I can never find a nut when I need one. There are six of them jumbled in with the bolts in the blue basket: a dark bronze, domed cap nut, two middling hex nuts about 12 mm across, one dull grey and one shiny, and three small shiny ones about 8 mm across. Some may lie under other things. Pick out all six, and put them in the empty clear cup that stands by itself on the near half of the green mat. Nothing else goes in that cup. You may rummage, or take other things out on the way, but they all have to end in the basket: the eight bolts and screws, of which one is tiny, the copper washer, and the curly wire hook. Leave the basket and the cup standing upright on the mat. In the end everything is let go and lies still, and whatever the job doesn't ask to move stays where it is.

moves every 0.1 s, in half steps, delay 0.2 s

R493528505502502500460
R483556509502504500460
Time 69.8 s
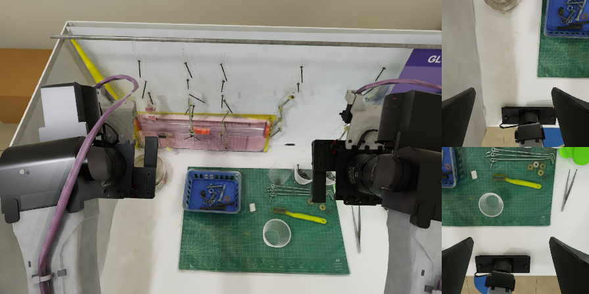C560 R555624298502588547600499498087 L460626299499589545600502498087

R484550501500504500460
R481548495502506502473
R480550502510508500482
R476564500508510501495
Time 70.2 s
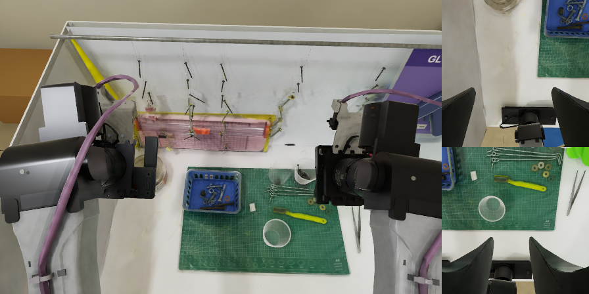C560 R554633300501589546600499499033 L460626299499589545600502498087

R474572501504510501500
R476574502504512501500
R476574504504512501500
R474570505506514501500
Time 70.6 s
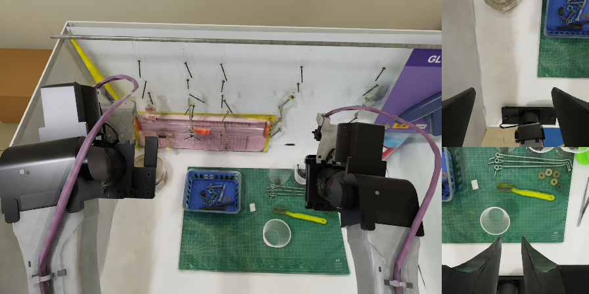C560 R550645302502587549600499498022 L460626299499589545600502498087

R470568505506514501500
R467566506506514501500
R457558510506514501500
R448548515506514499500
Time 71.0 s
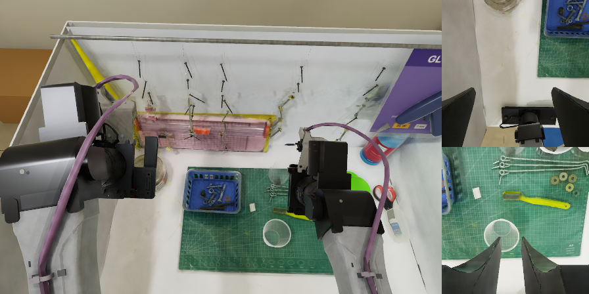C560 R545659305503586551600500495022 L460626299499589545600502498087

R444544518506514499500
R439540523504516499500
R435536522502518500500
R432526527504518499500
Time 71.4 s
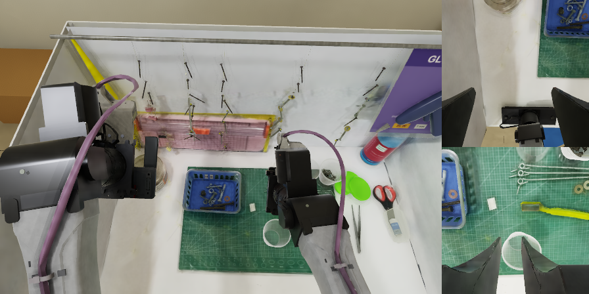C560 R535667308504584554600500494022 L460626299499589545600502498087

R430516529506518501500
R429504535508518501500
R425490544513518502500
R420480553517518503500
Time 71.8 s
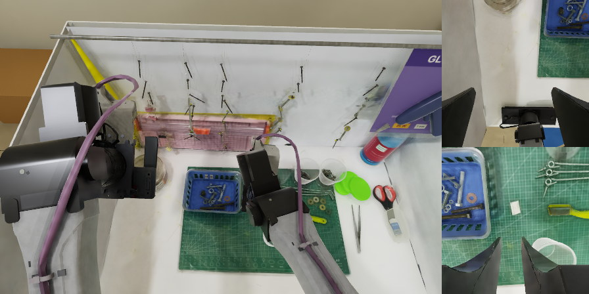C560 R522675310506585552600498492022 L460626299499589545600502498087

R418482551517518503500
R420484551517518503500
R421496549515518503500
R423504548514518501500
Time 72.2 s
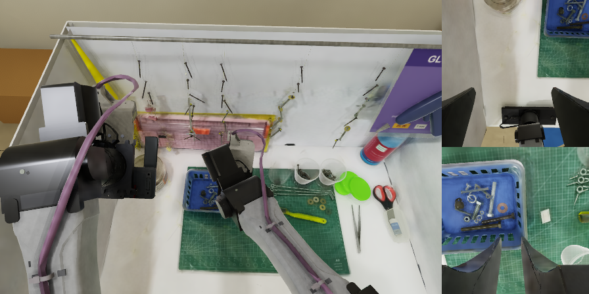C560 R509676315508584553599498488022 L460626299499589545600502498087

R427510546514518501500
R450502536514514501500
R465508531513512504500
R473512529513512504500
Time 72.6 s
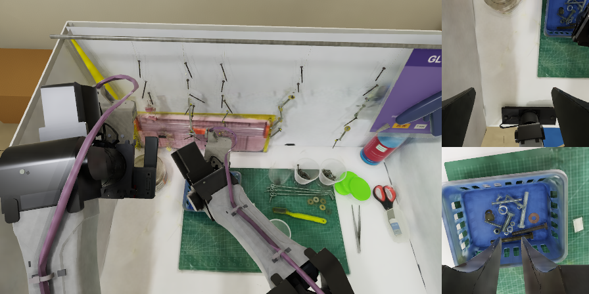C560 R497680319511583555599497484022 L460626299499589545600502498087

R472520527511510502500
R475520521508508501500
R481508518509506503500
R485504517509506503500
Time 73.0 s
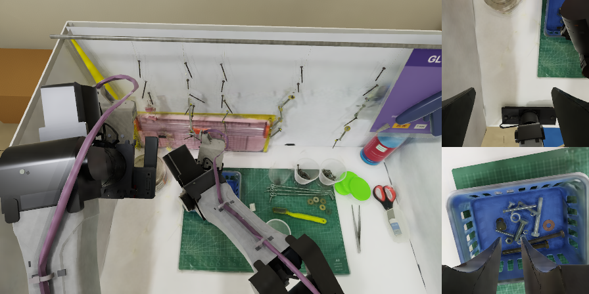C560 R493685322512582556598498481022 L460626299499589545600502498087

R491506516508506501500
R492512512506504499500
R496516509506504499500
R495516505504504499500
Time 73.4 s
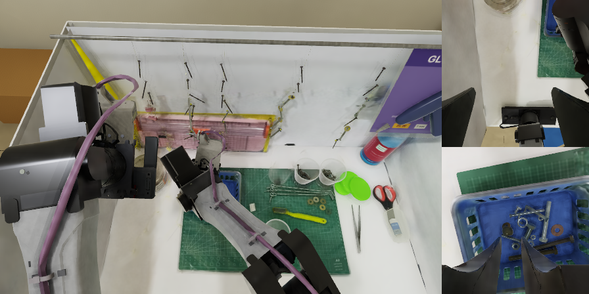C560 R491687323512581558598500481022 L460626299499589545600502498087

R500522500
R502522498
R502518498
R502512498
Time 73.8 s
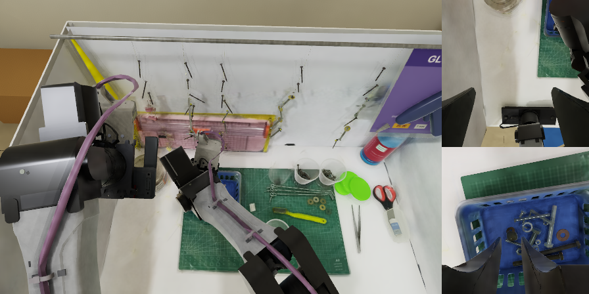C560 R490688324511580559598501481022 L460626299499589545600502498087

R502510500
R502510500
R502508500
R502508498
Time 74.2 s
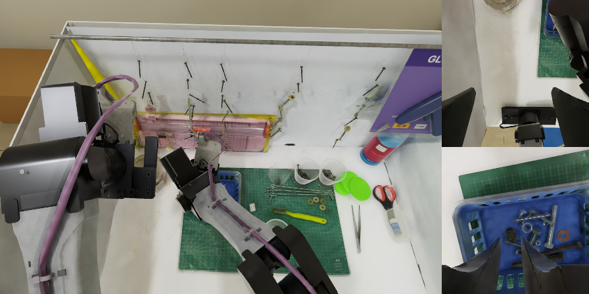C560 R490689324511580559598501480022 L460626299499589545600502498087

R502504500
hold
hold
hold
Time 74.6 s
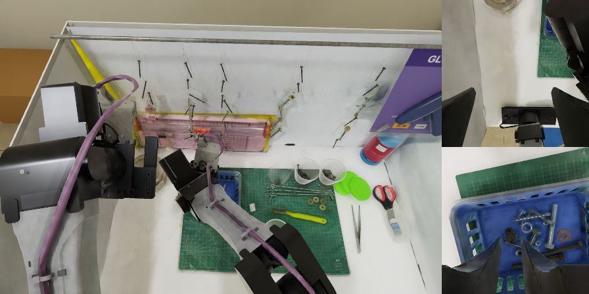C560 R490690324513580559598500479022 L460626299499589545600502498087

hold
R499508496498500498500
R497516492
R497516492
R497516494498502498500
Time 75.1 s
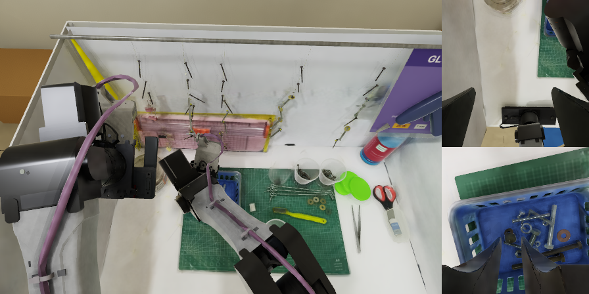C560 R490691324513580559598499479022 L460626299499589545600502498087

R500514498
R500512500498502498500
R498510500
R498508500
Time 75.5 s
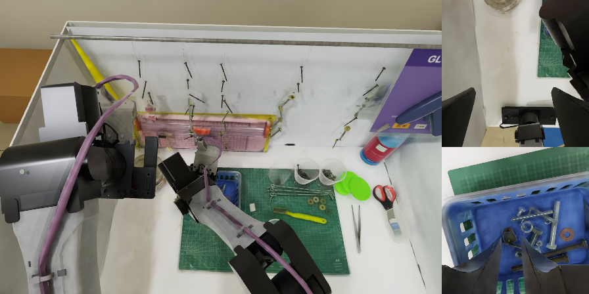C560 R490694323515580557598498478022 L460626299499589545600502498087

R498504502
R498502502500498500500
hold
hold
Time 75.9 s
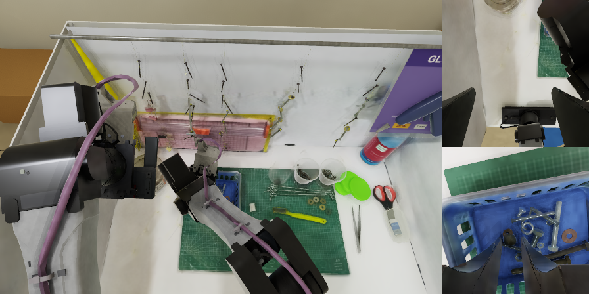C560 R490695323515581557597497478022 L460626299499589545600502498087

hold
hold
R500502500498498498487
R500502500498500498487
R498500500500500500492
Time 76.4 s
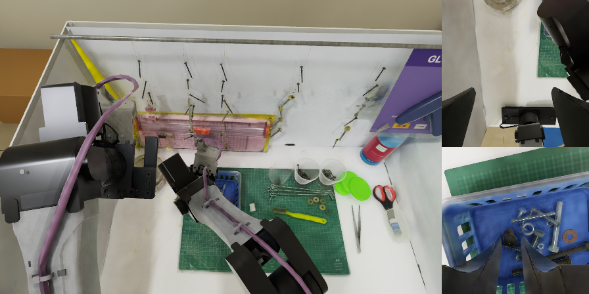C560 R490696323515581557597497478019 L460626299499589545600502498087

R498500500500500500494
R498500500500500500495
R498500500500500500495
R498500500500500500504
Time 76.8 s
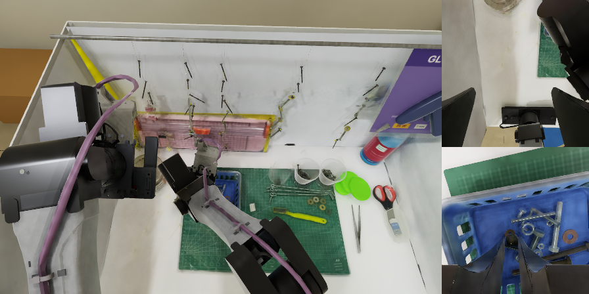C560 R490696323515581557597497478015 L460626299499589545600502498087

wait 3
R496480503502500502500
R495460507507500505500
R492432512516500509500
R489406516523500514500
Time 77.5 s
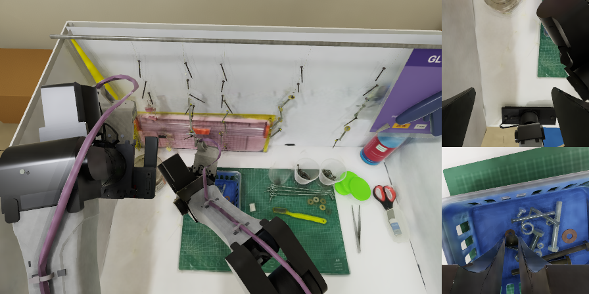C560 R490696323516581557597497478015 L460626299499589545600502498087

R494380513515500514500
R503364506506502509500
R522382496499502508500
R536402487498504511500
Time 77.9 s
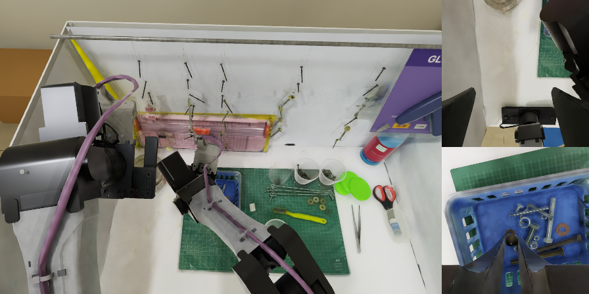C560 R491689322516581556597496478015 L460626299499589545600502498087

R553422478492504512500
R560438475494504513500
R560450473497502515500
R568464459494502513500
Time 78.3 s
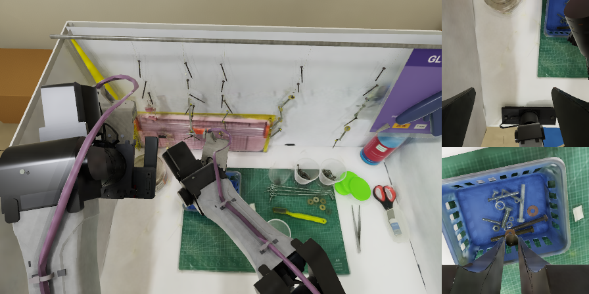C560 R498680317519585549597492476015 L460626299499589545600502498087

R574480450492500510500
R576486448490500510500
R574486448492500512500
R572486450494500511500
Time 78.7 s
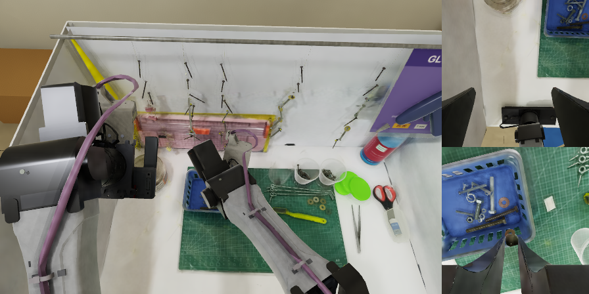C560 R510677312518588544596494473015 L460626299499589545600502498087

R572490450494500511500
R572494448492498512500
R566500451492498512500
R555502456494496511500
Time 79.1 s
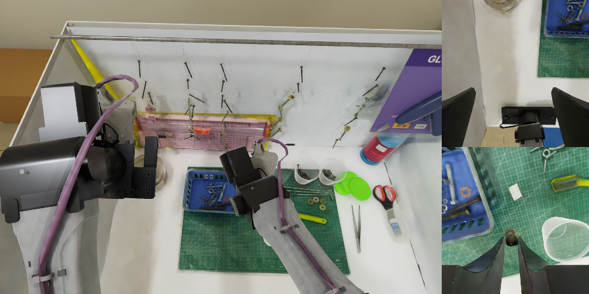C560 R523677305517591538595495470015 L460626299499589545600502498087

R542502462496496511500
R531502468498496511500
R518496478501496508500
R515496481501496508500
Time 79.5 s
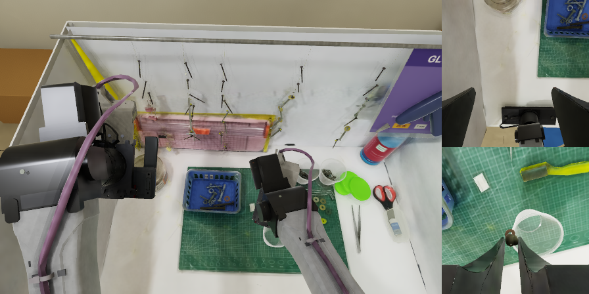C560 R533679299515593533595495469015 L460626299499589545600502498087

R515494483503498508500
R515494483503498508500
R514494485503498508500
R512494486503498508500
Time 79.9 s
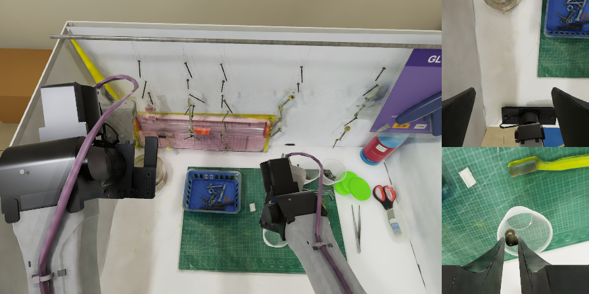C560 R536680296514594530595496470015 L460626299499589545600502498087

R512494486503500508500
R512494486505500507500
R508492488505498507500
R503492491505498507500
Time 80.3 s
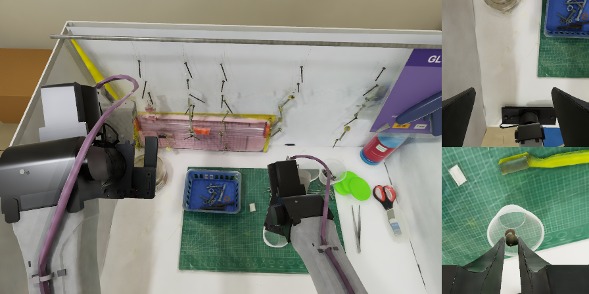C560 R539681295513595529595496470015 L460626299499589545600502498087

R497490496507498507500
R497490496507500507500
R497490496507500505500
R497490496507500505500
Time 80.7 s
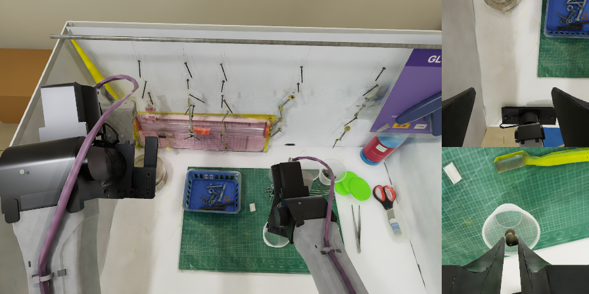C560 R539681294513595528595496470015 L460626299499589545600502498087

R498490498505500505500
R498496498
hold
hold
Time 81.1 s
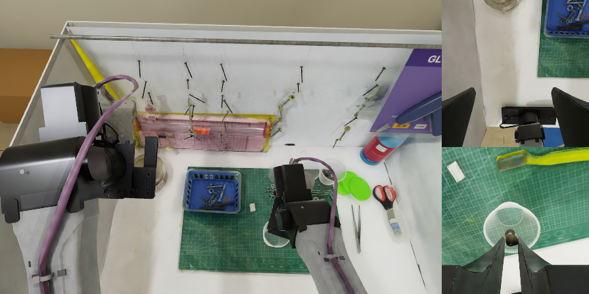C560 R539680294511594531595499470015 L460626299499589545600502498087

hold
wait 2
R502516502
R502534502
R502546498
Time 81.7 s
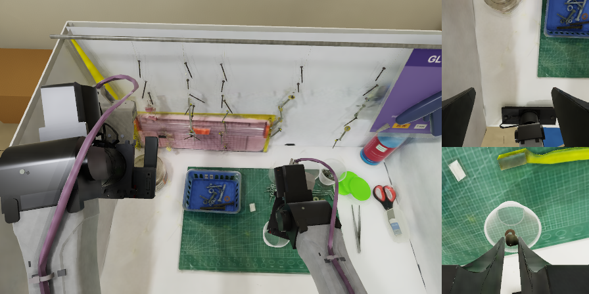C560 R539680294510594531595500470015 L460626299499589545600502498087

R501552496
R501548496
R503544493492500499500
R501530492494500499514
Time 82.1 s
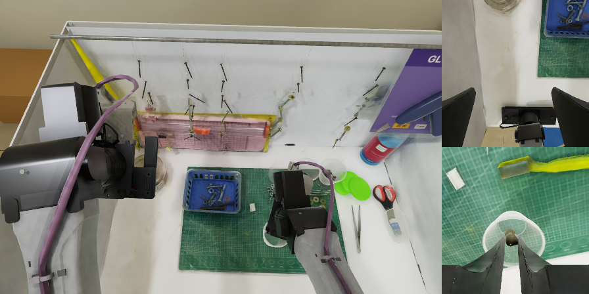C560 R539686295510593534595501470015 L460626299499589545600502498087

R501520494494500499505
R500490500506500499500
R499464508516500501500
R494436513520502500500
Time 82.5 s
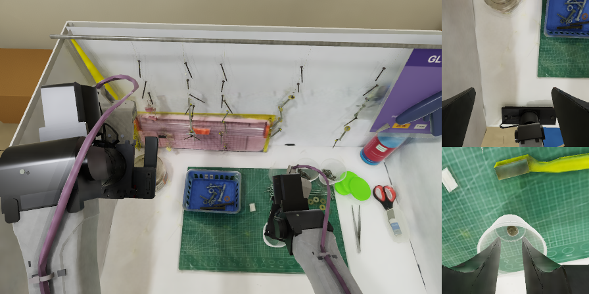C560 R539689294510594534595501470022 L460626299499589545600502498087

R491420516520504500500
R466434526506506499500
R441442547500510498500
R431458555493512497500
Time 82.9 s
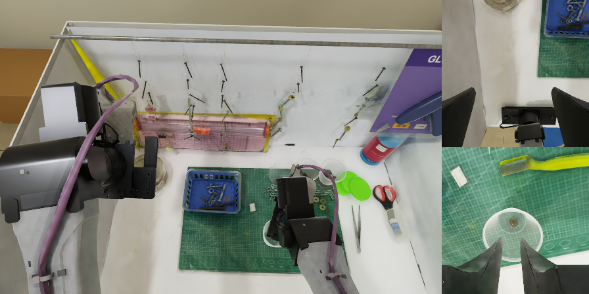C560 R538682294509591540595504470020 L460626299499589545600502498087

R430480553493518495480
R429488556499518496480
R427488558503520495493
R451490545503518495500
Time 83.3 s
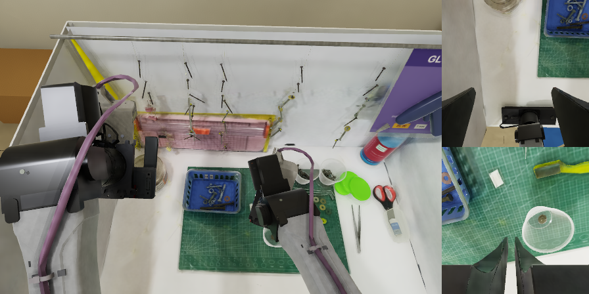C560 R527676300509593536595502470004 L460626299499589545600502498087

R452492547505518495500
R446492550507516495500
R429494559509514494500
R449496544507514495500
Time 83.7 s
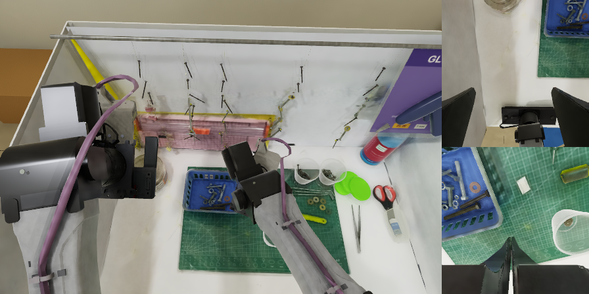C560 R517675307512593536594501465000 L460626299499589545600502498087

R451504545507514495500
R446508548507516495500
R433514555509514494500
R451534541507514495500
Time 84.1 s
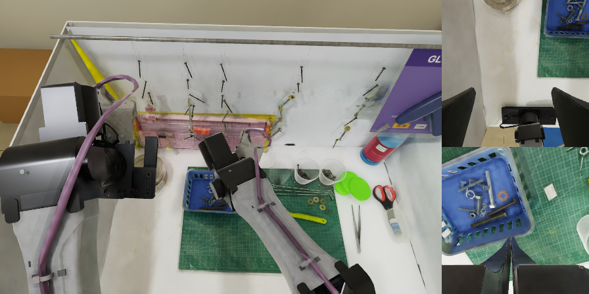C560 R508676313513592537592502462000 L460626299499589545600502498087

R473544529507512495500
R490546522507512495500
R496548511505510493500
R502548498498508490500
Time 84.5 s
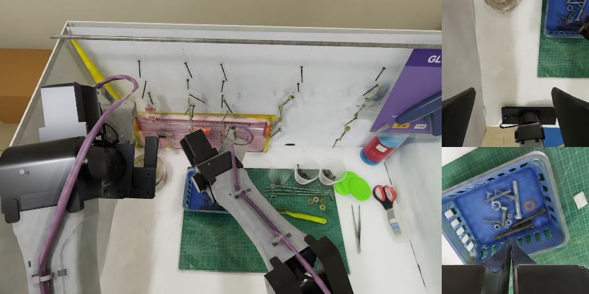C560 R500680319514590540591504459000 L460626299499589545600502498087

R503548495496506491500
R502542498498504490500
R502542498498504490500
R504542497496504491500
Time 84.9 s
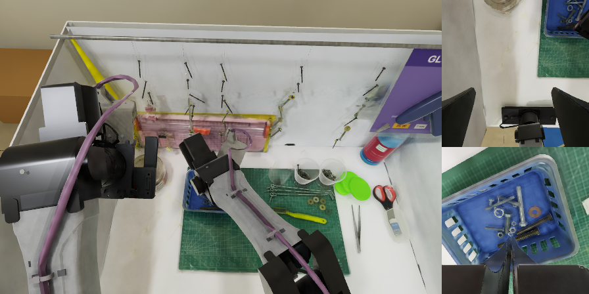C560 R499684320515590541590505457000 L460626299499589545600502498087

R504542497496504491500
R503542495498504490500
R503538495499504492500
R505530495497502492500
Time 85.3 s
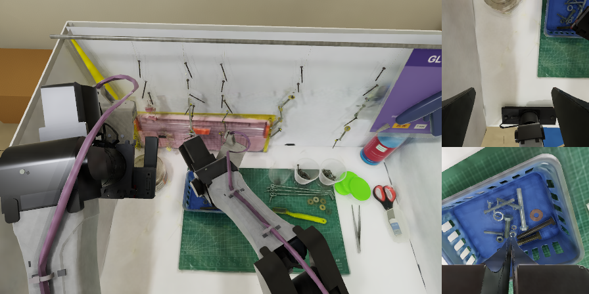C560 R499687320515590541590505456000 L460626299499589545600502498087

R505526495496502491500
R504524497497502492500
R504524497497502492500
R504524497497502492500
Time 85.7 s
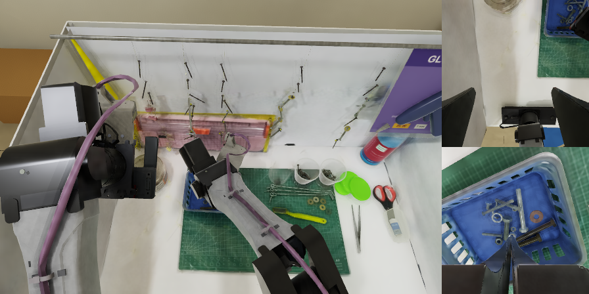C560 R499688320515590542590505456000 L460626299499589545600502498087

R504518497499502492500
R502508500
hold
hold
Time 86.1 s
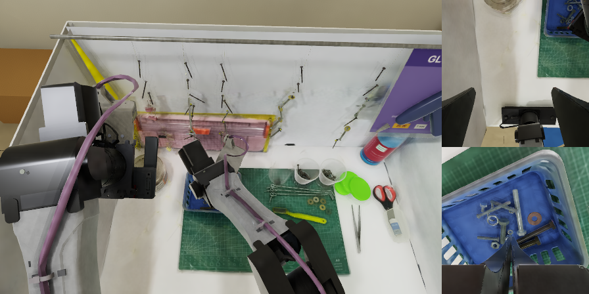C560 R499691319518590540590502456000 L460626299499589545600502498087

hold
hold
hold
hold
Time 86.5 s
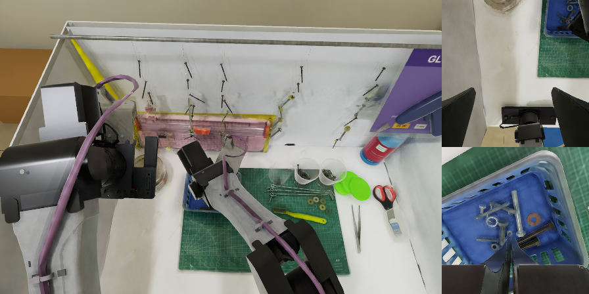C560 R500691320519589540589501455000 L460626299499589545600502498087

R498508498498500500500
R498514498498500498500
R498514498
R498514500498500498500
R498512502
R500512502
R500510502498500500500
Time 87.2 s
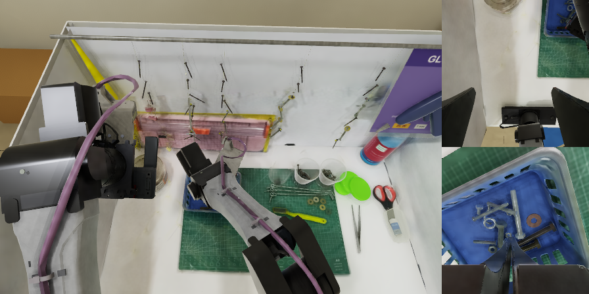C560 R499694319520590539589499455000 L460626299499589545600502498087

R500510500
R500510500
R500506500
hold
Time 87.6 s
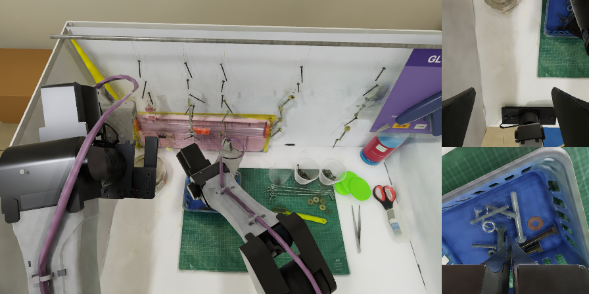C560 R499696319521590538589498455000 L460626299499589545600502498087

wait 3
R500504500
hold
R500502500498500500514
R500500500498500500514
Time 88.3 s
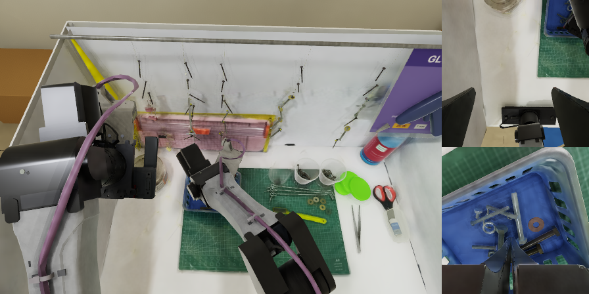C560 R499696319521590538589498455000 L460626299499589545600502498087

R500500500498500500511
hold
hold
hold
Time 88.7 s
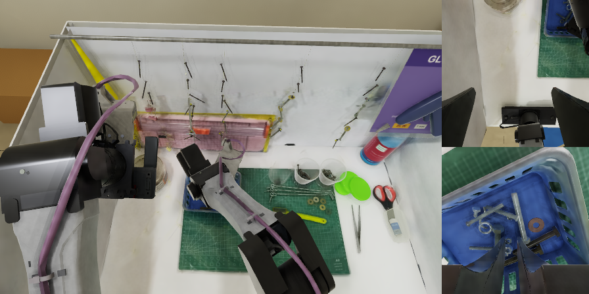C560 R499696319521590538589498455013 L460626299499589545600502498087

R498498498500500500522
R496498501500500500522
R498498502500500500512
R499496504
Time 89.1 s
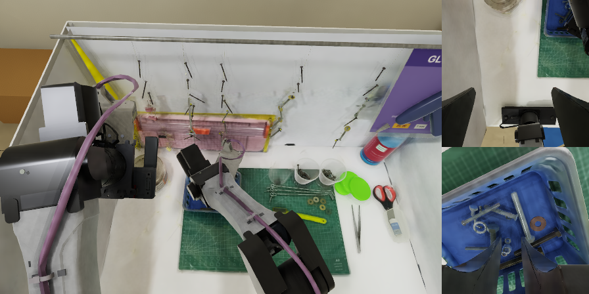C560 R499697319521590537589498455028 L460626299499589545600502498087

R497494505
R497494505
R497498505502500502481
R497504505500500500481
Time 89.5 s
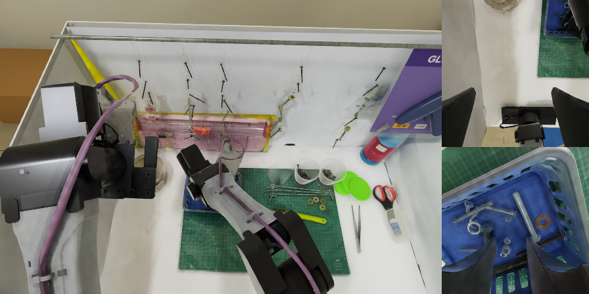C560 R500697319521590537589497455034 L460626299499589545600502498087

R496506503500500500489
R497506505
R498506502
R500506502
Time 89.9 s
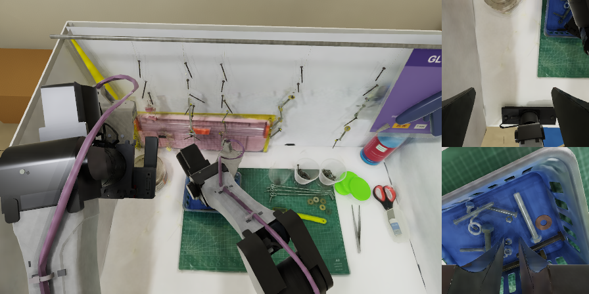C560 R499697319521590537589497455016 L460626299499589545600502498087

R498506502
R498506502
R500506502
R500504502
R500506500
R500506498
R500504498
R502504500500500500490
R502504500500500500490
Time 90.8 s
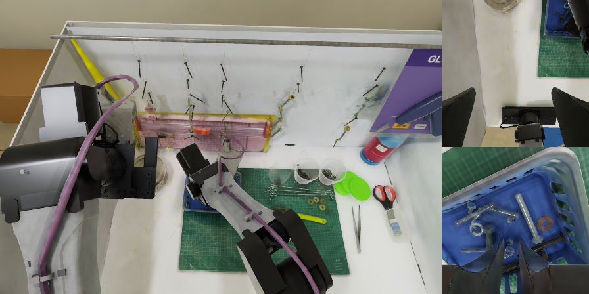C560 R499697319521590537589497455016 L460626299499589545600502498087

R503506495498500498495
R503504495
R501504496
R501504496
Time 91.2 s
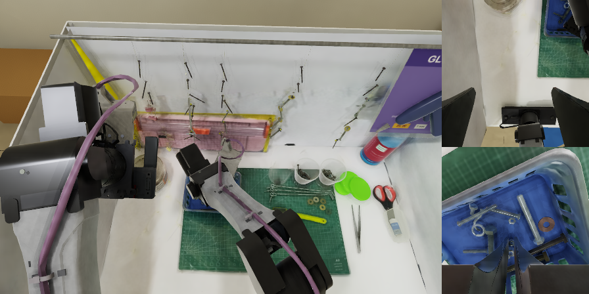C560 R499697320521590538589498455006 L460626299499589545600502498087

R503504495498500498506
R503504495
R503504495
R503504495
R503504495
R503504495
R503504495
R503504495
R502488502504500501500
R501470506509500503500
R500444512517502505500
R497420519526502508500
R499394518523498506500
R504378513519494503500
R522374500508484499500
R535372494502474500500
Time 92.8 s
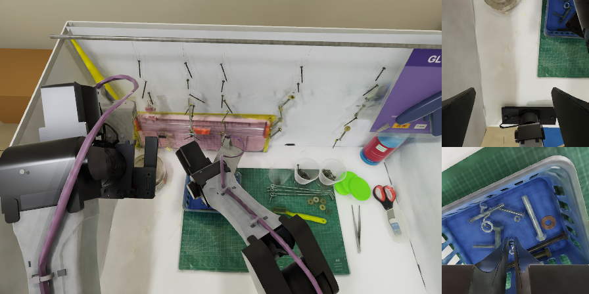C560 R499692321519589541589501455006 L460626299499589545600502498087

R553396478496468503500
R562422473495466505500
R559448465492468503500
R564470448490466502500
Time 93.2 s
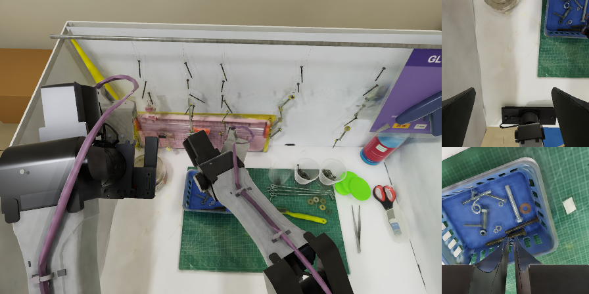C560 R504680318517591539593498464006 L460626299499589545600502498087

R569482441492464503500
R569480443497464505500
R568476447501462506500
R568480447503460506500
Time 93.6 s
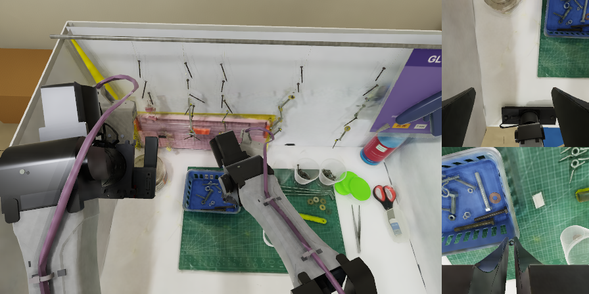C560 R516679311511594533597497476006 L460626299499589545600502498087

R565486446501460504500
R558490451501462504500
R547494457503464504500
R538496463503468504500
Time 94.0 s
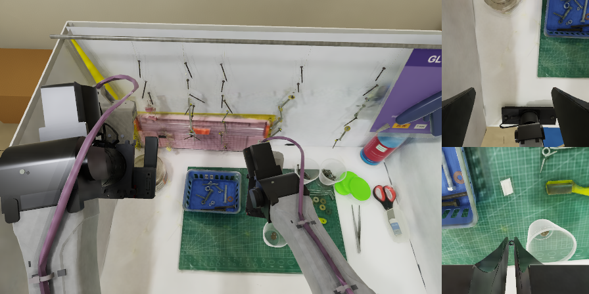C560 R528679303505595532599499489006 L460626299499589545600502498087

R529494468505472503500
R519488480507478503500
R515488483507482503500
R513488483507484503500
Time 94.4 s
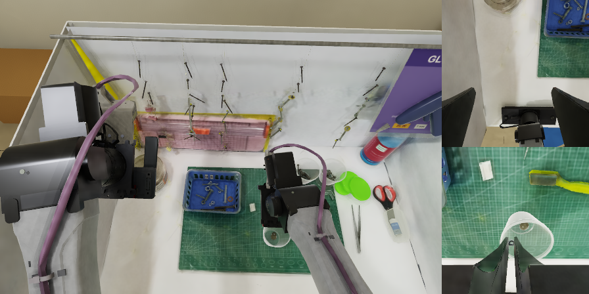C560 R534680298500595530600499501006 L460626299499589545600502498087

R515490483507486503500
R515490483507486503500
R514488485507488503500
R514488485507488503500
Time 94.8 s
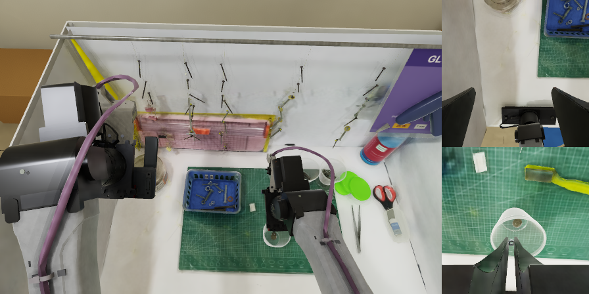C560 R537681296498596529600500506006 L460626299499589545600502498087

R512488486507488503500
R506488487507490503500
R502486489509492503500
R499486492509494503500
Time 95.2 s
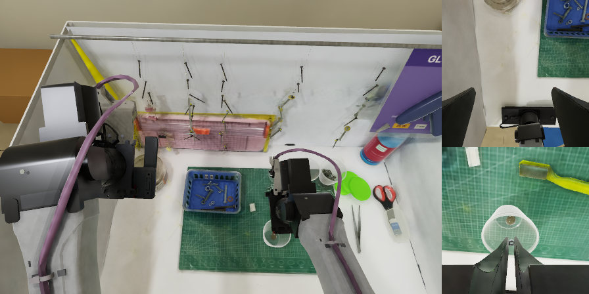C560 R539682295497596528600500509006 L460626299499589545600502498087

R499484492509496503500
R499484494509496503500
R501486494507496503500
R499488496507496503500
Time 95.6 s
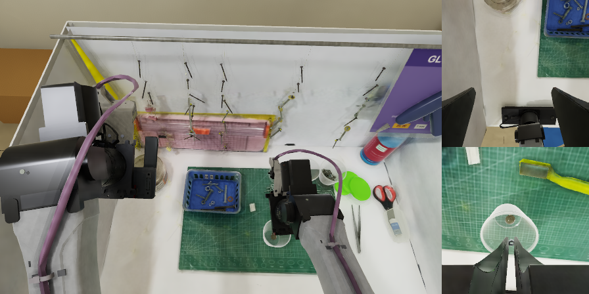C560 R539682294497596529599500510006 L460626299499589545600502498087

R499494496
hold
hold
hold
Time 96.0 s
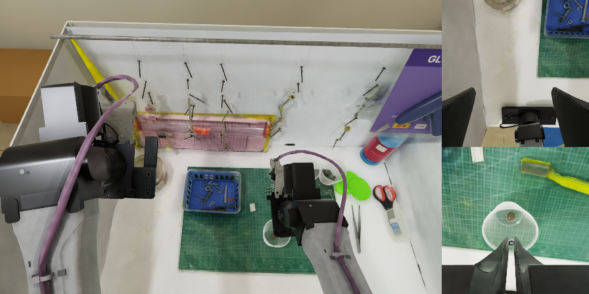C560 R539680294495595532599501512006 L460626299499589545600502498087

hold
R500518500
R498538498
R497552494
R495558493
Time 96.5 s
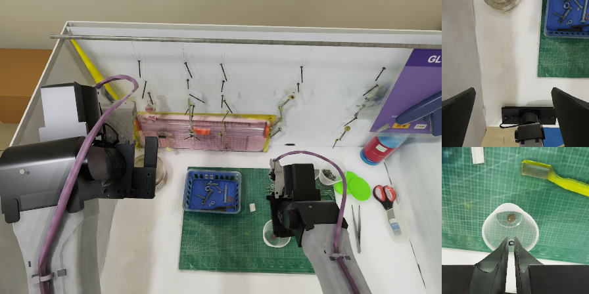C560 R539682294494594533599501513006 L460626299499589545600502498087

R495550493494500499500
R495546493492500499500
R497530492492502499514
R495520495494502499510
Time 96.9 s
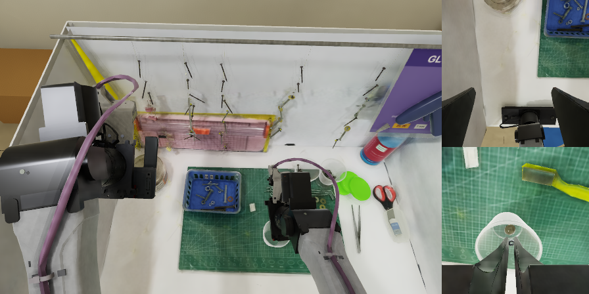C560 R539689294494594534599501513006 L460626299499589545600502498087

R496490503506502501506
R496466511516502501500
R494446513522492500500
R493438518524480500500
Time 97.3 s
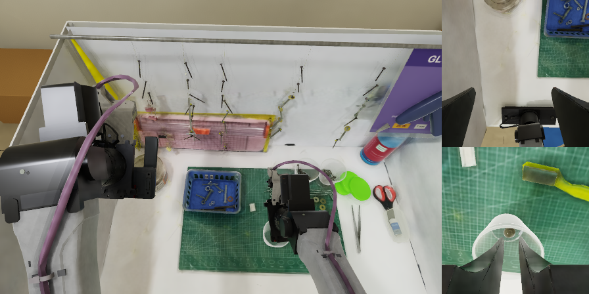C560 R539690294494594535599501513016 L460626299499589545600502498087

R488446512512466498500
R483448509501454494500
R471448521499448494500
R463450533499446494500
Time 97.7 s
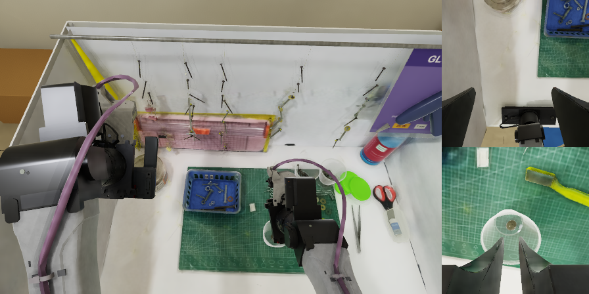C560 R539683294491591541598500522016 L460626299499589545600502498087

R453470533495444495500
R448482530495444495500
R446488530495444497500
R446490528493444497500
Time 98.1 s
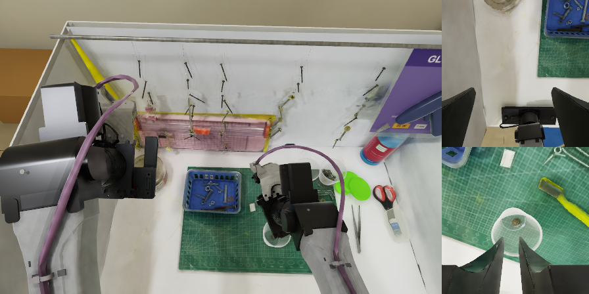C560 R535677296483592535589499546016 L460626299499589545600502498087

R445490530496444499500
R443490531496442499500
R443490533500442500500
R441492535502442502500
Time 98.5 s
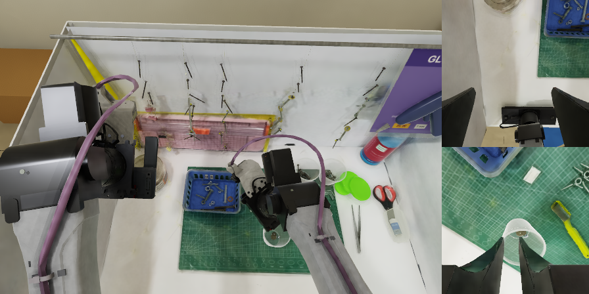C560 R528676298477594524573500568016 L460626299499589545600502498087

R443492533504442501500
R441494533504442501500
R441494531504442501500
R441494531503442504500
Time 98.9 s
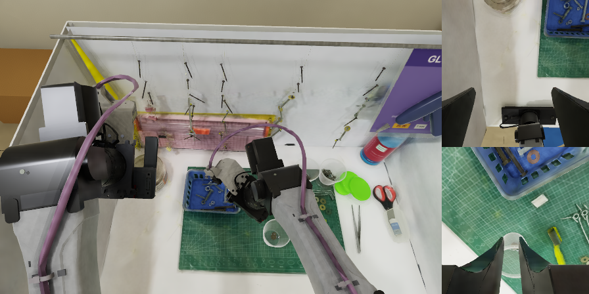C560 R521676302471594517551500586016 L460626299499589545600502498087

R441496531503442504500
R439496533505442503500
R439498531505442503500
R438498529505442503500
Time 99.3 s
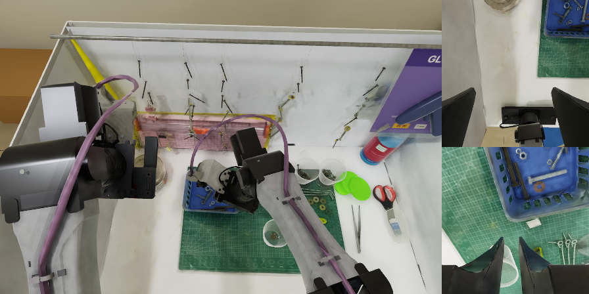C560 R514675306467594509525500597016 L460626299499589545600502498087

R440498529503442504500
R440500529503442504500
R440510529505440503500
R442518527505440503500
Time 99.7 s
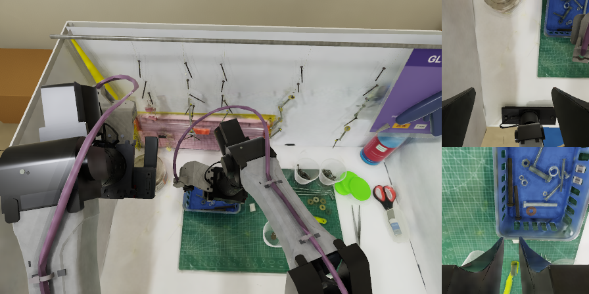C560 R507675310465594501498499600016 L460626299499589545600502498087

R451532519503440504500
R458540516503442504500
R469548510503448504500
R475546507501456504500
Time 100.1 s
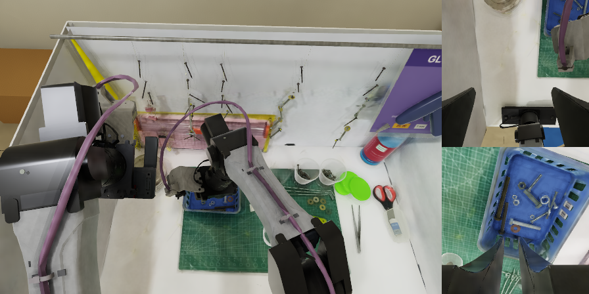C560 R501678314466594492470497595016 L460626299499589545600502498087

R478544504501466504500
R482536499498476502500
R485536495496484501500
R488540490494490499500
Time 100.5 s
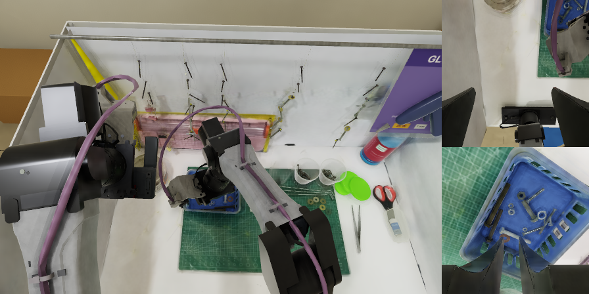C560 R499683316467593488452494588016 L460626299499589545600502498087

R488544488492494499500
R489544486491496497500
R489544486491496497500
R489542486491496497500
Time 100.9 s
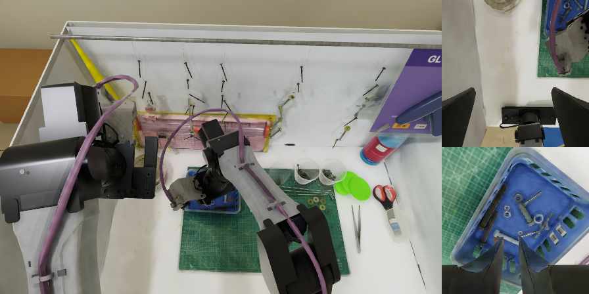C560 R499685316466593488449492586016 L460626299499589545600502498087

R490540488489498498500
R490534488489498498500
R490528488491498497500
R490524488492498499500
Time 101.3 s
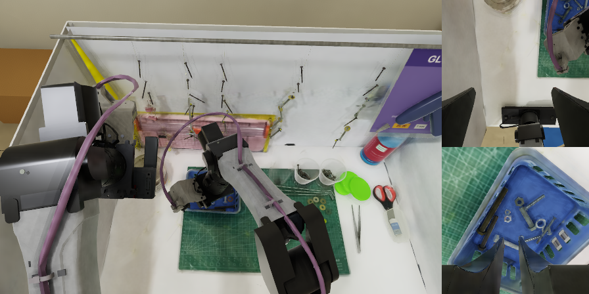C560 R499688316467593488449493585016 L460626299499589545600502498087

R490524488492498499500
R492520489494498499500
R495512493
R497504496
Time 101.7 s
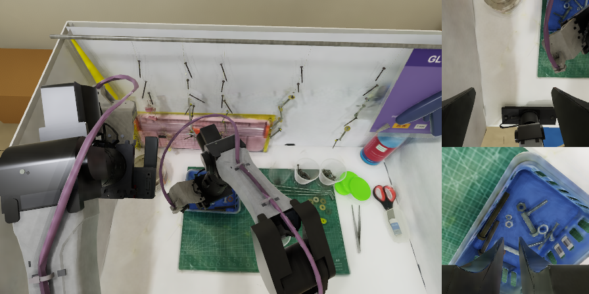C560 R498690315467593485448495585016 L460626299499589545600502498087

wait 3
R500510500498500498500
R498518498
R498516498
R498514498496500499500
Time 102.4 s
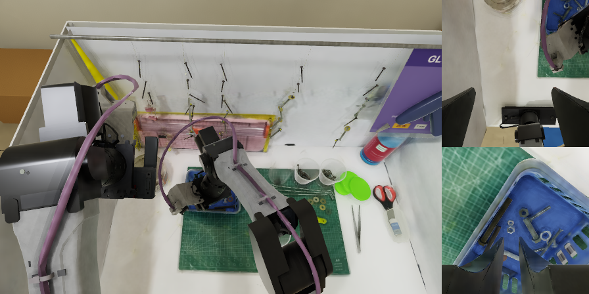C560 R497692315467593484447496585016 L460626299499589545600502498087

R500512500
R500514502498502498500
R499510504498502498500
R499510504
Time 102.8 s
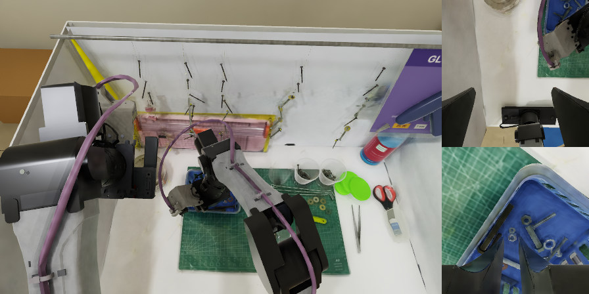C560 R497695314468593481447499585016 L460626299499589545600502498087

R499510504
R499506504
hold
hold
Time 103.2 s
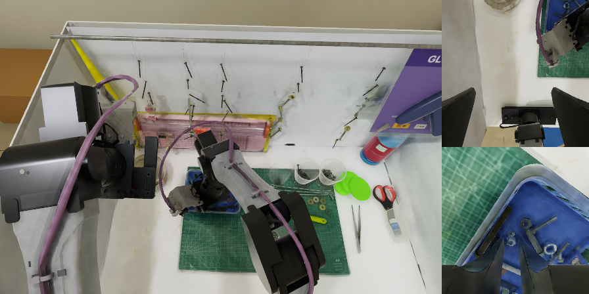C560 R497697314468593481447500585016 L460626299499589545600502498087

hold
hold
R500500502500500498490
R500500502500500498490
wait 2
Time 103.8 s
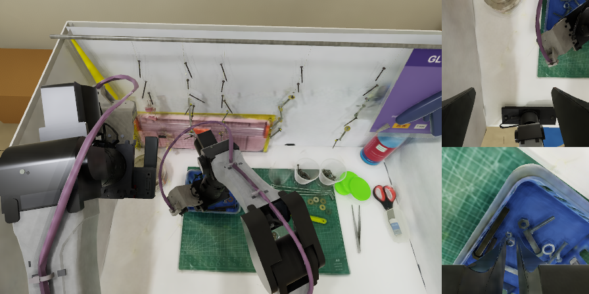C560 R497697315468593481447499585010 L460626299499589545600502498087

hold
hold
hold
hold
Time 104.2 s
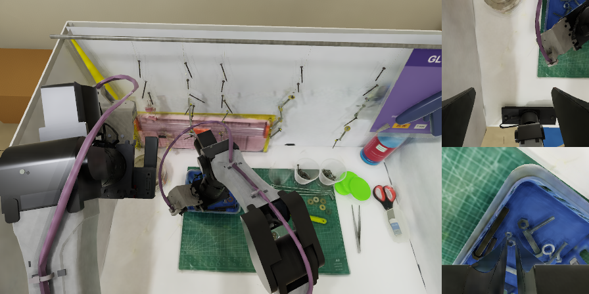C560 R497697315468593481447499585009 L460626299499589545600502498087

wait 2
R499484506505500503500
R498468511509500504500
R495442517516500509500
R494416523523500512500
R494392525521502513500
R496372525518504511500
R517370513511508506500
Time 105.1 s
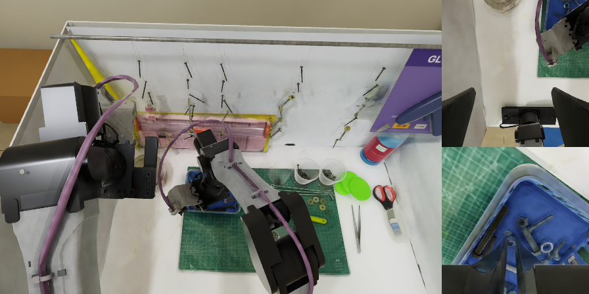C560 R496695315468593482447499585008 L460626299499589545600502498087

R536378498505512503500
R558408483502516502500
R572434481507518503500
R574454472504516501500
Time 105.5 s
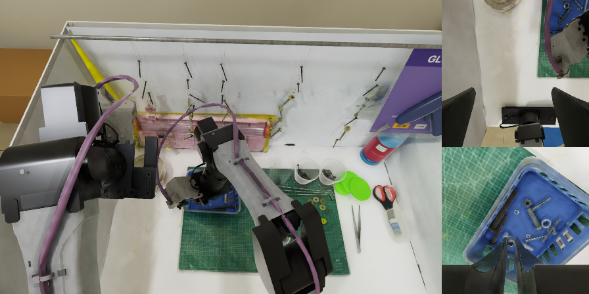C560 R499682313469593480449502586008 L460626299499589545600502498087

R580470459502516502500
R582478457504514501500
R580480457509514503500
R578480461511512504500
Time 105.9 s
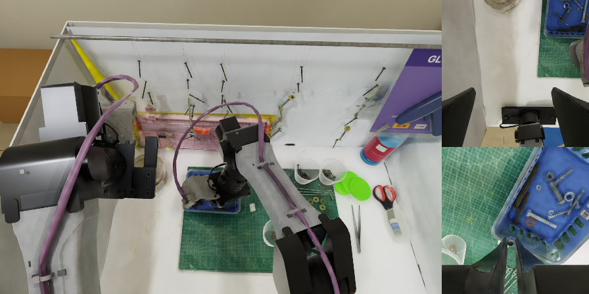C560 R510678308468593480458505591008 L460626299499589545600502498087

R580484461511512504500
R576488462511510502500
R569492465511508502500
R558496471513506502500
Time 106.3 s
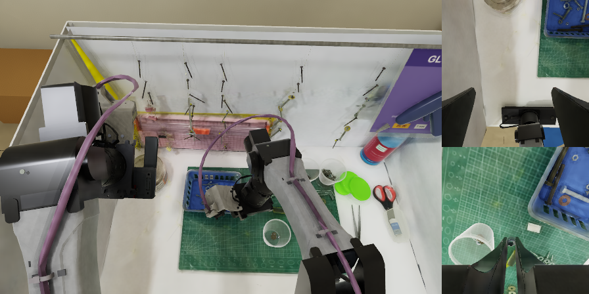C560 R523678301466593482466506594008 L460626299499589545600502498087

R550498475511504502500
R543496478511504502500
R530492484511502502500
R524490488510500500500
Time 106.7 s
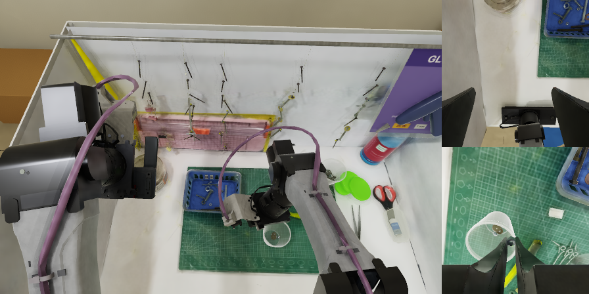C560 R531680296465592484471505596008 L460626299499589545600502498087

R522490488510500500500
R525492489510502500500
R525492489510502500500
R524492488510502500500
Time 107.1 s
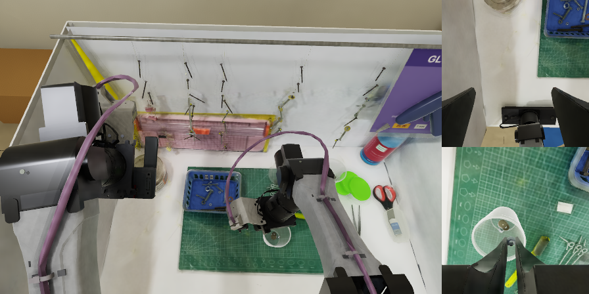C560 R534680294465592485472505596009 L460626299499589545600502498087

R522492488510502500500
R521492490510502500500
R515490493510500500500
R511488494510500500500
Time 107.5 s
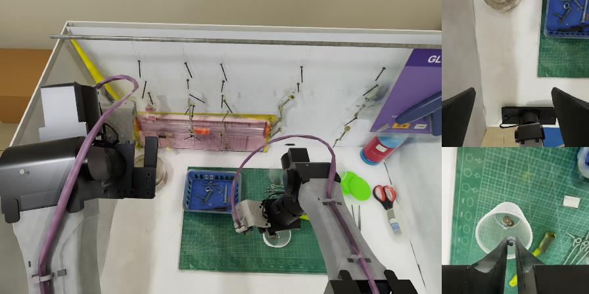C560 R537681293464592486474505596009 L460626299499589545600502498087

R509488496510500500500
R509488496510500500500
R509488496510500500500
R509488494510500500500
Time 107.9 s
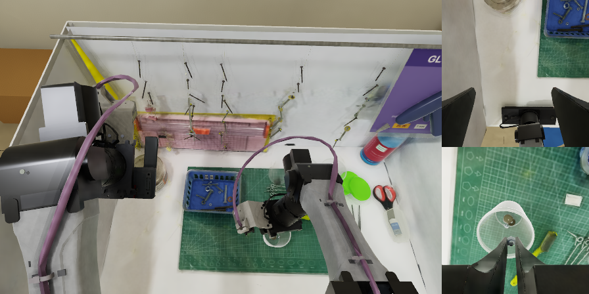C560 R538682293464592486474504596009 L460626299499589545600502498087

R506488497508500501500
R504494499
hold
hold
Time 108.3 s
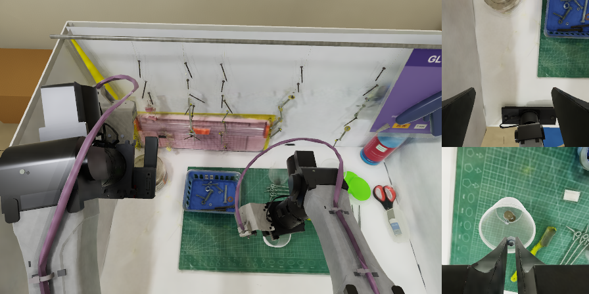C560 R539680293464593490474500597009 L460626299499589545600502498087

hold
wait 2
R498518498
R497536494
R496548489
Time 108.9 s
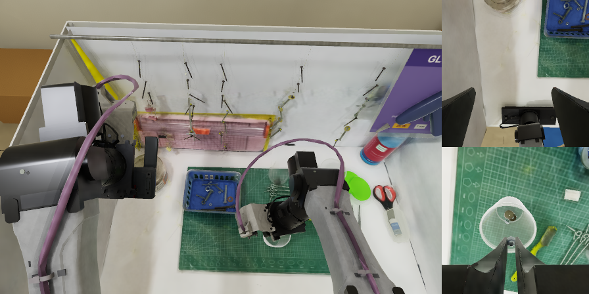C560 R539680292464593490474500597009 L460626299499589545600502498087

R494552487
R494544491
R494538489
R494524491494500499505
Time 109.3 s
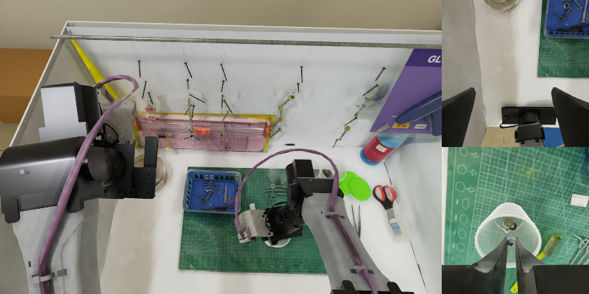C560 R539687292464593492474498597009 L460626299499589545600502498087

R494518491492500499505
R494492501504502501500
R495470507514502501500
R494444511519504503500
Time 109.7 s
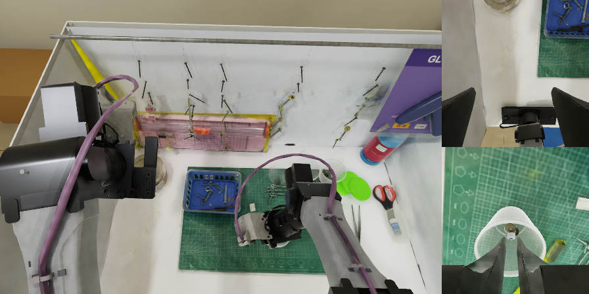C560 R539690291464593493474497597012 L460626299499589545600502498087

R490428514519506503500
R463430521502512502500
R435430536490516500500
R417450546486520499500
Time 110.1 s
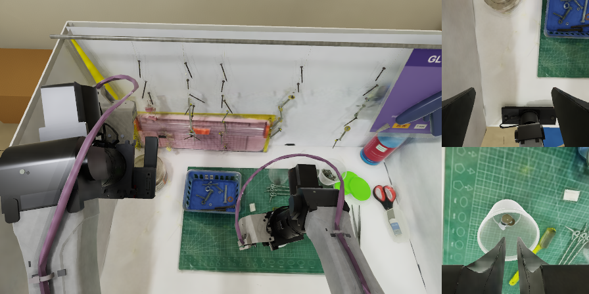C560 R538683292464593501475489596012 L460626299499589545600502498087

R416480544481524497500
R425498534481526495500
R426500538487526494500
R422498542491526496500
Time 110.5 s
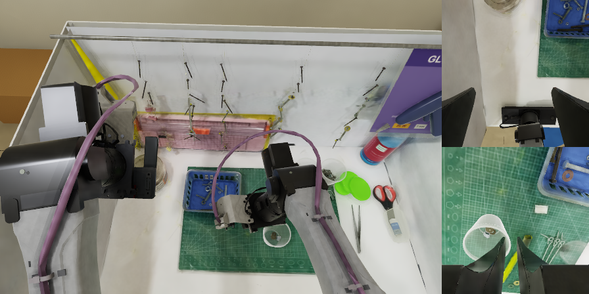C560 R526675298465594499479493598012 L460626299499589545600502498087

R423496544495524495500
R421498547497524496500
R419498547497524496500
R423500546497522496500
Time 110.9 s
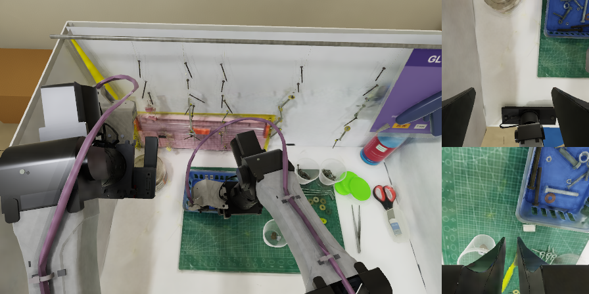C560 R514675303467594498487498599012 L460626299499589545600502498087

R423514546497522496500
R425528544499522494500
R433532536499520494500
R455542522497518494500
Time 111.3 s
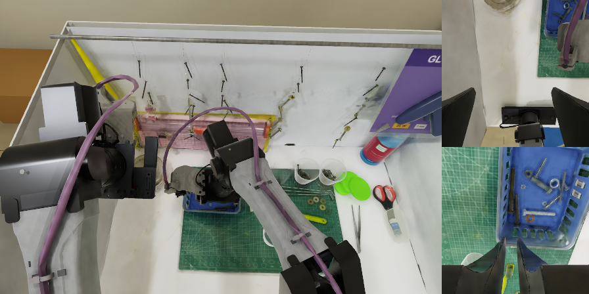C560 R502676310468595501495497600012 L460626299499589545600502498087

R475544517497516496500
R486546511497512496500
R490550500495510497500
R494548491493506495500
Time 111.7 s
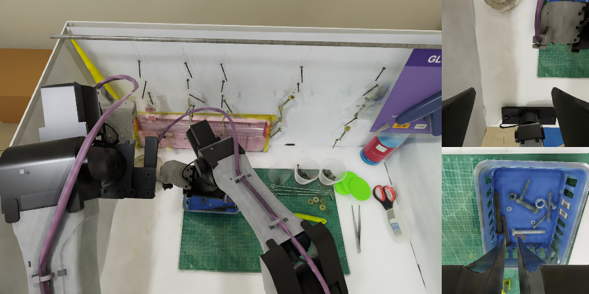C560 R496680315469595505502495600012 L460626299499589545600502498087

R494546487491504494500
R492542489491502496500
R492544491493502495500
R492544489491502496500
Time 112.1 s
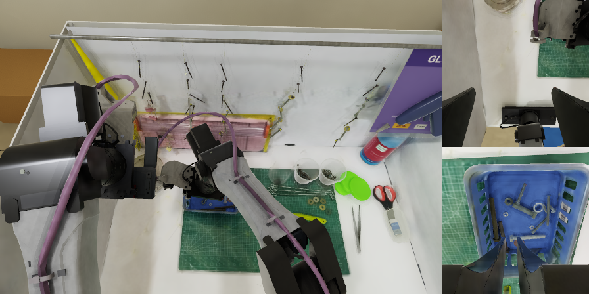C560 R496684315469595507505494600012 L460626299499589545600502498087

R494544489491502496500
R492542489493502495500
R494536489493500495500
R494530489493500495500
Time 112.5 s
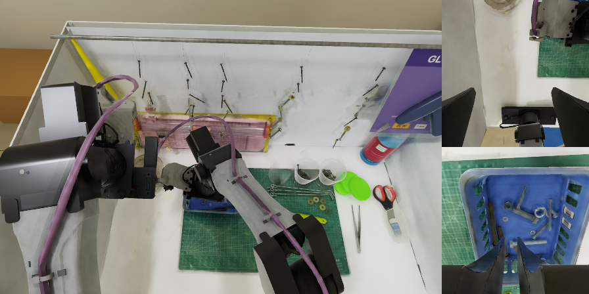C560 R496687315469595507505495600012 L460626299499589545600502498087

R494526491493500495500
R494526491493500495500
R492526491493500497500
R492526491493500497500
R495522493493502497500
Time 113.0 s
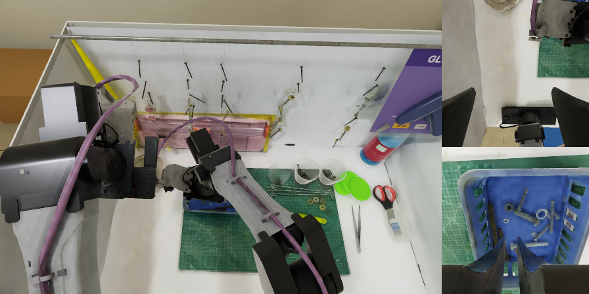C560 R496688315470595506505495600012 L460626299499589545600502498087

R497512494
R500504498
hold
hold
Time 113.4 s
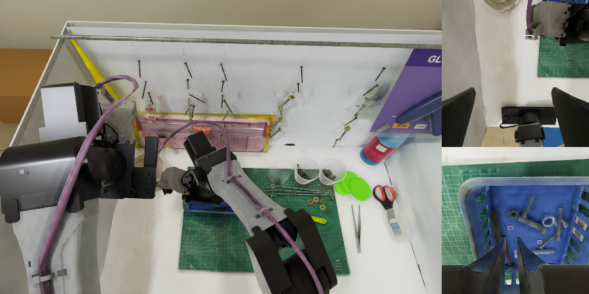C560 R495691314471596504505498600012 L460626299499589545600502498087

R498508498500498498500
R497516496499496494500
R498518498499496494500
R498518500
R501516504500500498500
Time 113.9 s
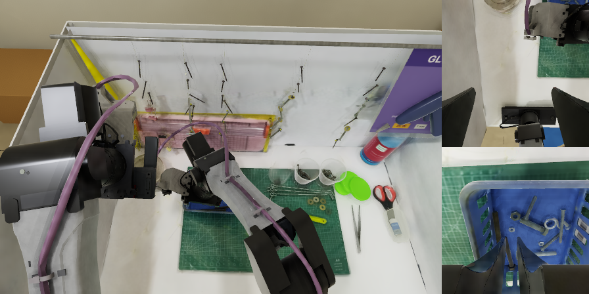C560 R495693313472596503505499600012 L460626299499589545600502498087

R500516502498500498500
R502520500
R502518500
R500514502498500498500
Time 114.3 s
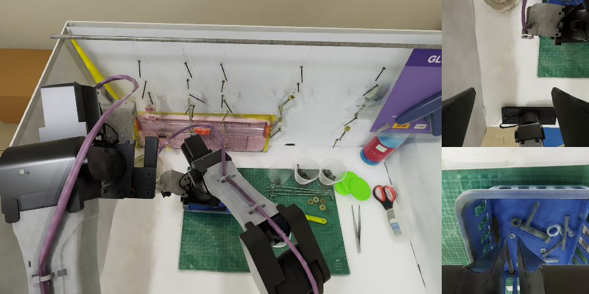C560 R494695313474596502505500600012 L460626299499589545600502498087

R502512500
R502508500
hold
hold
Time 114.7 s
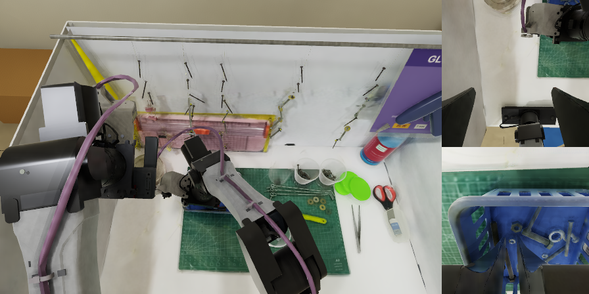C560 R494697313474597501505500600012 L460626299499589545600502498087

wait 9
R500502502500500500493
R500502502500500500493
hold
hold
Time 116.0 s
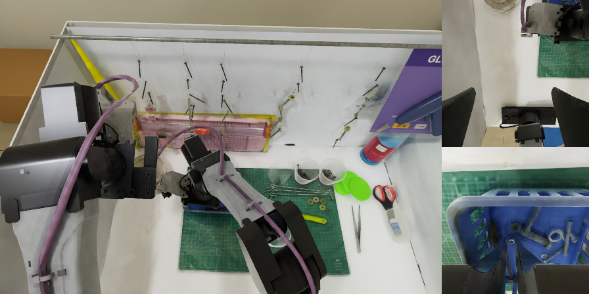C560 R494697313475597501505500600008 L460626299499589545600502498087

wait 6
R497484505503500504500
R496468509507500505500
R493442516514498510500
R488414523523498514500
R488388523521496513500
R491366520516494511500
R510362512512488508500
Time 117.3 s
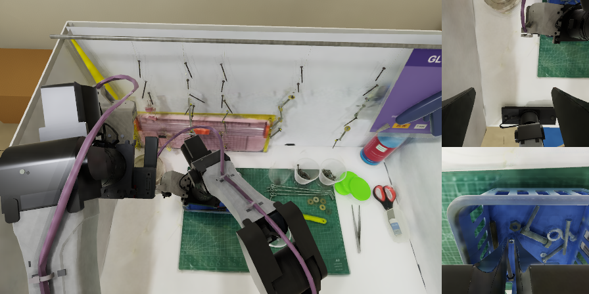C560 R494696313474597502505500600006 L460626299499589545600502498087

R531366503507484505500
R551396489507482507500
R557424488512480510500
R560444475510478510500
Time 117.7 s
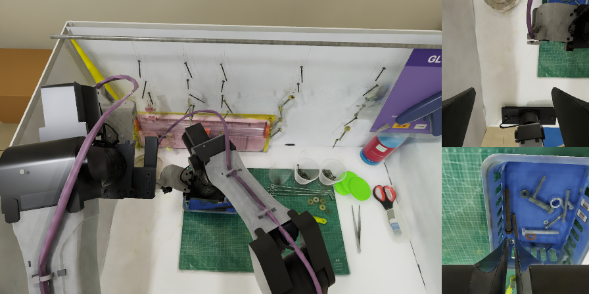C560 R499682311478597496501505600006 L460626299499589545600502498087

R570462459507478507500
R569470457508476509500
R569472457510476508500
R570472459510476510500
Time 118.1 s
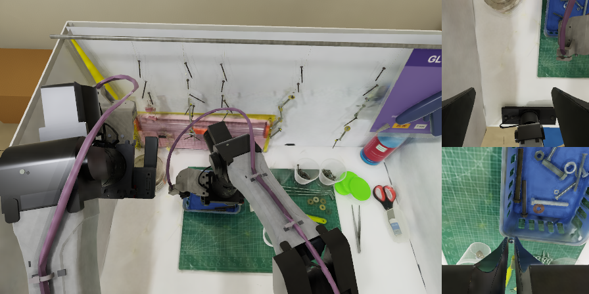C560 R510678307478597494494505600006 L460626299499589545600502498087

R569476457510476510500
R567480457510476510500
R560486461510476510500
R549490467512478510500
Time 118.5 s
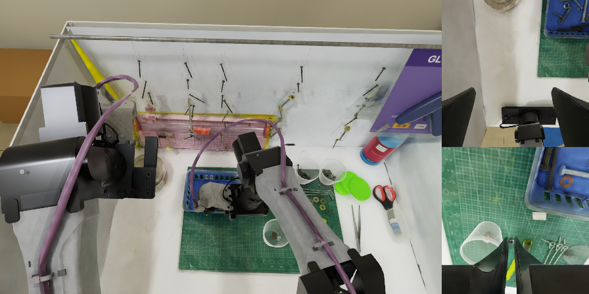C560 R524678300478597492486505599006 L460626299499589545600502498087

R538492473510480508500
R529490479510482508500
R516486487512486508500
R514484485512488508500
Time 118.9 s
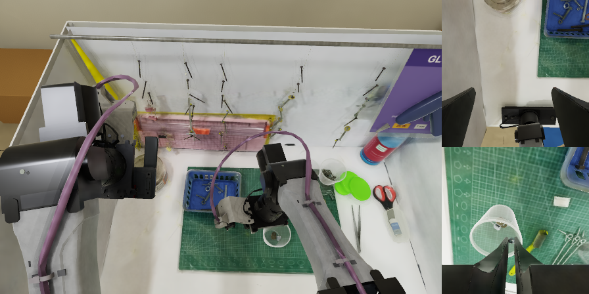C560 R533680295477597490478505597006 L460626299499589545600502498087

R512484488511490506500
R512486490509492506500
R512486490509492506500
R512486488509492506500
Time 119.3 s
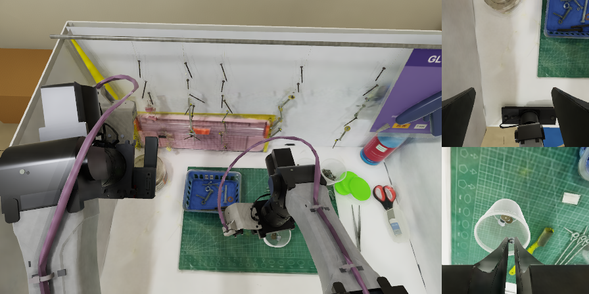C560 R536681293477597489474504596006 L460626299499589545600502498087

R512486488509494506500
R510484490511494506500
R505484493511494506500
R499482494511496504500
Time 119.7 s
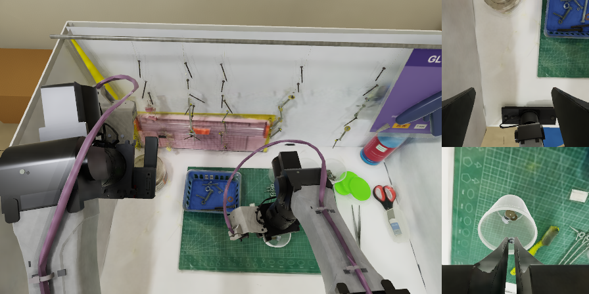C560 R539682292476596488472505596006 L460626299499589545600502498087

R497482496509496504500
R498480498509498504500
R498480498509498504500
R498480498509498504500
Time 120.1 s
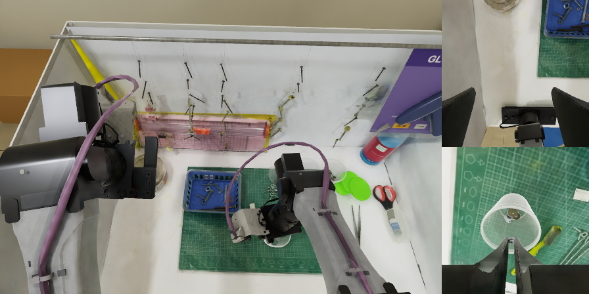C560 R539682292476596488470504595006 L460626299499589545600502498087

R497484496509500504500
R497492496
R497498496
hold
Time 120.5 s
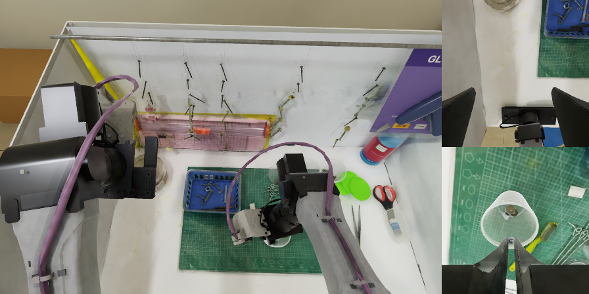C560 R539680292475597492470500595006 L460626299499589545600502498087

hold
hold
hold
hold
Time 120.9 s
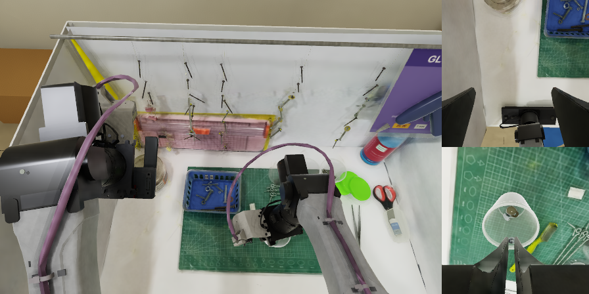C560 R539680291474596492470499595006 L460626299499589545600502498087

R500518500
R500538500
R500550498
R497554496
R497548494
R497544492492500499500
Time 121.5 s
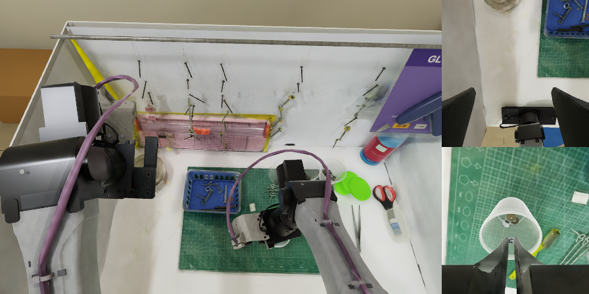C560 R539685291474596494470497595006 L460626299499589545600502498087

R497530492492500499511
R497520496494500499511
R497490505506500501508
R494466513518500501500
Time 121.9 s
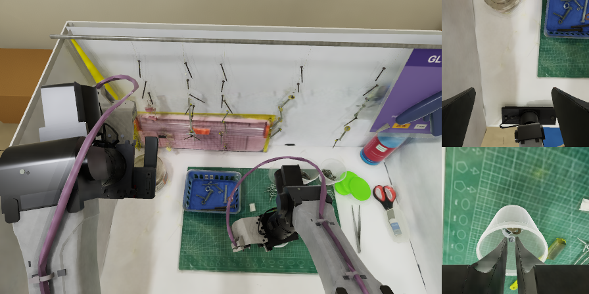C560 R539690291474596494470498595012 L460626299499589545600502498087

R493440516521496502500
R493422516519492503500
R467428522504486501500
R442434539496480503500
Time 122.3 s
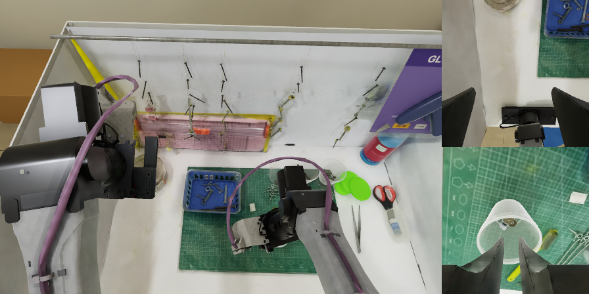C560 R539685291473596500470492595016 L460626299499589545600502498087

R438450540494482501500
R430478539490484502500
R424492538490486502500
R414496542490486502500
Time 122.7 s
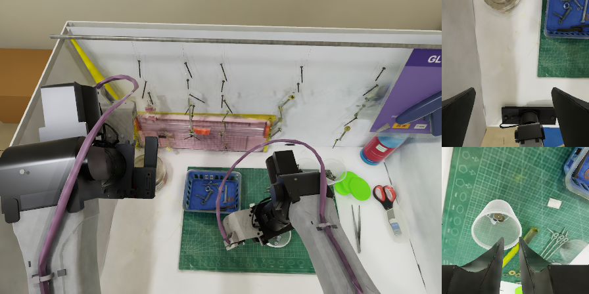C560 R532675294473596495460494591016 L460626299499589545600502498087

R440496529492492501500
R439496531496492503500
R431496537498490502500
R414496544498486502500
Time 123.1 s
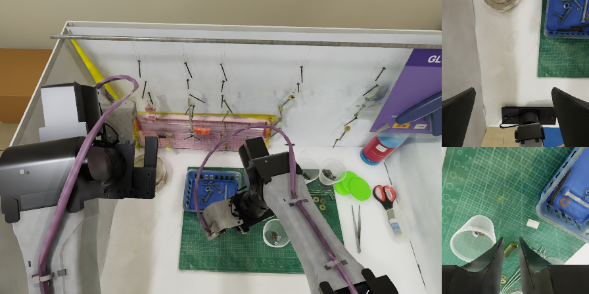C560 R521675299473595488452497588016 L460626299499589545600502498087

R439500531496492503500
R439500531496492503500
R429498535498490502500
R410500543498486502500
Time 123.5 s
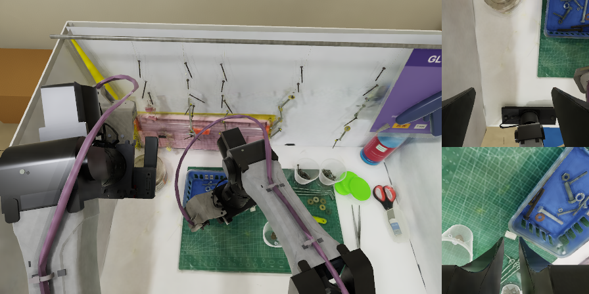C560 R511675304472595486446497584016 L460626299499589545600502498087

R434504528498492502500
R436514528498492502500
R431518533498490502500
R419524537498486502500
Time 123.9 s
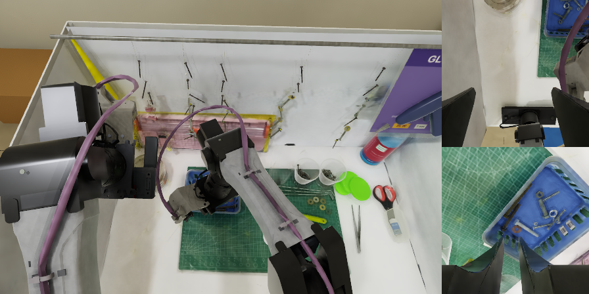C560 R501675309472595484440496580016 L460626299499589545600502498087

R439544523496486501500
R464552513496490501500
R477552510498492502500
R483550505498492500500
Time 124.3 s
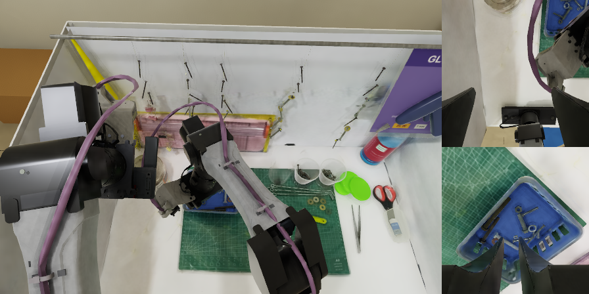C560 R492679313472594481436497577016 L460626299499589545600502498087

R489546494494492499500
R490548492493494497500
R491544494493494497500
R491544494493496497500
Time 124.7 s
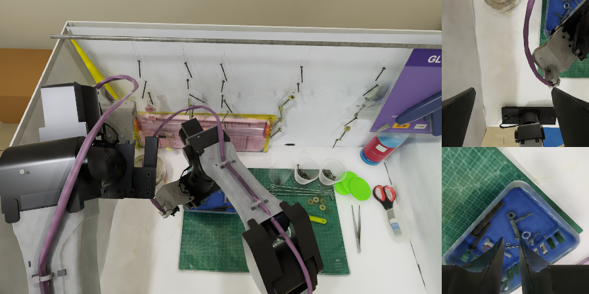C560 R491683315471594482434494575016 L460626299499589545600502498087

R493544493495496497500
R492544491495496497500
R492542491493496497500
R492536491493498497500
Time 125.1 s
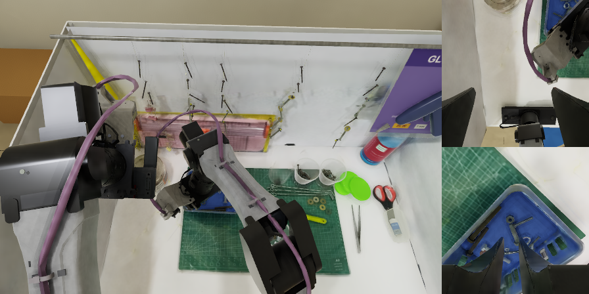C560 R491686315471594482434494575016 L460626299499589545600502498087

R492532491495498497500
R492528491495498497500
R493524493495498497500
R491522494495496497500
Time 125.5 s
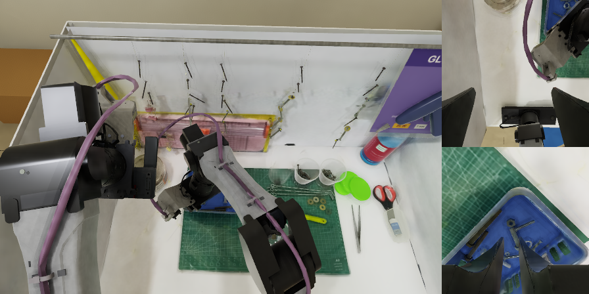C560 R491688315471594481434494575016 L460626299499589545600502498087

R491522494495496497500
R493518495
R496510499
R498502502
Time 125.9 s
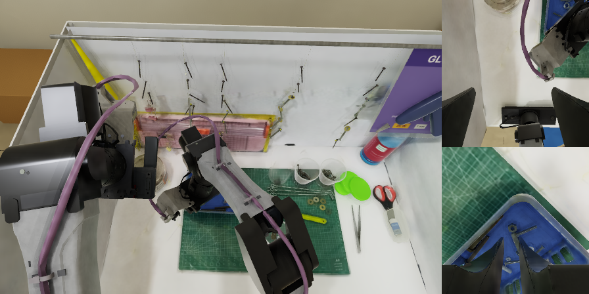C560 R490690314472594479433496574016 L460626299499589545600502498087

hold
R499498504
R499498504
R499498504
R497496505
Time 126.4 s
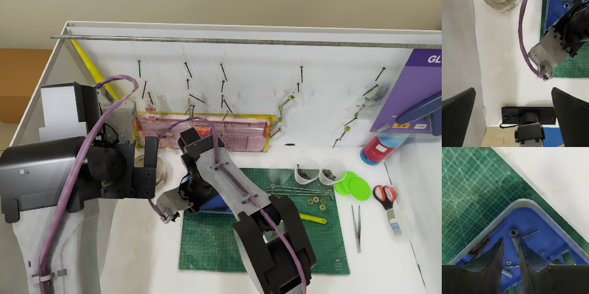C560 R490691313473594478433498574016 L460626299499589545600502498087

R497496505
R497496505
R499496504
hold
hold
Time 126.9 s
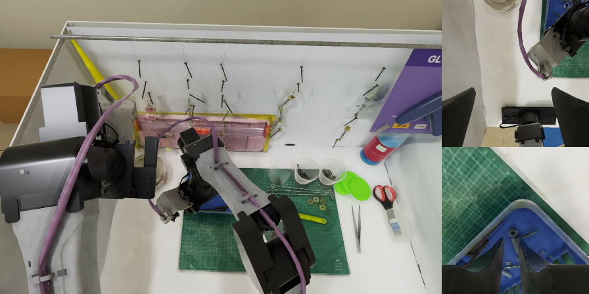C560 R490691313473594478433497574016 L460626299499589545600502498087

hold
R498508500500500500500
R498516498498500498500
R497516496
R499518496
R500516498496502499500
R502516498
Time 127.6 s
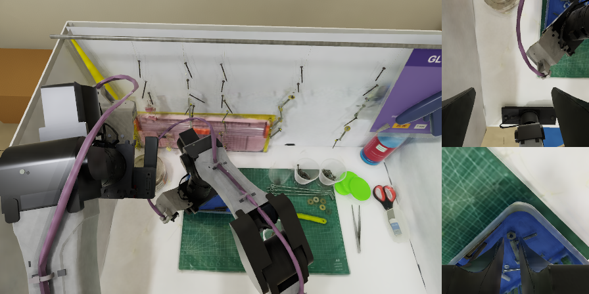C560 R489693314473594478432498574016 L460626299499589545600502498087

R502518498
R502516498498500498500
R502512498
R503512495
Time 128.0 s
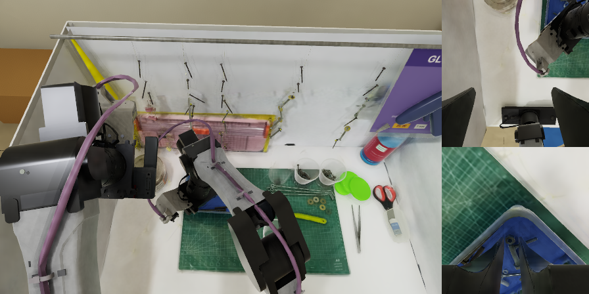C560 R489695314473594477432499574016 L460626299499589545600502498087

R501508496
R503506495
R503506495
R503506495
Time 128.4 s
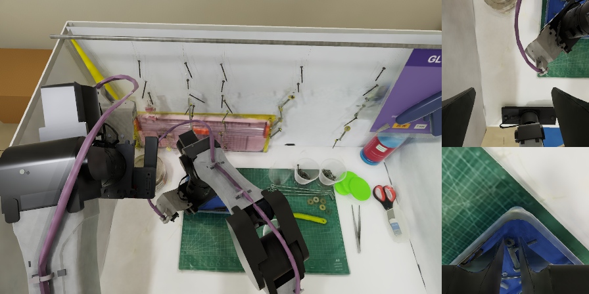C560 R489696314474594477432499574016 L460626299499589545600502498087

R503506495
R503506495
R503506495
R503506495
R503504495
R503504495
R503504495
R503504495
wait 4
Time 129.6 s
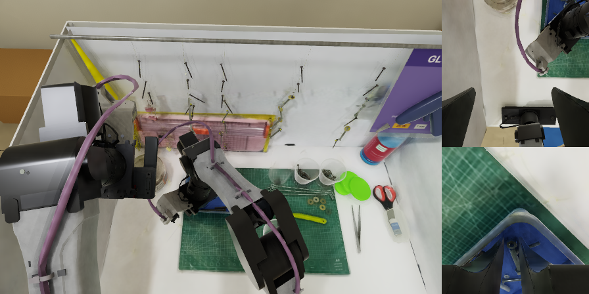C560 R489697313474594476432500573016 L460626299499589545600502498087

R505498505
R508498509
R510498510
R506498513
R506498513
R506498513
R506496513
R506498513
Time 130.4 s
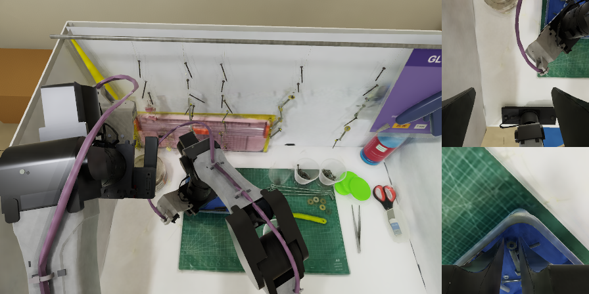C560 R489697313474594476432500573016 L460626299499589545600502498087

R506496513
R504496513
R504496509
R501496506
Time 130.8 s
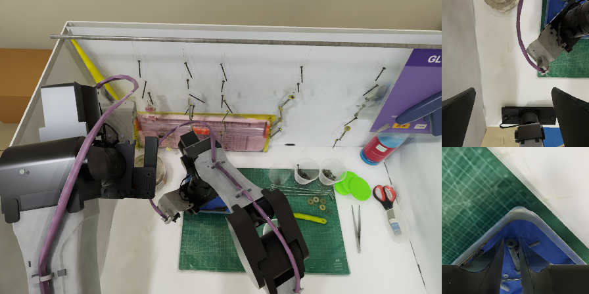C560 R490697314474594476432500573016 L460626299499589545600502498087

hold
hold
hold
hold
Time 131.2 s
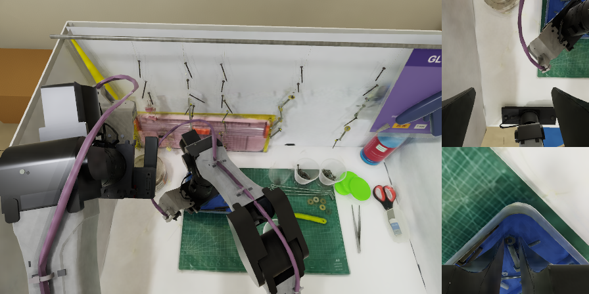C560 R490697315474594476432500573016 L460626299499589545600502498087

R500498500500500500491
R498498500500500500491
R498498500500500500495
hold
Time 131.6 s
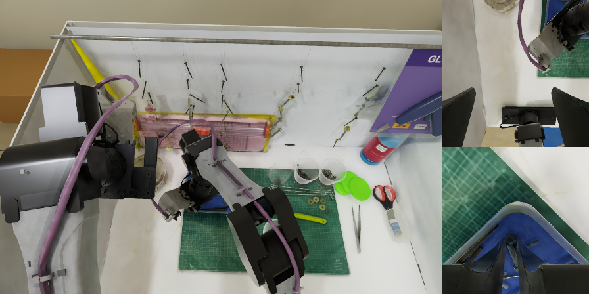C560 R490697315474594476432500573011 L460626299499589545600502498087

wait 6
R499482504505500503500
R496464509509500504500
R493438516516500509500
R490412522521500515500
R493388519519504513500
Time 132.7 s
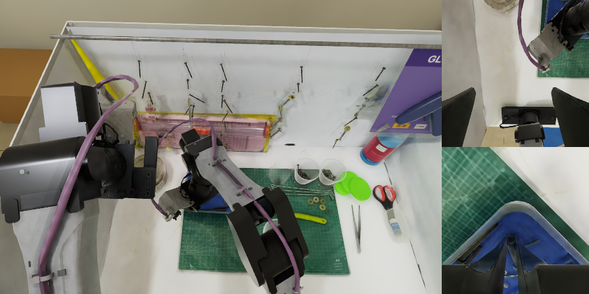C560 R490697315474594477432499573010 L460626299499589545600502498087

R497374517512506508500
R520388500505508505500
R542410486500510502500
R551432479498512500500
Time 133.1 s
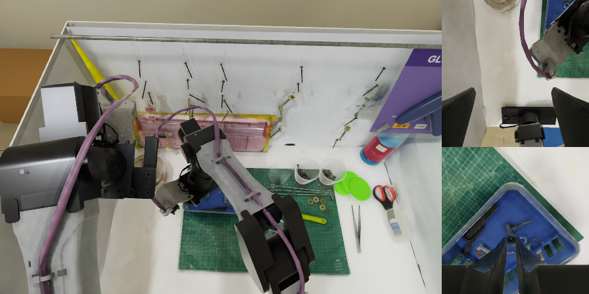C560 R490684316472594479433497574010 L460626299499589545600502498087

R555448476502512502500
R561462469505510503500
R573474454502510502500
R577484454502510502500
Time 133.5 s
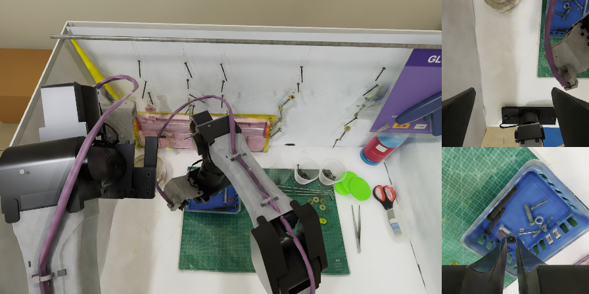C560 R499677313473593477437501578010 L460626299499589545600502498087

R577490452504510501500
R577490454504510501500
R577492454506508501500
R577496454507508503500
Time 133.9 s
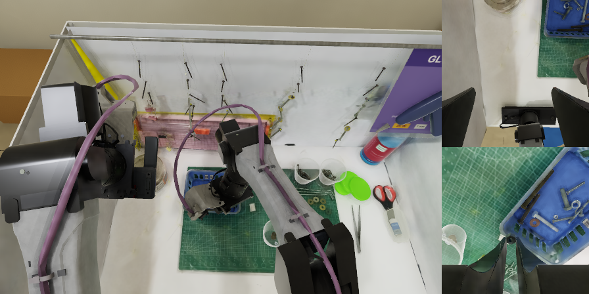C560 R512676306472593477443503582010 L460626299499589545600502498087

R577502452507506503500
R571506455506506501500
R560508461506504501500
R549510467506502501500
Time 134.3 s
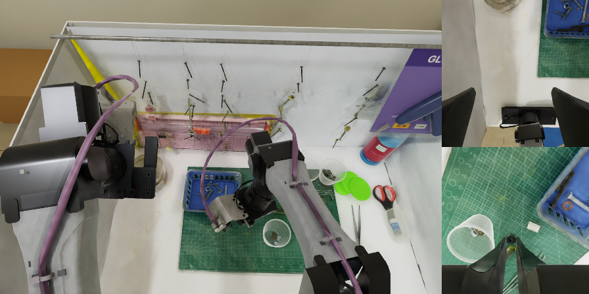C560 R524676299470593480449502586010 L460626299499589545600502498087

R540510473506502501500
R525506479
R521504480
R519502480
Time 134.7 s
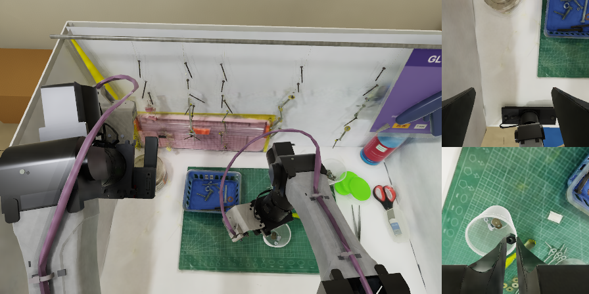C560 R532678295469593482452502588010 L460626299499589545600502498087

R521502480504500501500
R519502482
R517504483504502501500
R517504481
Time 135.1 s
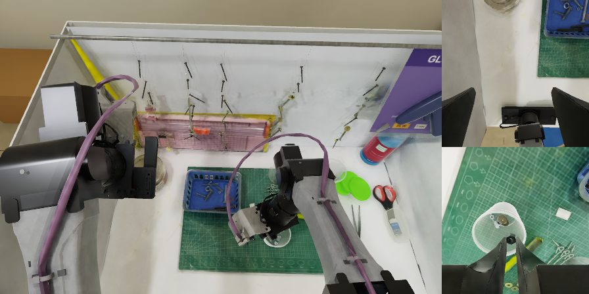C560 R535679293469593482453501588010 L460626299499589545600502498087

R515504481
R510500486
R506500489
R504498489
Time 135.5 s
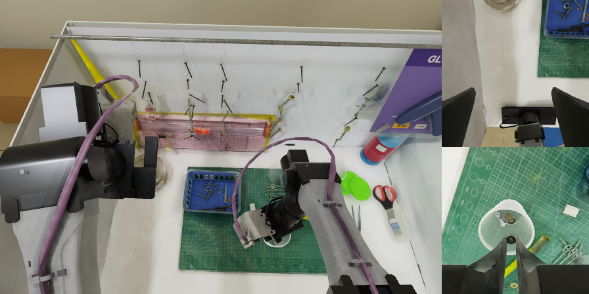C560 R538680292468593482454501589010 L460626299499589545600502498087

R504498489
R502498489
R502498489
R503498491
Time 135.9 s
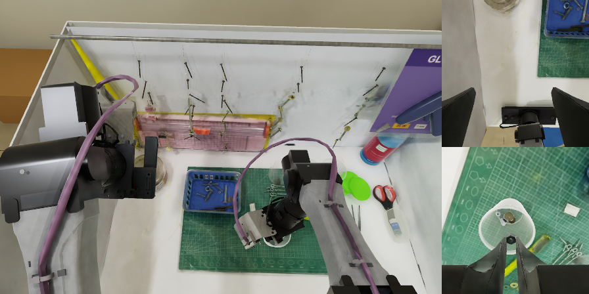C560 R538680292468593482453501589010 L460626299499589545600502498087

R501500496
hold
hold
hold
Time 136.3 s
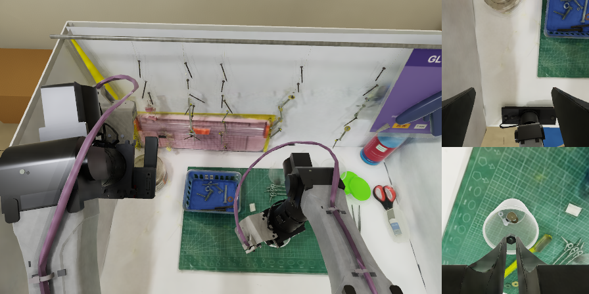C560 R538680291468593484453499588010 L460626299499589545600502498087

hold
R500518500
R500536500
R499548496
R501552492
R501548492
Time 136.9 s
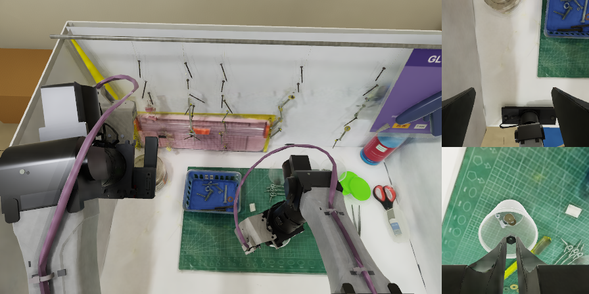C560 R538683291468594486453497588010 L460626299499589545600502498087

R501542492492500499500
R499530492492500499505
R499520494492500499505
R498492500504502501500
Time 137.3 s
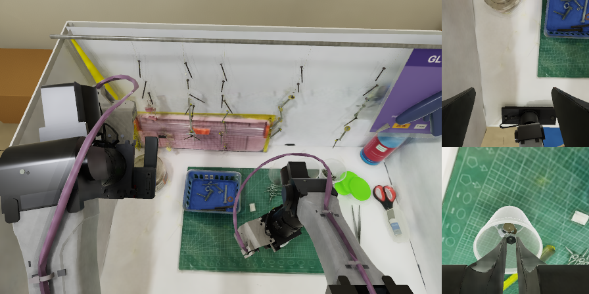C560 R538689291468594487453496588010 L460626299499589545600502498087

R497472509514502501500
R496446511521500502500
R494428513521500502500
R472430523504498499500
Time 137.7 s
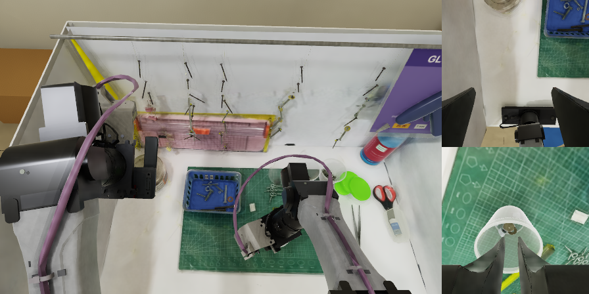C560 R538687292468594491453493588014 L460626299499589545600502498087

R447430546493496497500
R430454563489496496500
R426484560485500495500
R432500551485502495500
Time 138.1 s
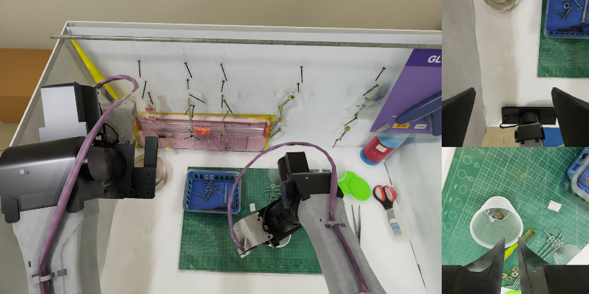C560 R534676295469595493450490586014 L460626299499589545600502498087

R432500553491504494500
R431498557495504495500
R433500557497502496500
R433502555497502496500
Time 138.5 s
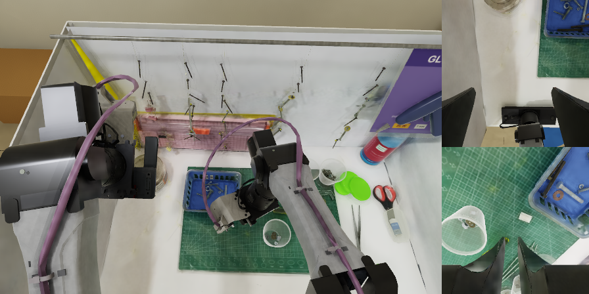C560 R523675304471595487447495585014 L460626299499589545600502498087

R431504555499502496500
R430504553499502496500
R432518551499502494500
R434532551499500494500
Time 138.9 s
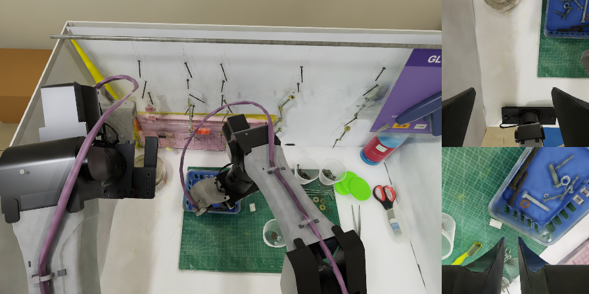C560 R512674313473595488446495584014 L460626299499589545600502498087

R445538543
R463548529
R477550518
R483550509500502498500
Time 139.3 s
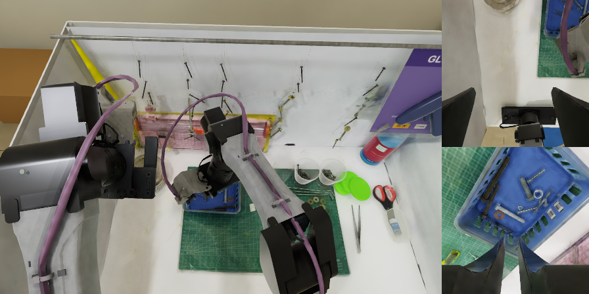C560 R503678320475596488444496583014 L460626299499589545600502498087

R489554496495500495500
R492550487491500494500
R492546489491500496500
R492544491491502496500
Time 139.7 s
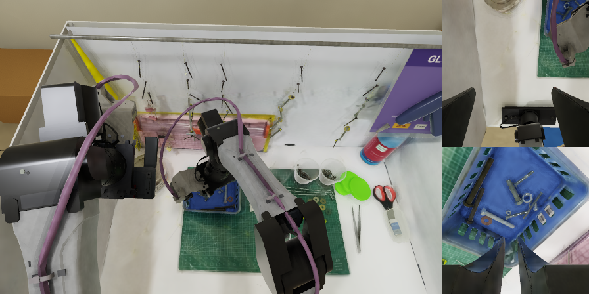C560 R502683323475596491445493583014 L460626299499589545600502498087

R494546489491502496500
R494546489491502496500
R494546489491500496500
R494544489491500496500
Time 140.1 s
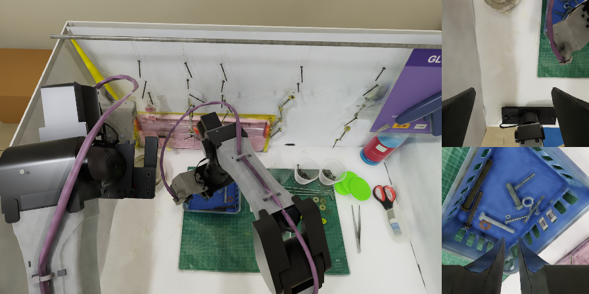C560 R502685323475596492445493583014 L460626299499589545600502498087

R494538489491500497500
R494534489491500497500
R492530489491500497500
R492528491491500497500
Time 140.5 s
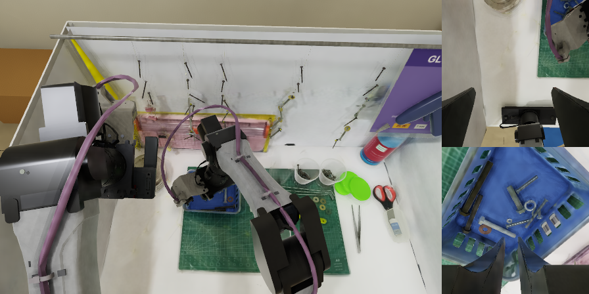C560 R502688323475596491445493583014 L460626299499589545600502498087

R492526491491500497500
R492526491491500497500
R493520493493500497500
R493508495
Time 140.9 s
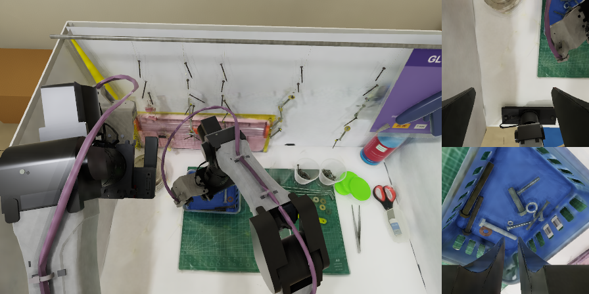C560 R502690322476596490444495583014 L460626299499589545600502498087

R494500501
R496498503
R499498504
R499496504
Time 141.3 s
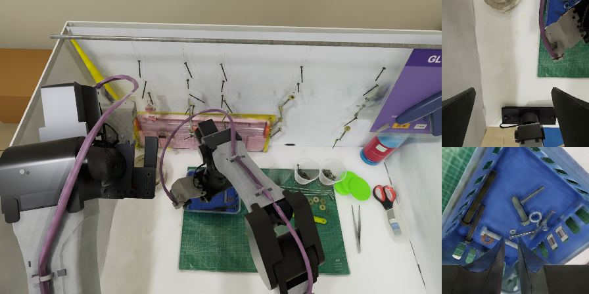C560 R501692321477596488444497583014 L460626299499589545600502498087

R499496504
R497496505
R497496505
R499496504
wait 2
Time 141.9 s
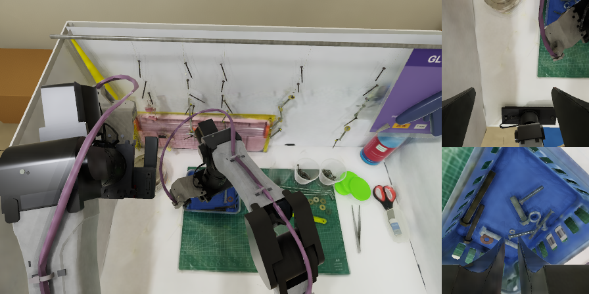C560 R501692322477596488445497583014 L460626299499589545600502498087

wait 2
R502508498498496500500
R502516498498492498500
R502516498498490498500
R502518498498492498500
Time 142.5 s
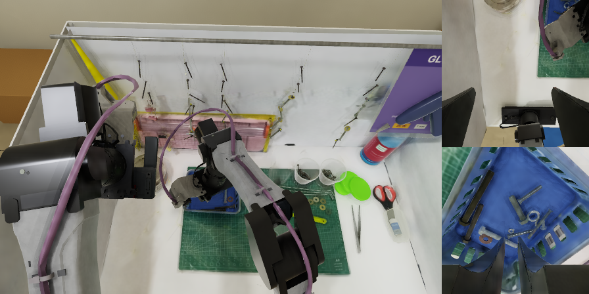C560 R501692322477596488444497583014 L460626299499589545600502498087

R502516500498494498500
R502516500
R502518500
R502516500
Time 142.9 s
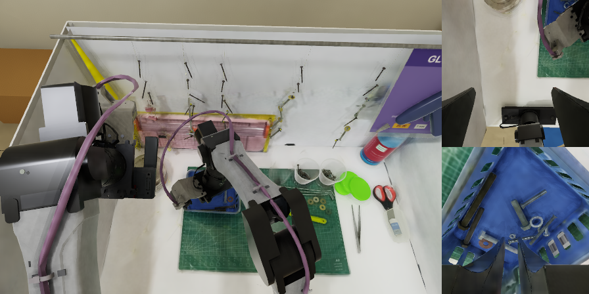C560 R501694322478596485443499582014 L460626299499589545600502498087

R502514498498496498500
R503516493496496499500
R503512495
R502506498
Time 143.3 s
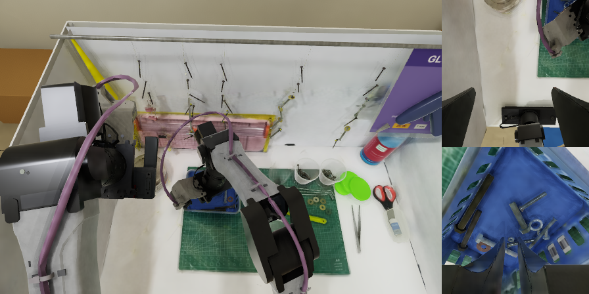C560 R501696322478596485443500582014 L460626299499589545600502498087

R502504498
R502504498
R502504498
R504504497
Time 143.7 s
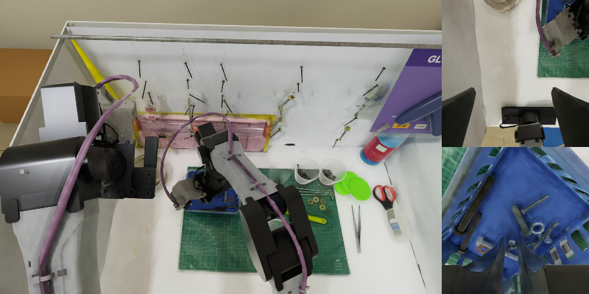C560 R501697322478596484442500582014 L460626299499589545600502498087

R502504498
R502504498
R501502496
R502502498
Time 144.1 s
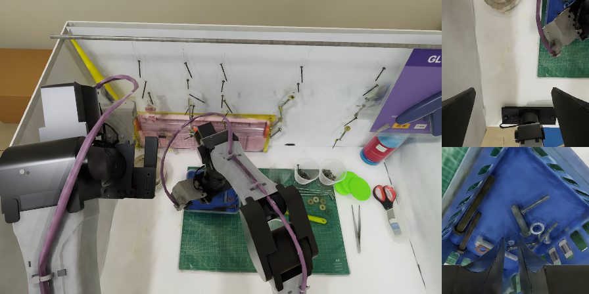C560 R501697322478596484441500581014 L460626299499589545600502498087

R502502498
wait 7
R504502501
R509502504
R509502506
R510500508
R510498508
R510498508
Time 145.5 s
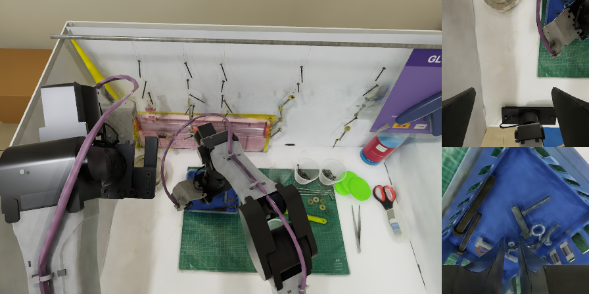C560 R501697322478596484441500580014 L460626299499589545600502498087

R510498508
R508498509
R507498507
R507498507
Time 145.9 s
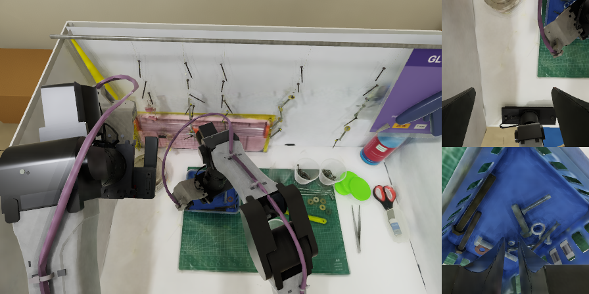C560 R501697322478596484440500580014 L460626299499589545600502498087

R507498507
R505498507
R503498506
R501498504
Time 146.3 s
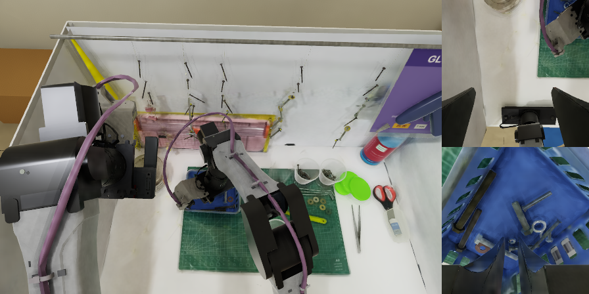C560 R502697322478596483441500581014 L460626299499589545600502498087

hold
R500502502
R500506500
R500506500
R500506498
R502504498
R501506496
R502506498
R502504498
R501506496
R501504496
R501504496
R501504496
R501504496
R501504496500500498491
R501504496500500498491
R503504493
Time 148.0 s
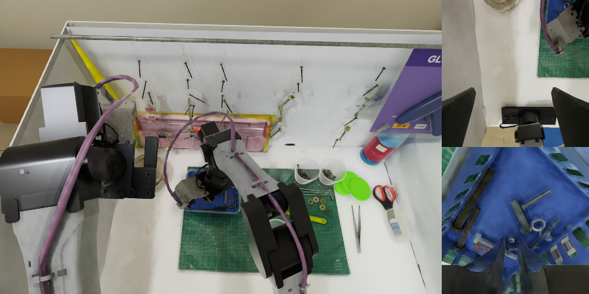C560 R502697323478596484441500581012 L460626299499589545600502498087

R504504489
R504504491
R504504489
R504504489
R504504489
R506504489
R504504489
R504504489
R504504489
R504504489
R504504491
R503488493502500500500
R502470498506500501500
R500444502513500504500
R497418509519500507500
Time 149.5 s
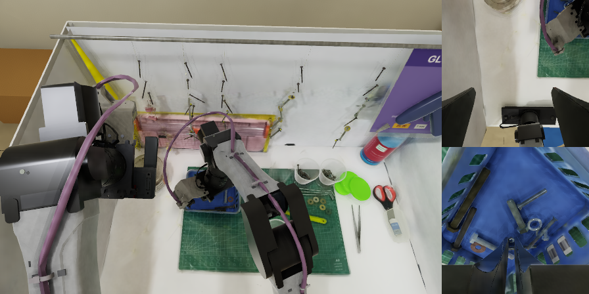C560 R502697323477596485441498581006 L460626299499589545600502498087

R496394509518502507500
R494376509514502508500
R508372497505506505500
R519370491505510503500
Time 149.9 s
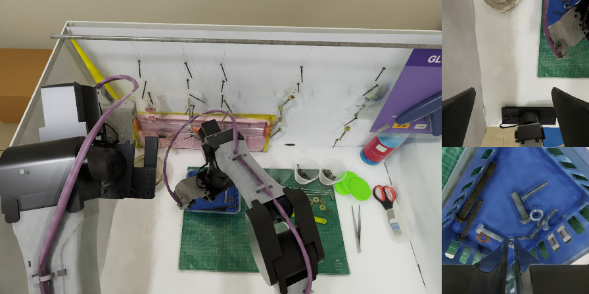C560 R503692322478597487441498581006 L460626299499589545600502498087

R536394475505514505500
R547418469509516504500
R553442458505514503500
R559462447503514504500
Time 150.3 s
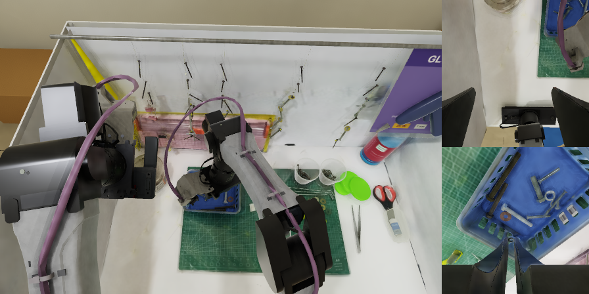C560 R507681318479596483444502583006 L460626299499589545600502498087

R561470444505514503500
R560470449507512505500
R558468451509510506500
R558474451511510504500
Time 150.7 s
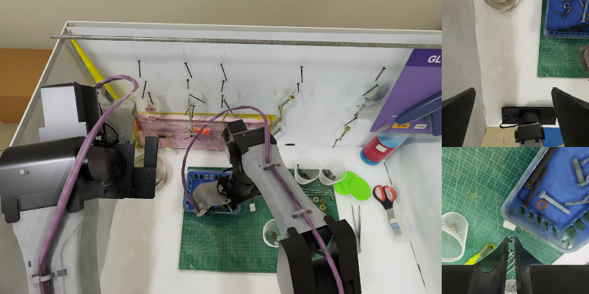C560 R518679308479596482450506587006 L460626299499589545600502498087

R554478452509508504500
R549484459509506504500
R543488466511506504500
R533490472511504504500
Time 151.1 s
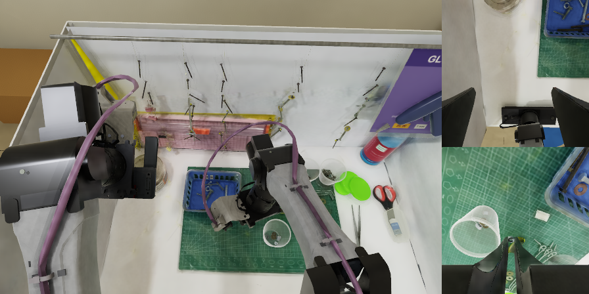C560 R529679299478596484456505590006 L460626299499589545600502498087

R526486477509502504500
R516482489509502504500
R513484492509500504500
R511484492511500504500
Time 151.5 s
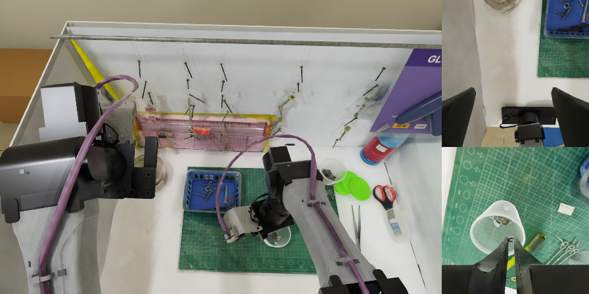C560 R535681294477596485460505591006 L460626299499589545600502498087

R511484492511502502500
R509482492509502503500
R509482492509502503500
R511484494509502503500
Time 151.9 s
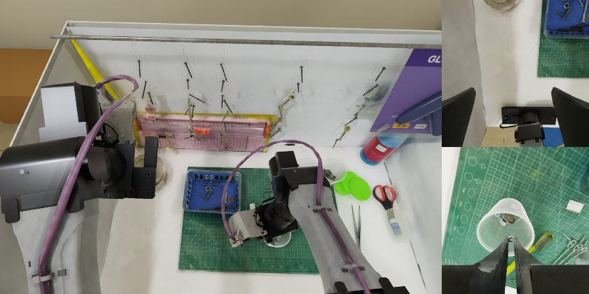C560 R537682292476596486461504592006 L460626299499589545600502498087

R509484494511500502500
R506482499511500502500
R502480502509500503500
R501478504509500503500
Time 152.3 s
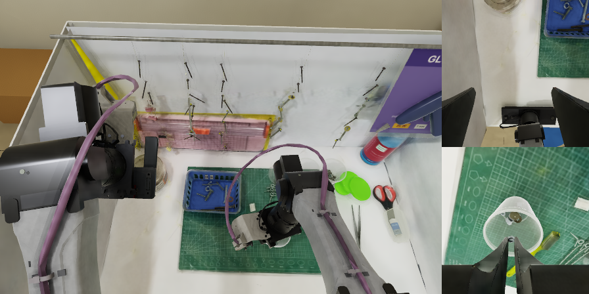C560 R539683290476596486462504592006 L460626299499589545600502498087

R499478504509500503500
R497478507509500504500
R497478507509500503500
R497482505509500503500
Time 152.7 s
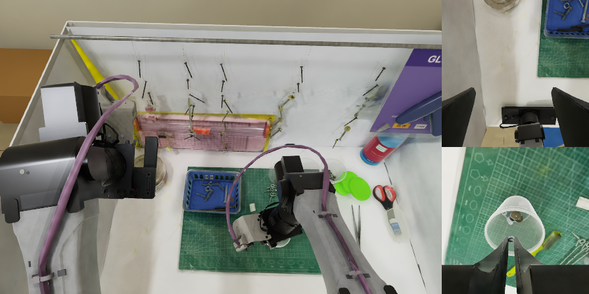C560 R539683290476596486462504592006 L460626299499589545600502498087

R497486505507500503500
R496492503
R496496501
R496498501
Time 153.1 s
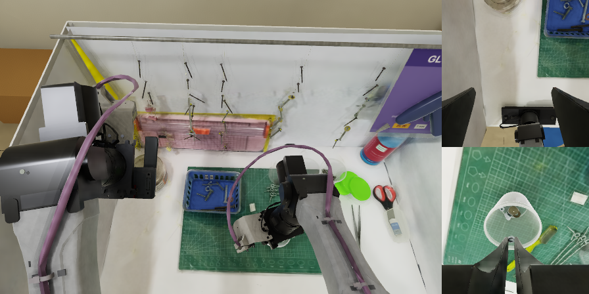C560 R539680291476597490461500592006 L460626299499589545600502498087

R496498501
hold
hold
hold
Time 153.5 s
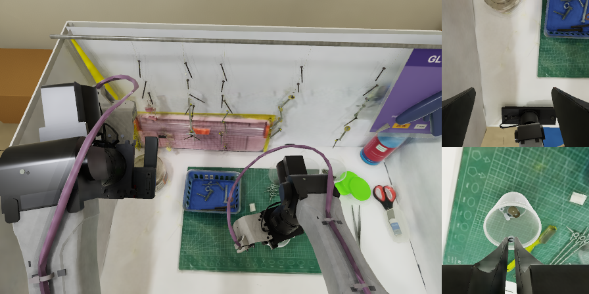C560 R539680291476596490461499592006 L460626299499589545600502498087

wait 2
R500518502
R500538502
R499554496
R501566484492500499500
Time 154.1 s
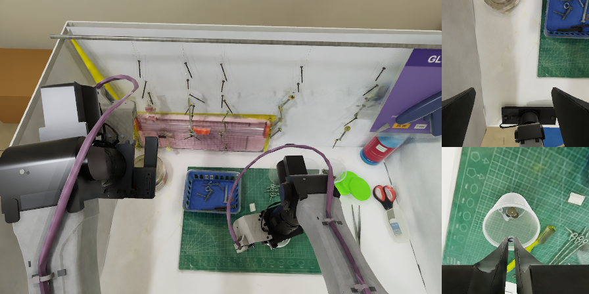C560 R539681292475596492461498592006 L460626299499589545600502498087

R501562484490500500500
R501556482487500498500
R501542484487500498505
R501530484490500500505
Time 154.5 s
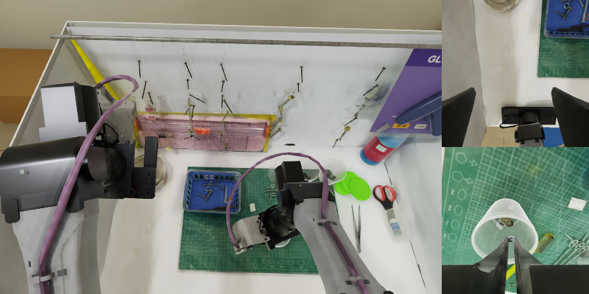C560 R539687293475597494462495592006 L460626299499589545600502498087

R499524486492500499500
R499522486492500499500
R501522486492500499500
R501520486492500499500
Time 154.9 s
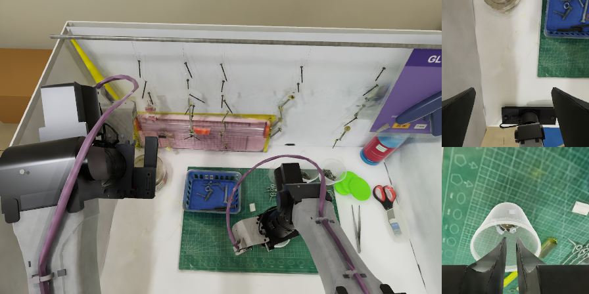C560 R539689292475596493462496592010 L460626299499589545600502498087

R501496494502500500500
R499468506516500501500
R498438513521500502500
R499414514521500504500
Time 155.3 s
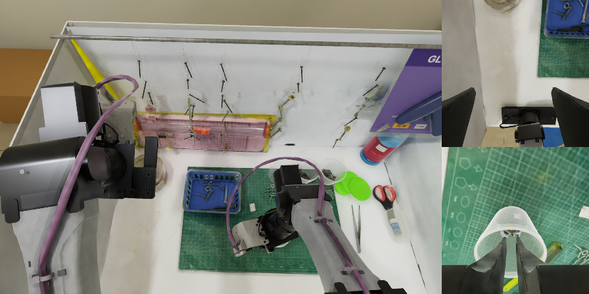C560 R539690291475596492462498592010 L460626299499589545600502498087

R508400509505500507500
R517386513496498511500
R526392518494498511529
R530410519494496511529
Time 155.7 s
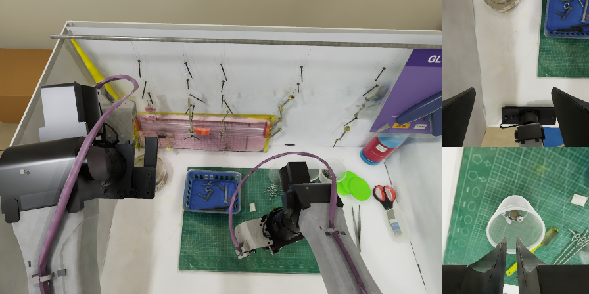C560 R540679289473596493463496593010 L460626299499589545600502498087

R519448517497494509517
R507474519505494505500
R499486514505494503500
R500488510
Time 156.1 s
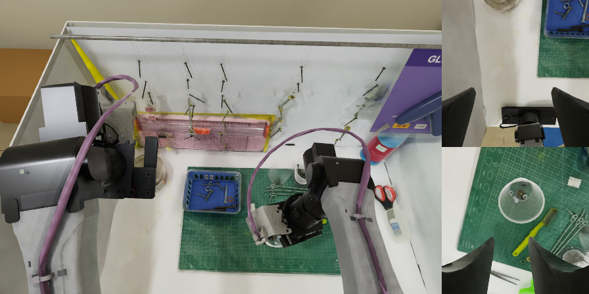C560 R544667290468594487463500593039 L460626299499589545600502498087

R502488510
R502488510
R501490508
R501494504
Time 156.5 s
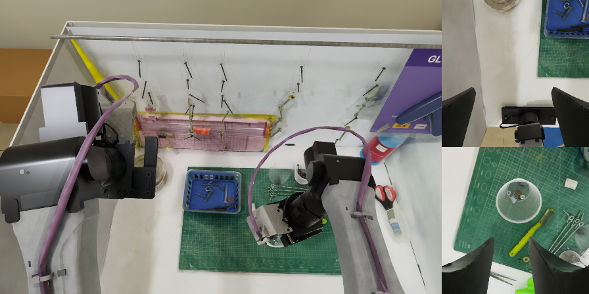C560 R544666291467593487461499592039 L460626299499589545600502498087

hold
hold
hold
hold
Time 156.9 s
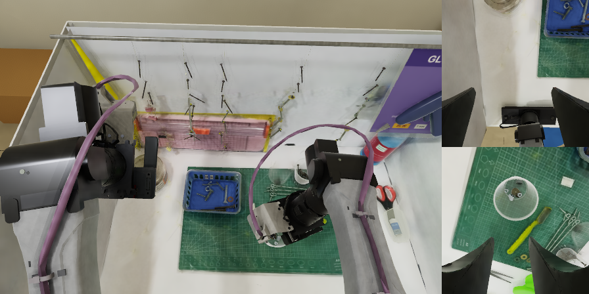C560 R544665291467594488461498592039 L460626299499589545600502498087

hold
hold
hold
hold
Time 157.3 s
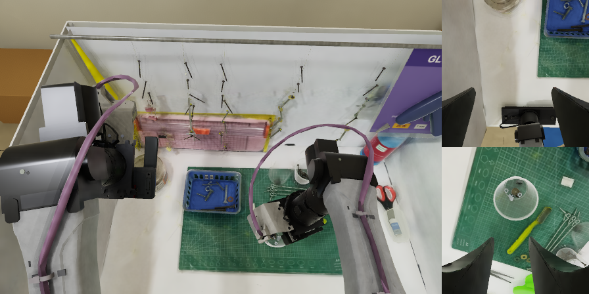C560 R544665291467594488461498592039 L460626299499589545600502498087

hold
hold
hold
hold
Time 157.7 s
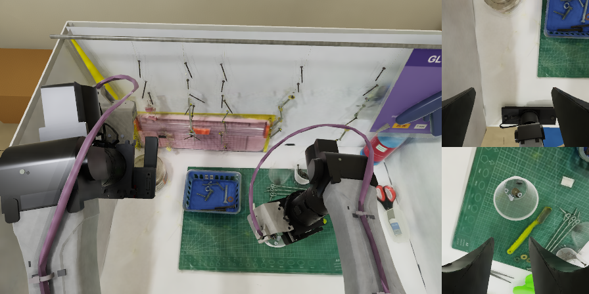C560 R544665291467594488461498592039 L460626299499589545600502498087

hold
hold
hold
hold
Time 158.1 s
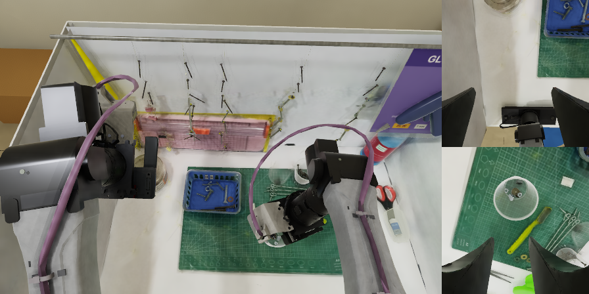C560 R544665291467594488461498592039 L460626299499589545600502498087

done
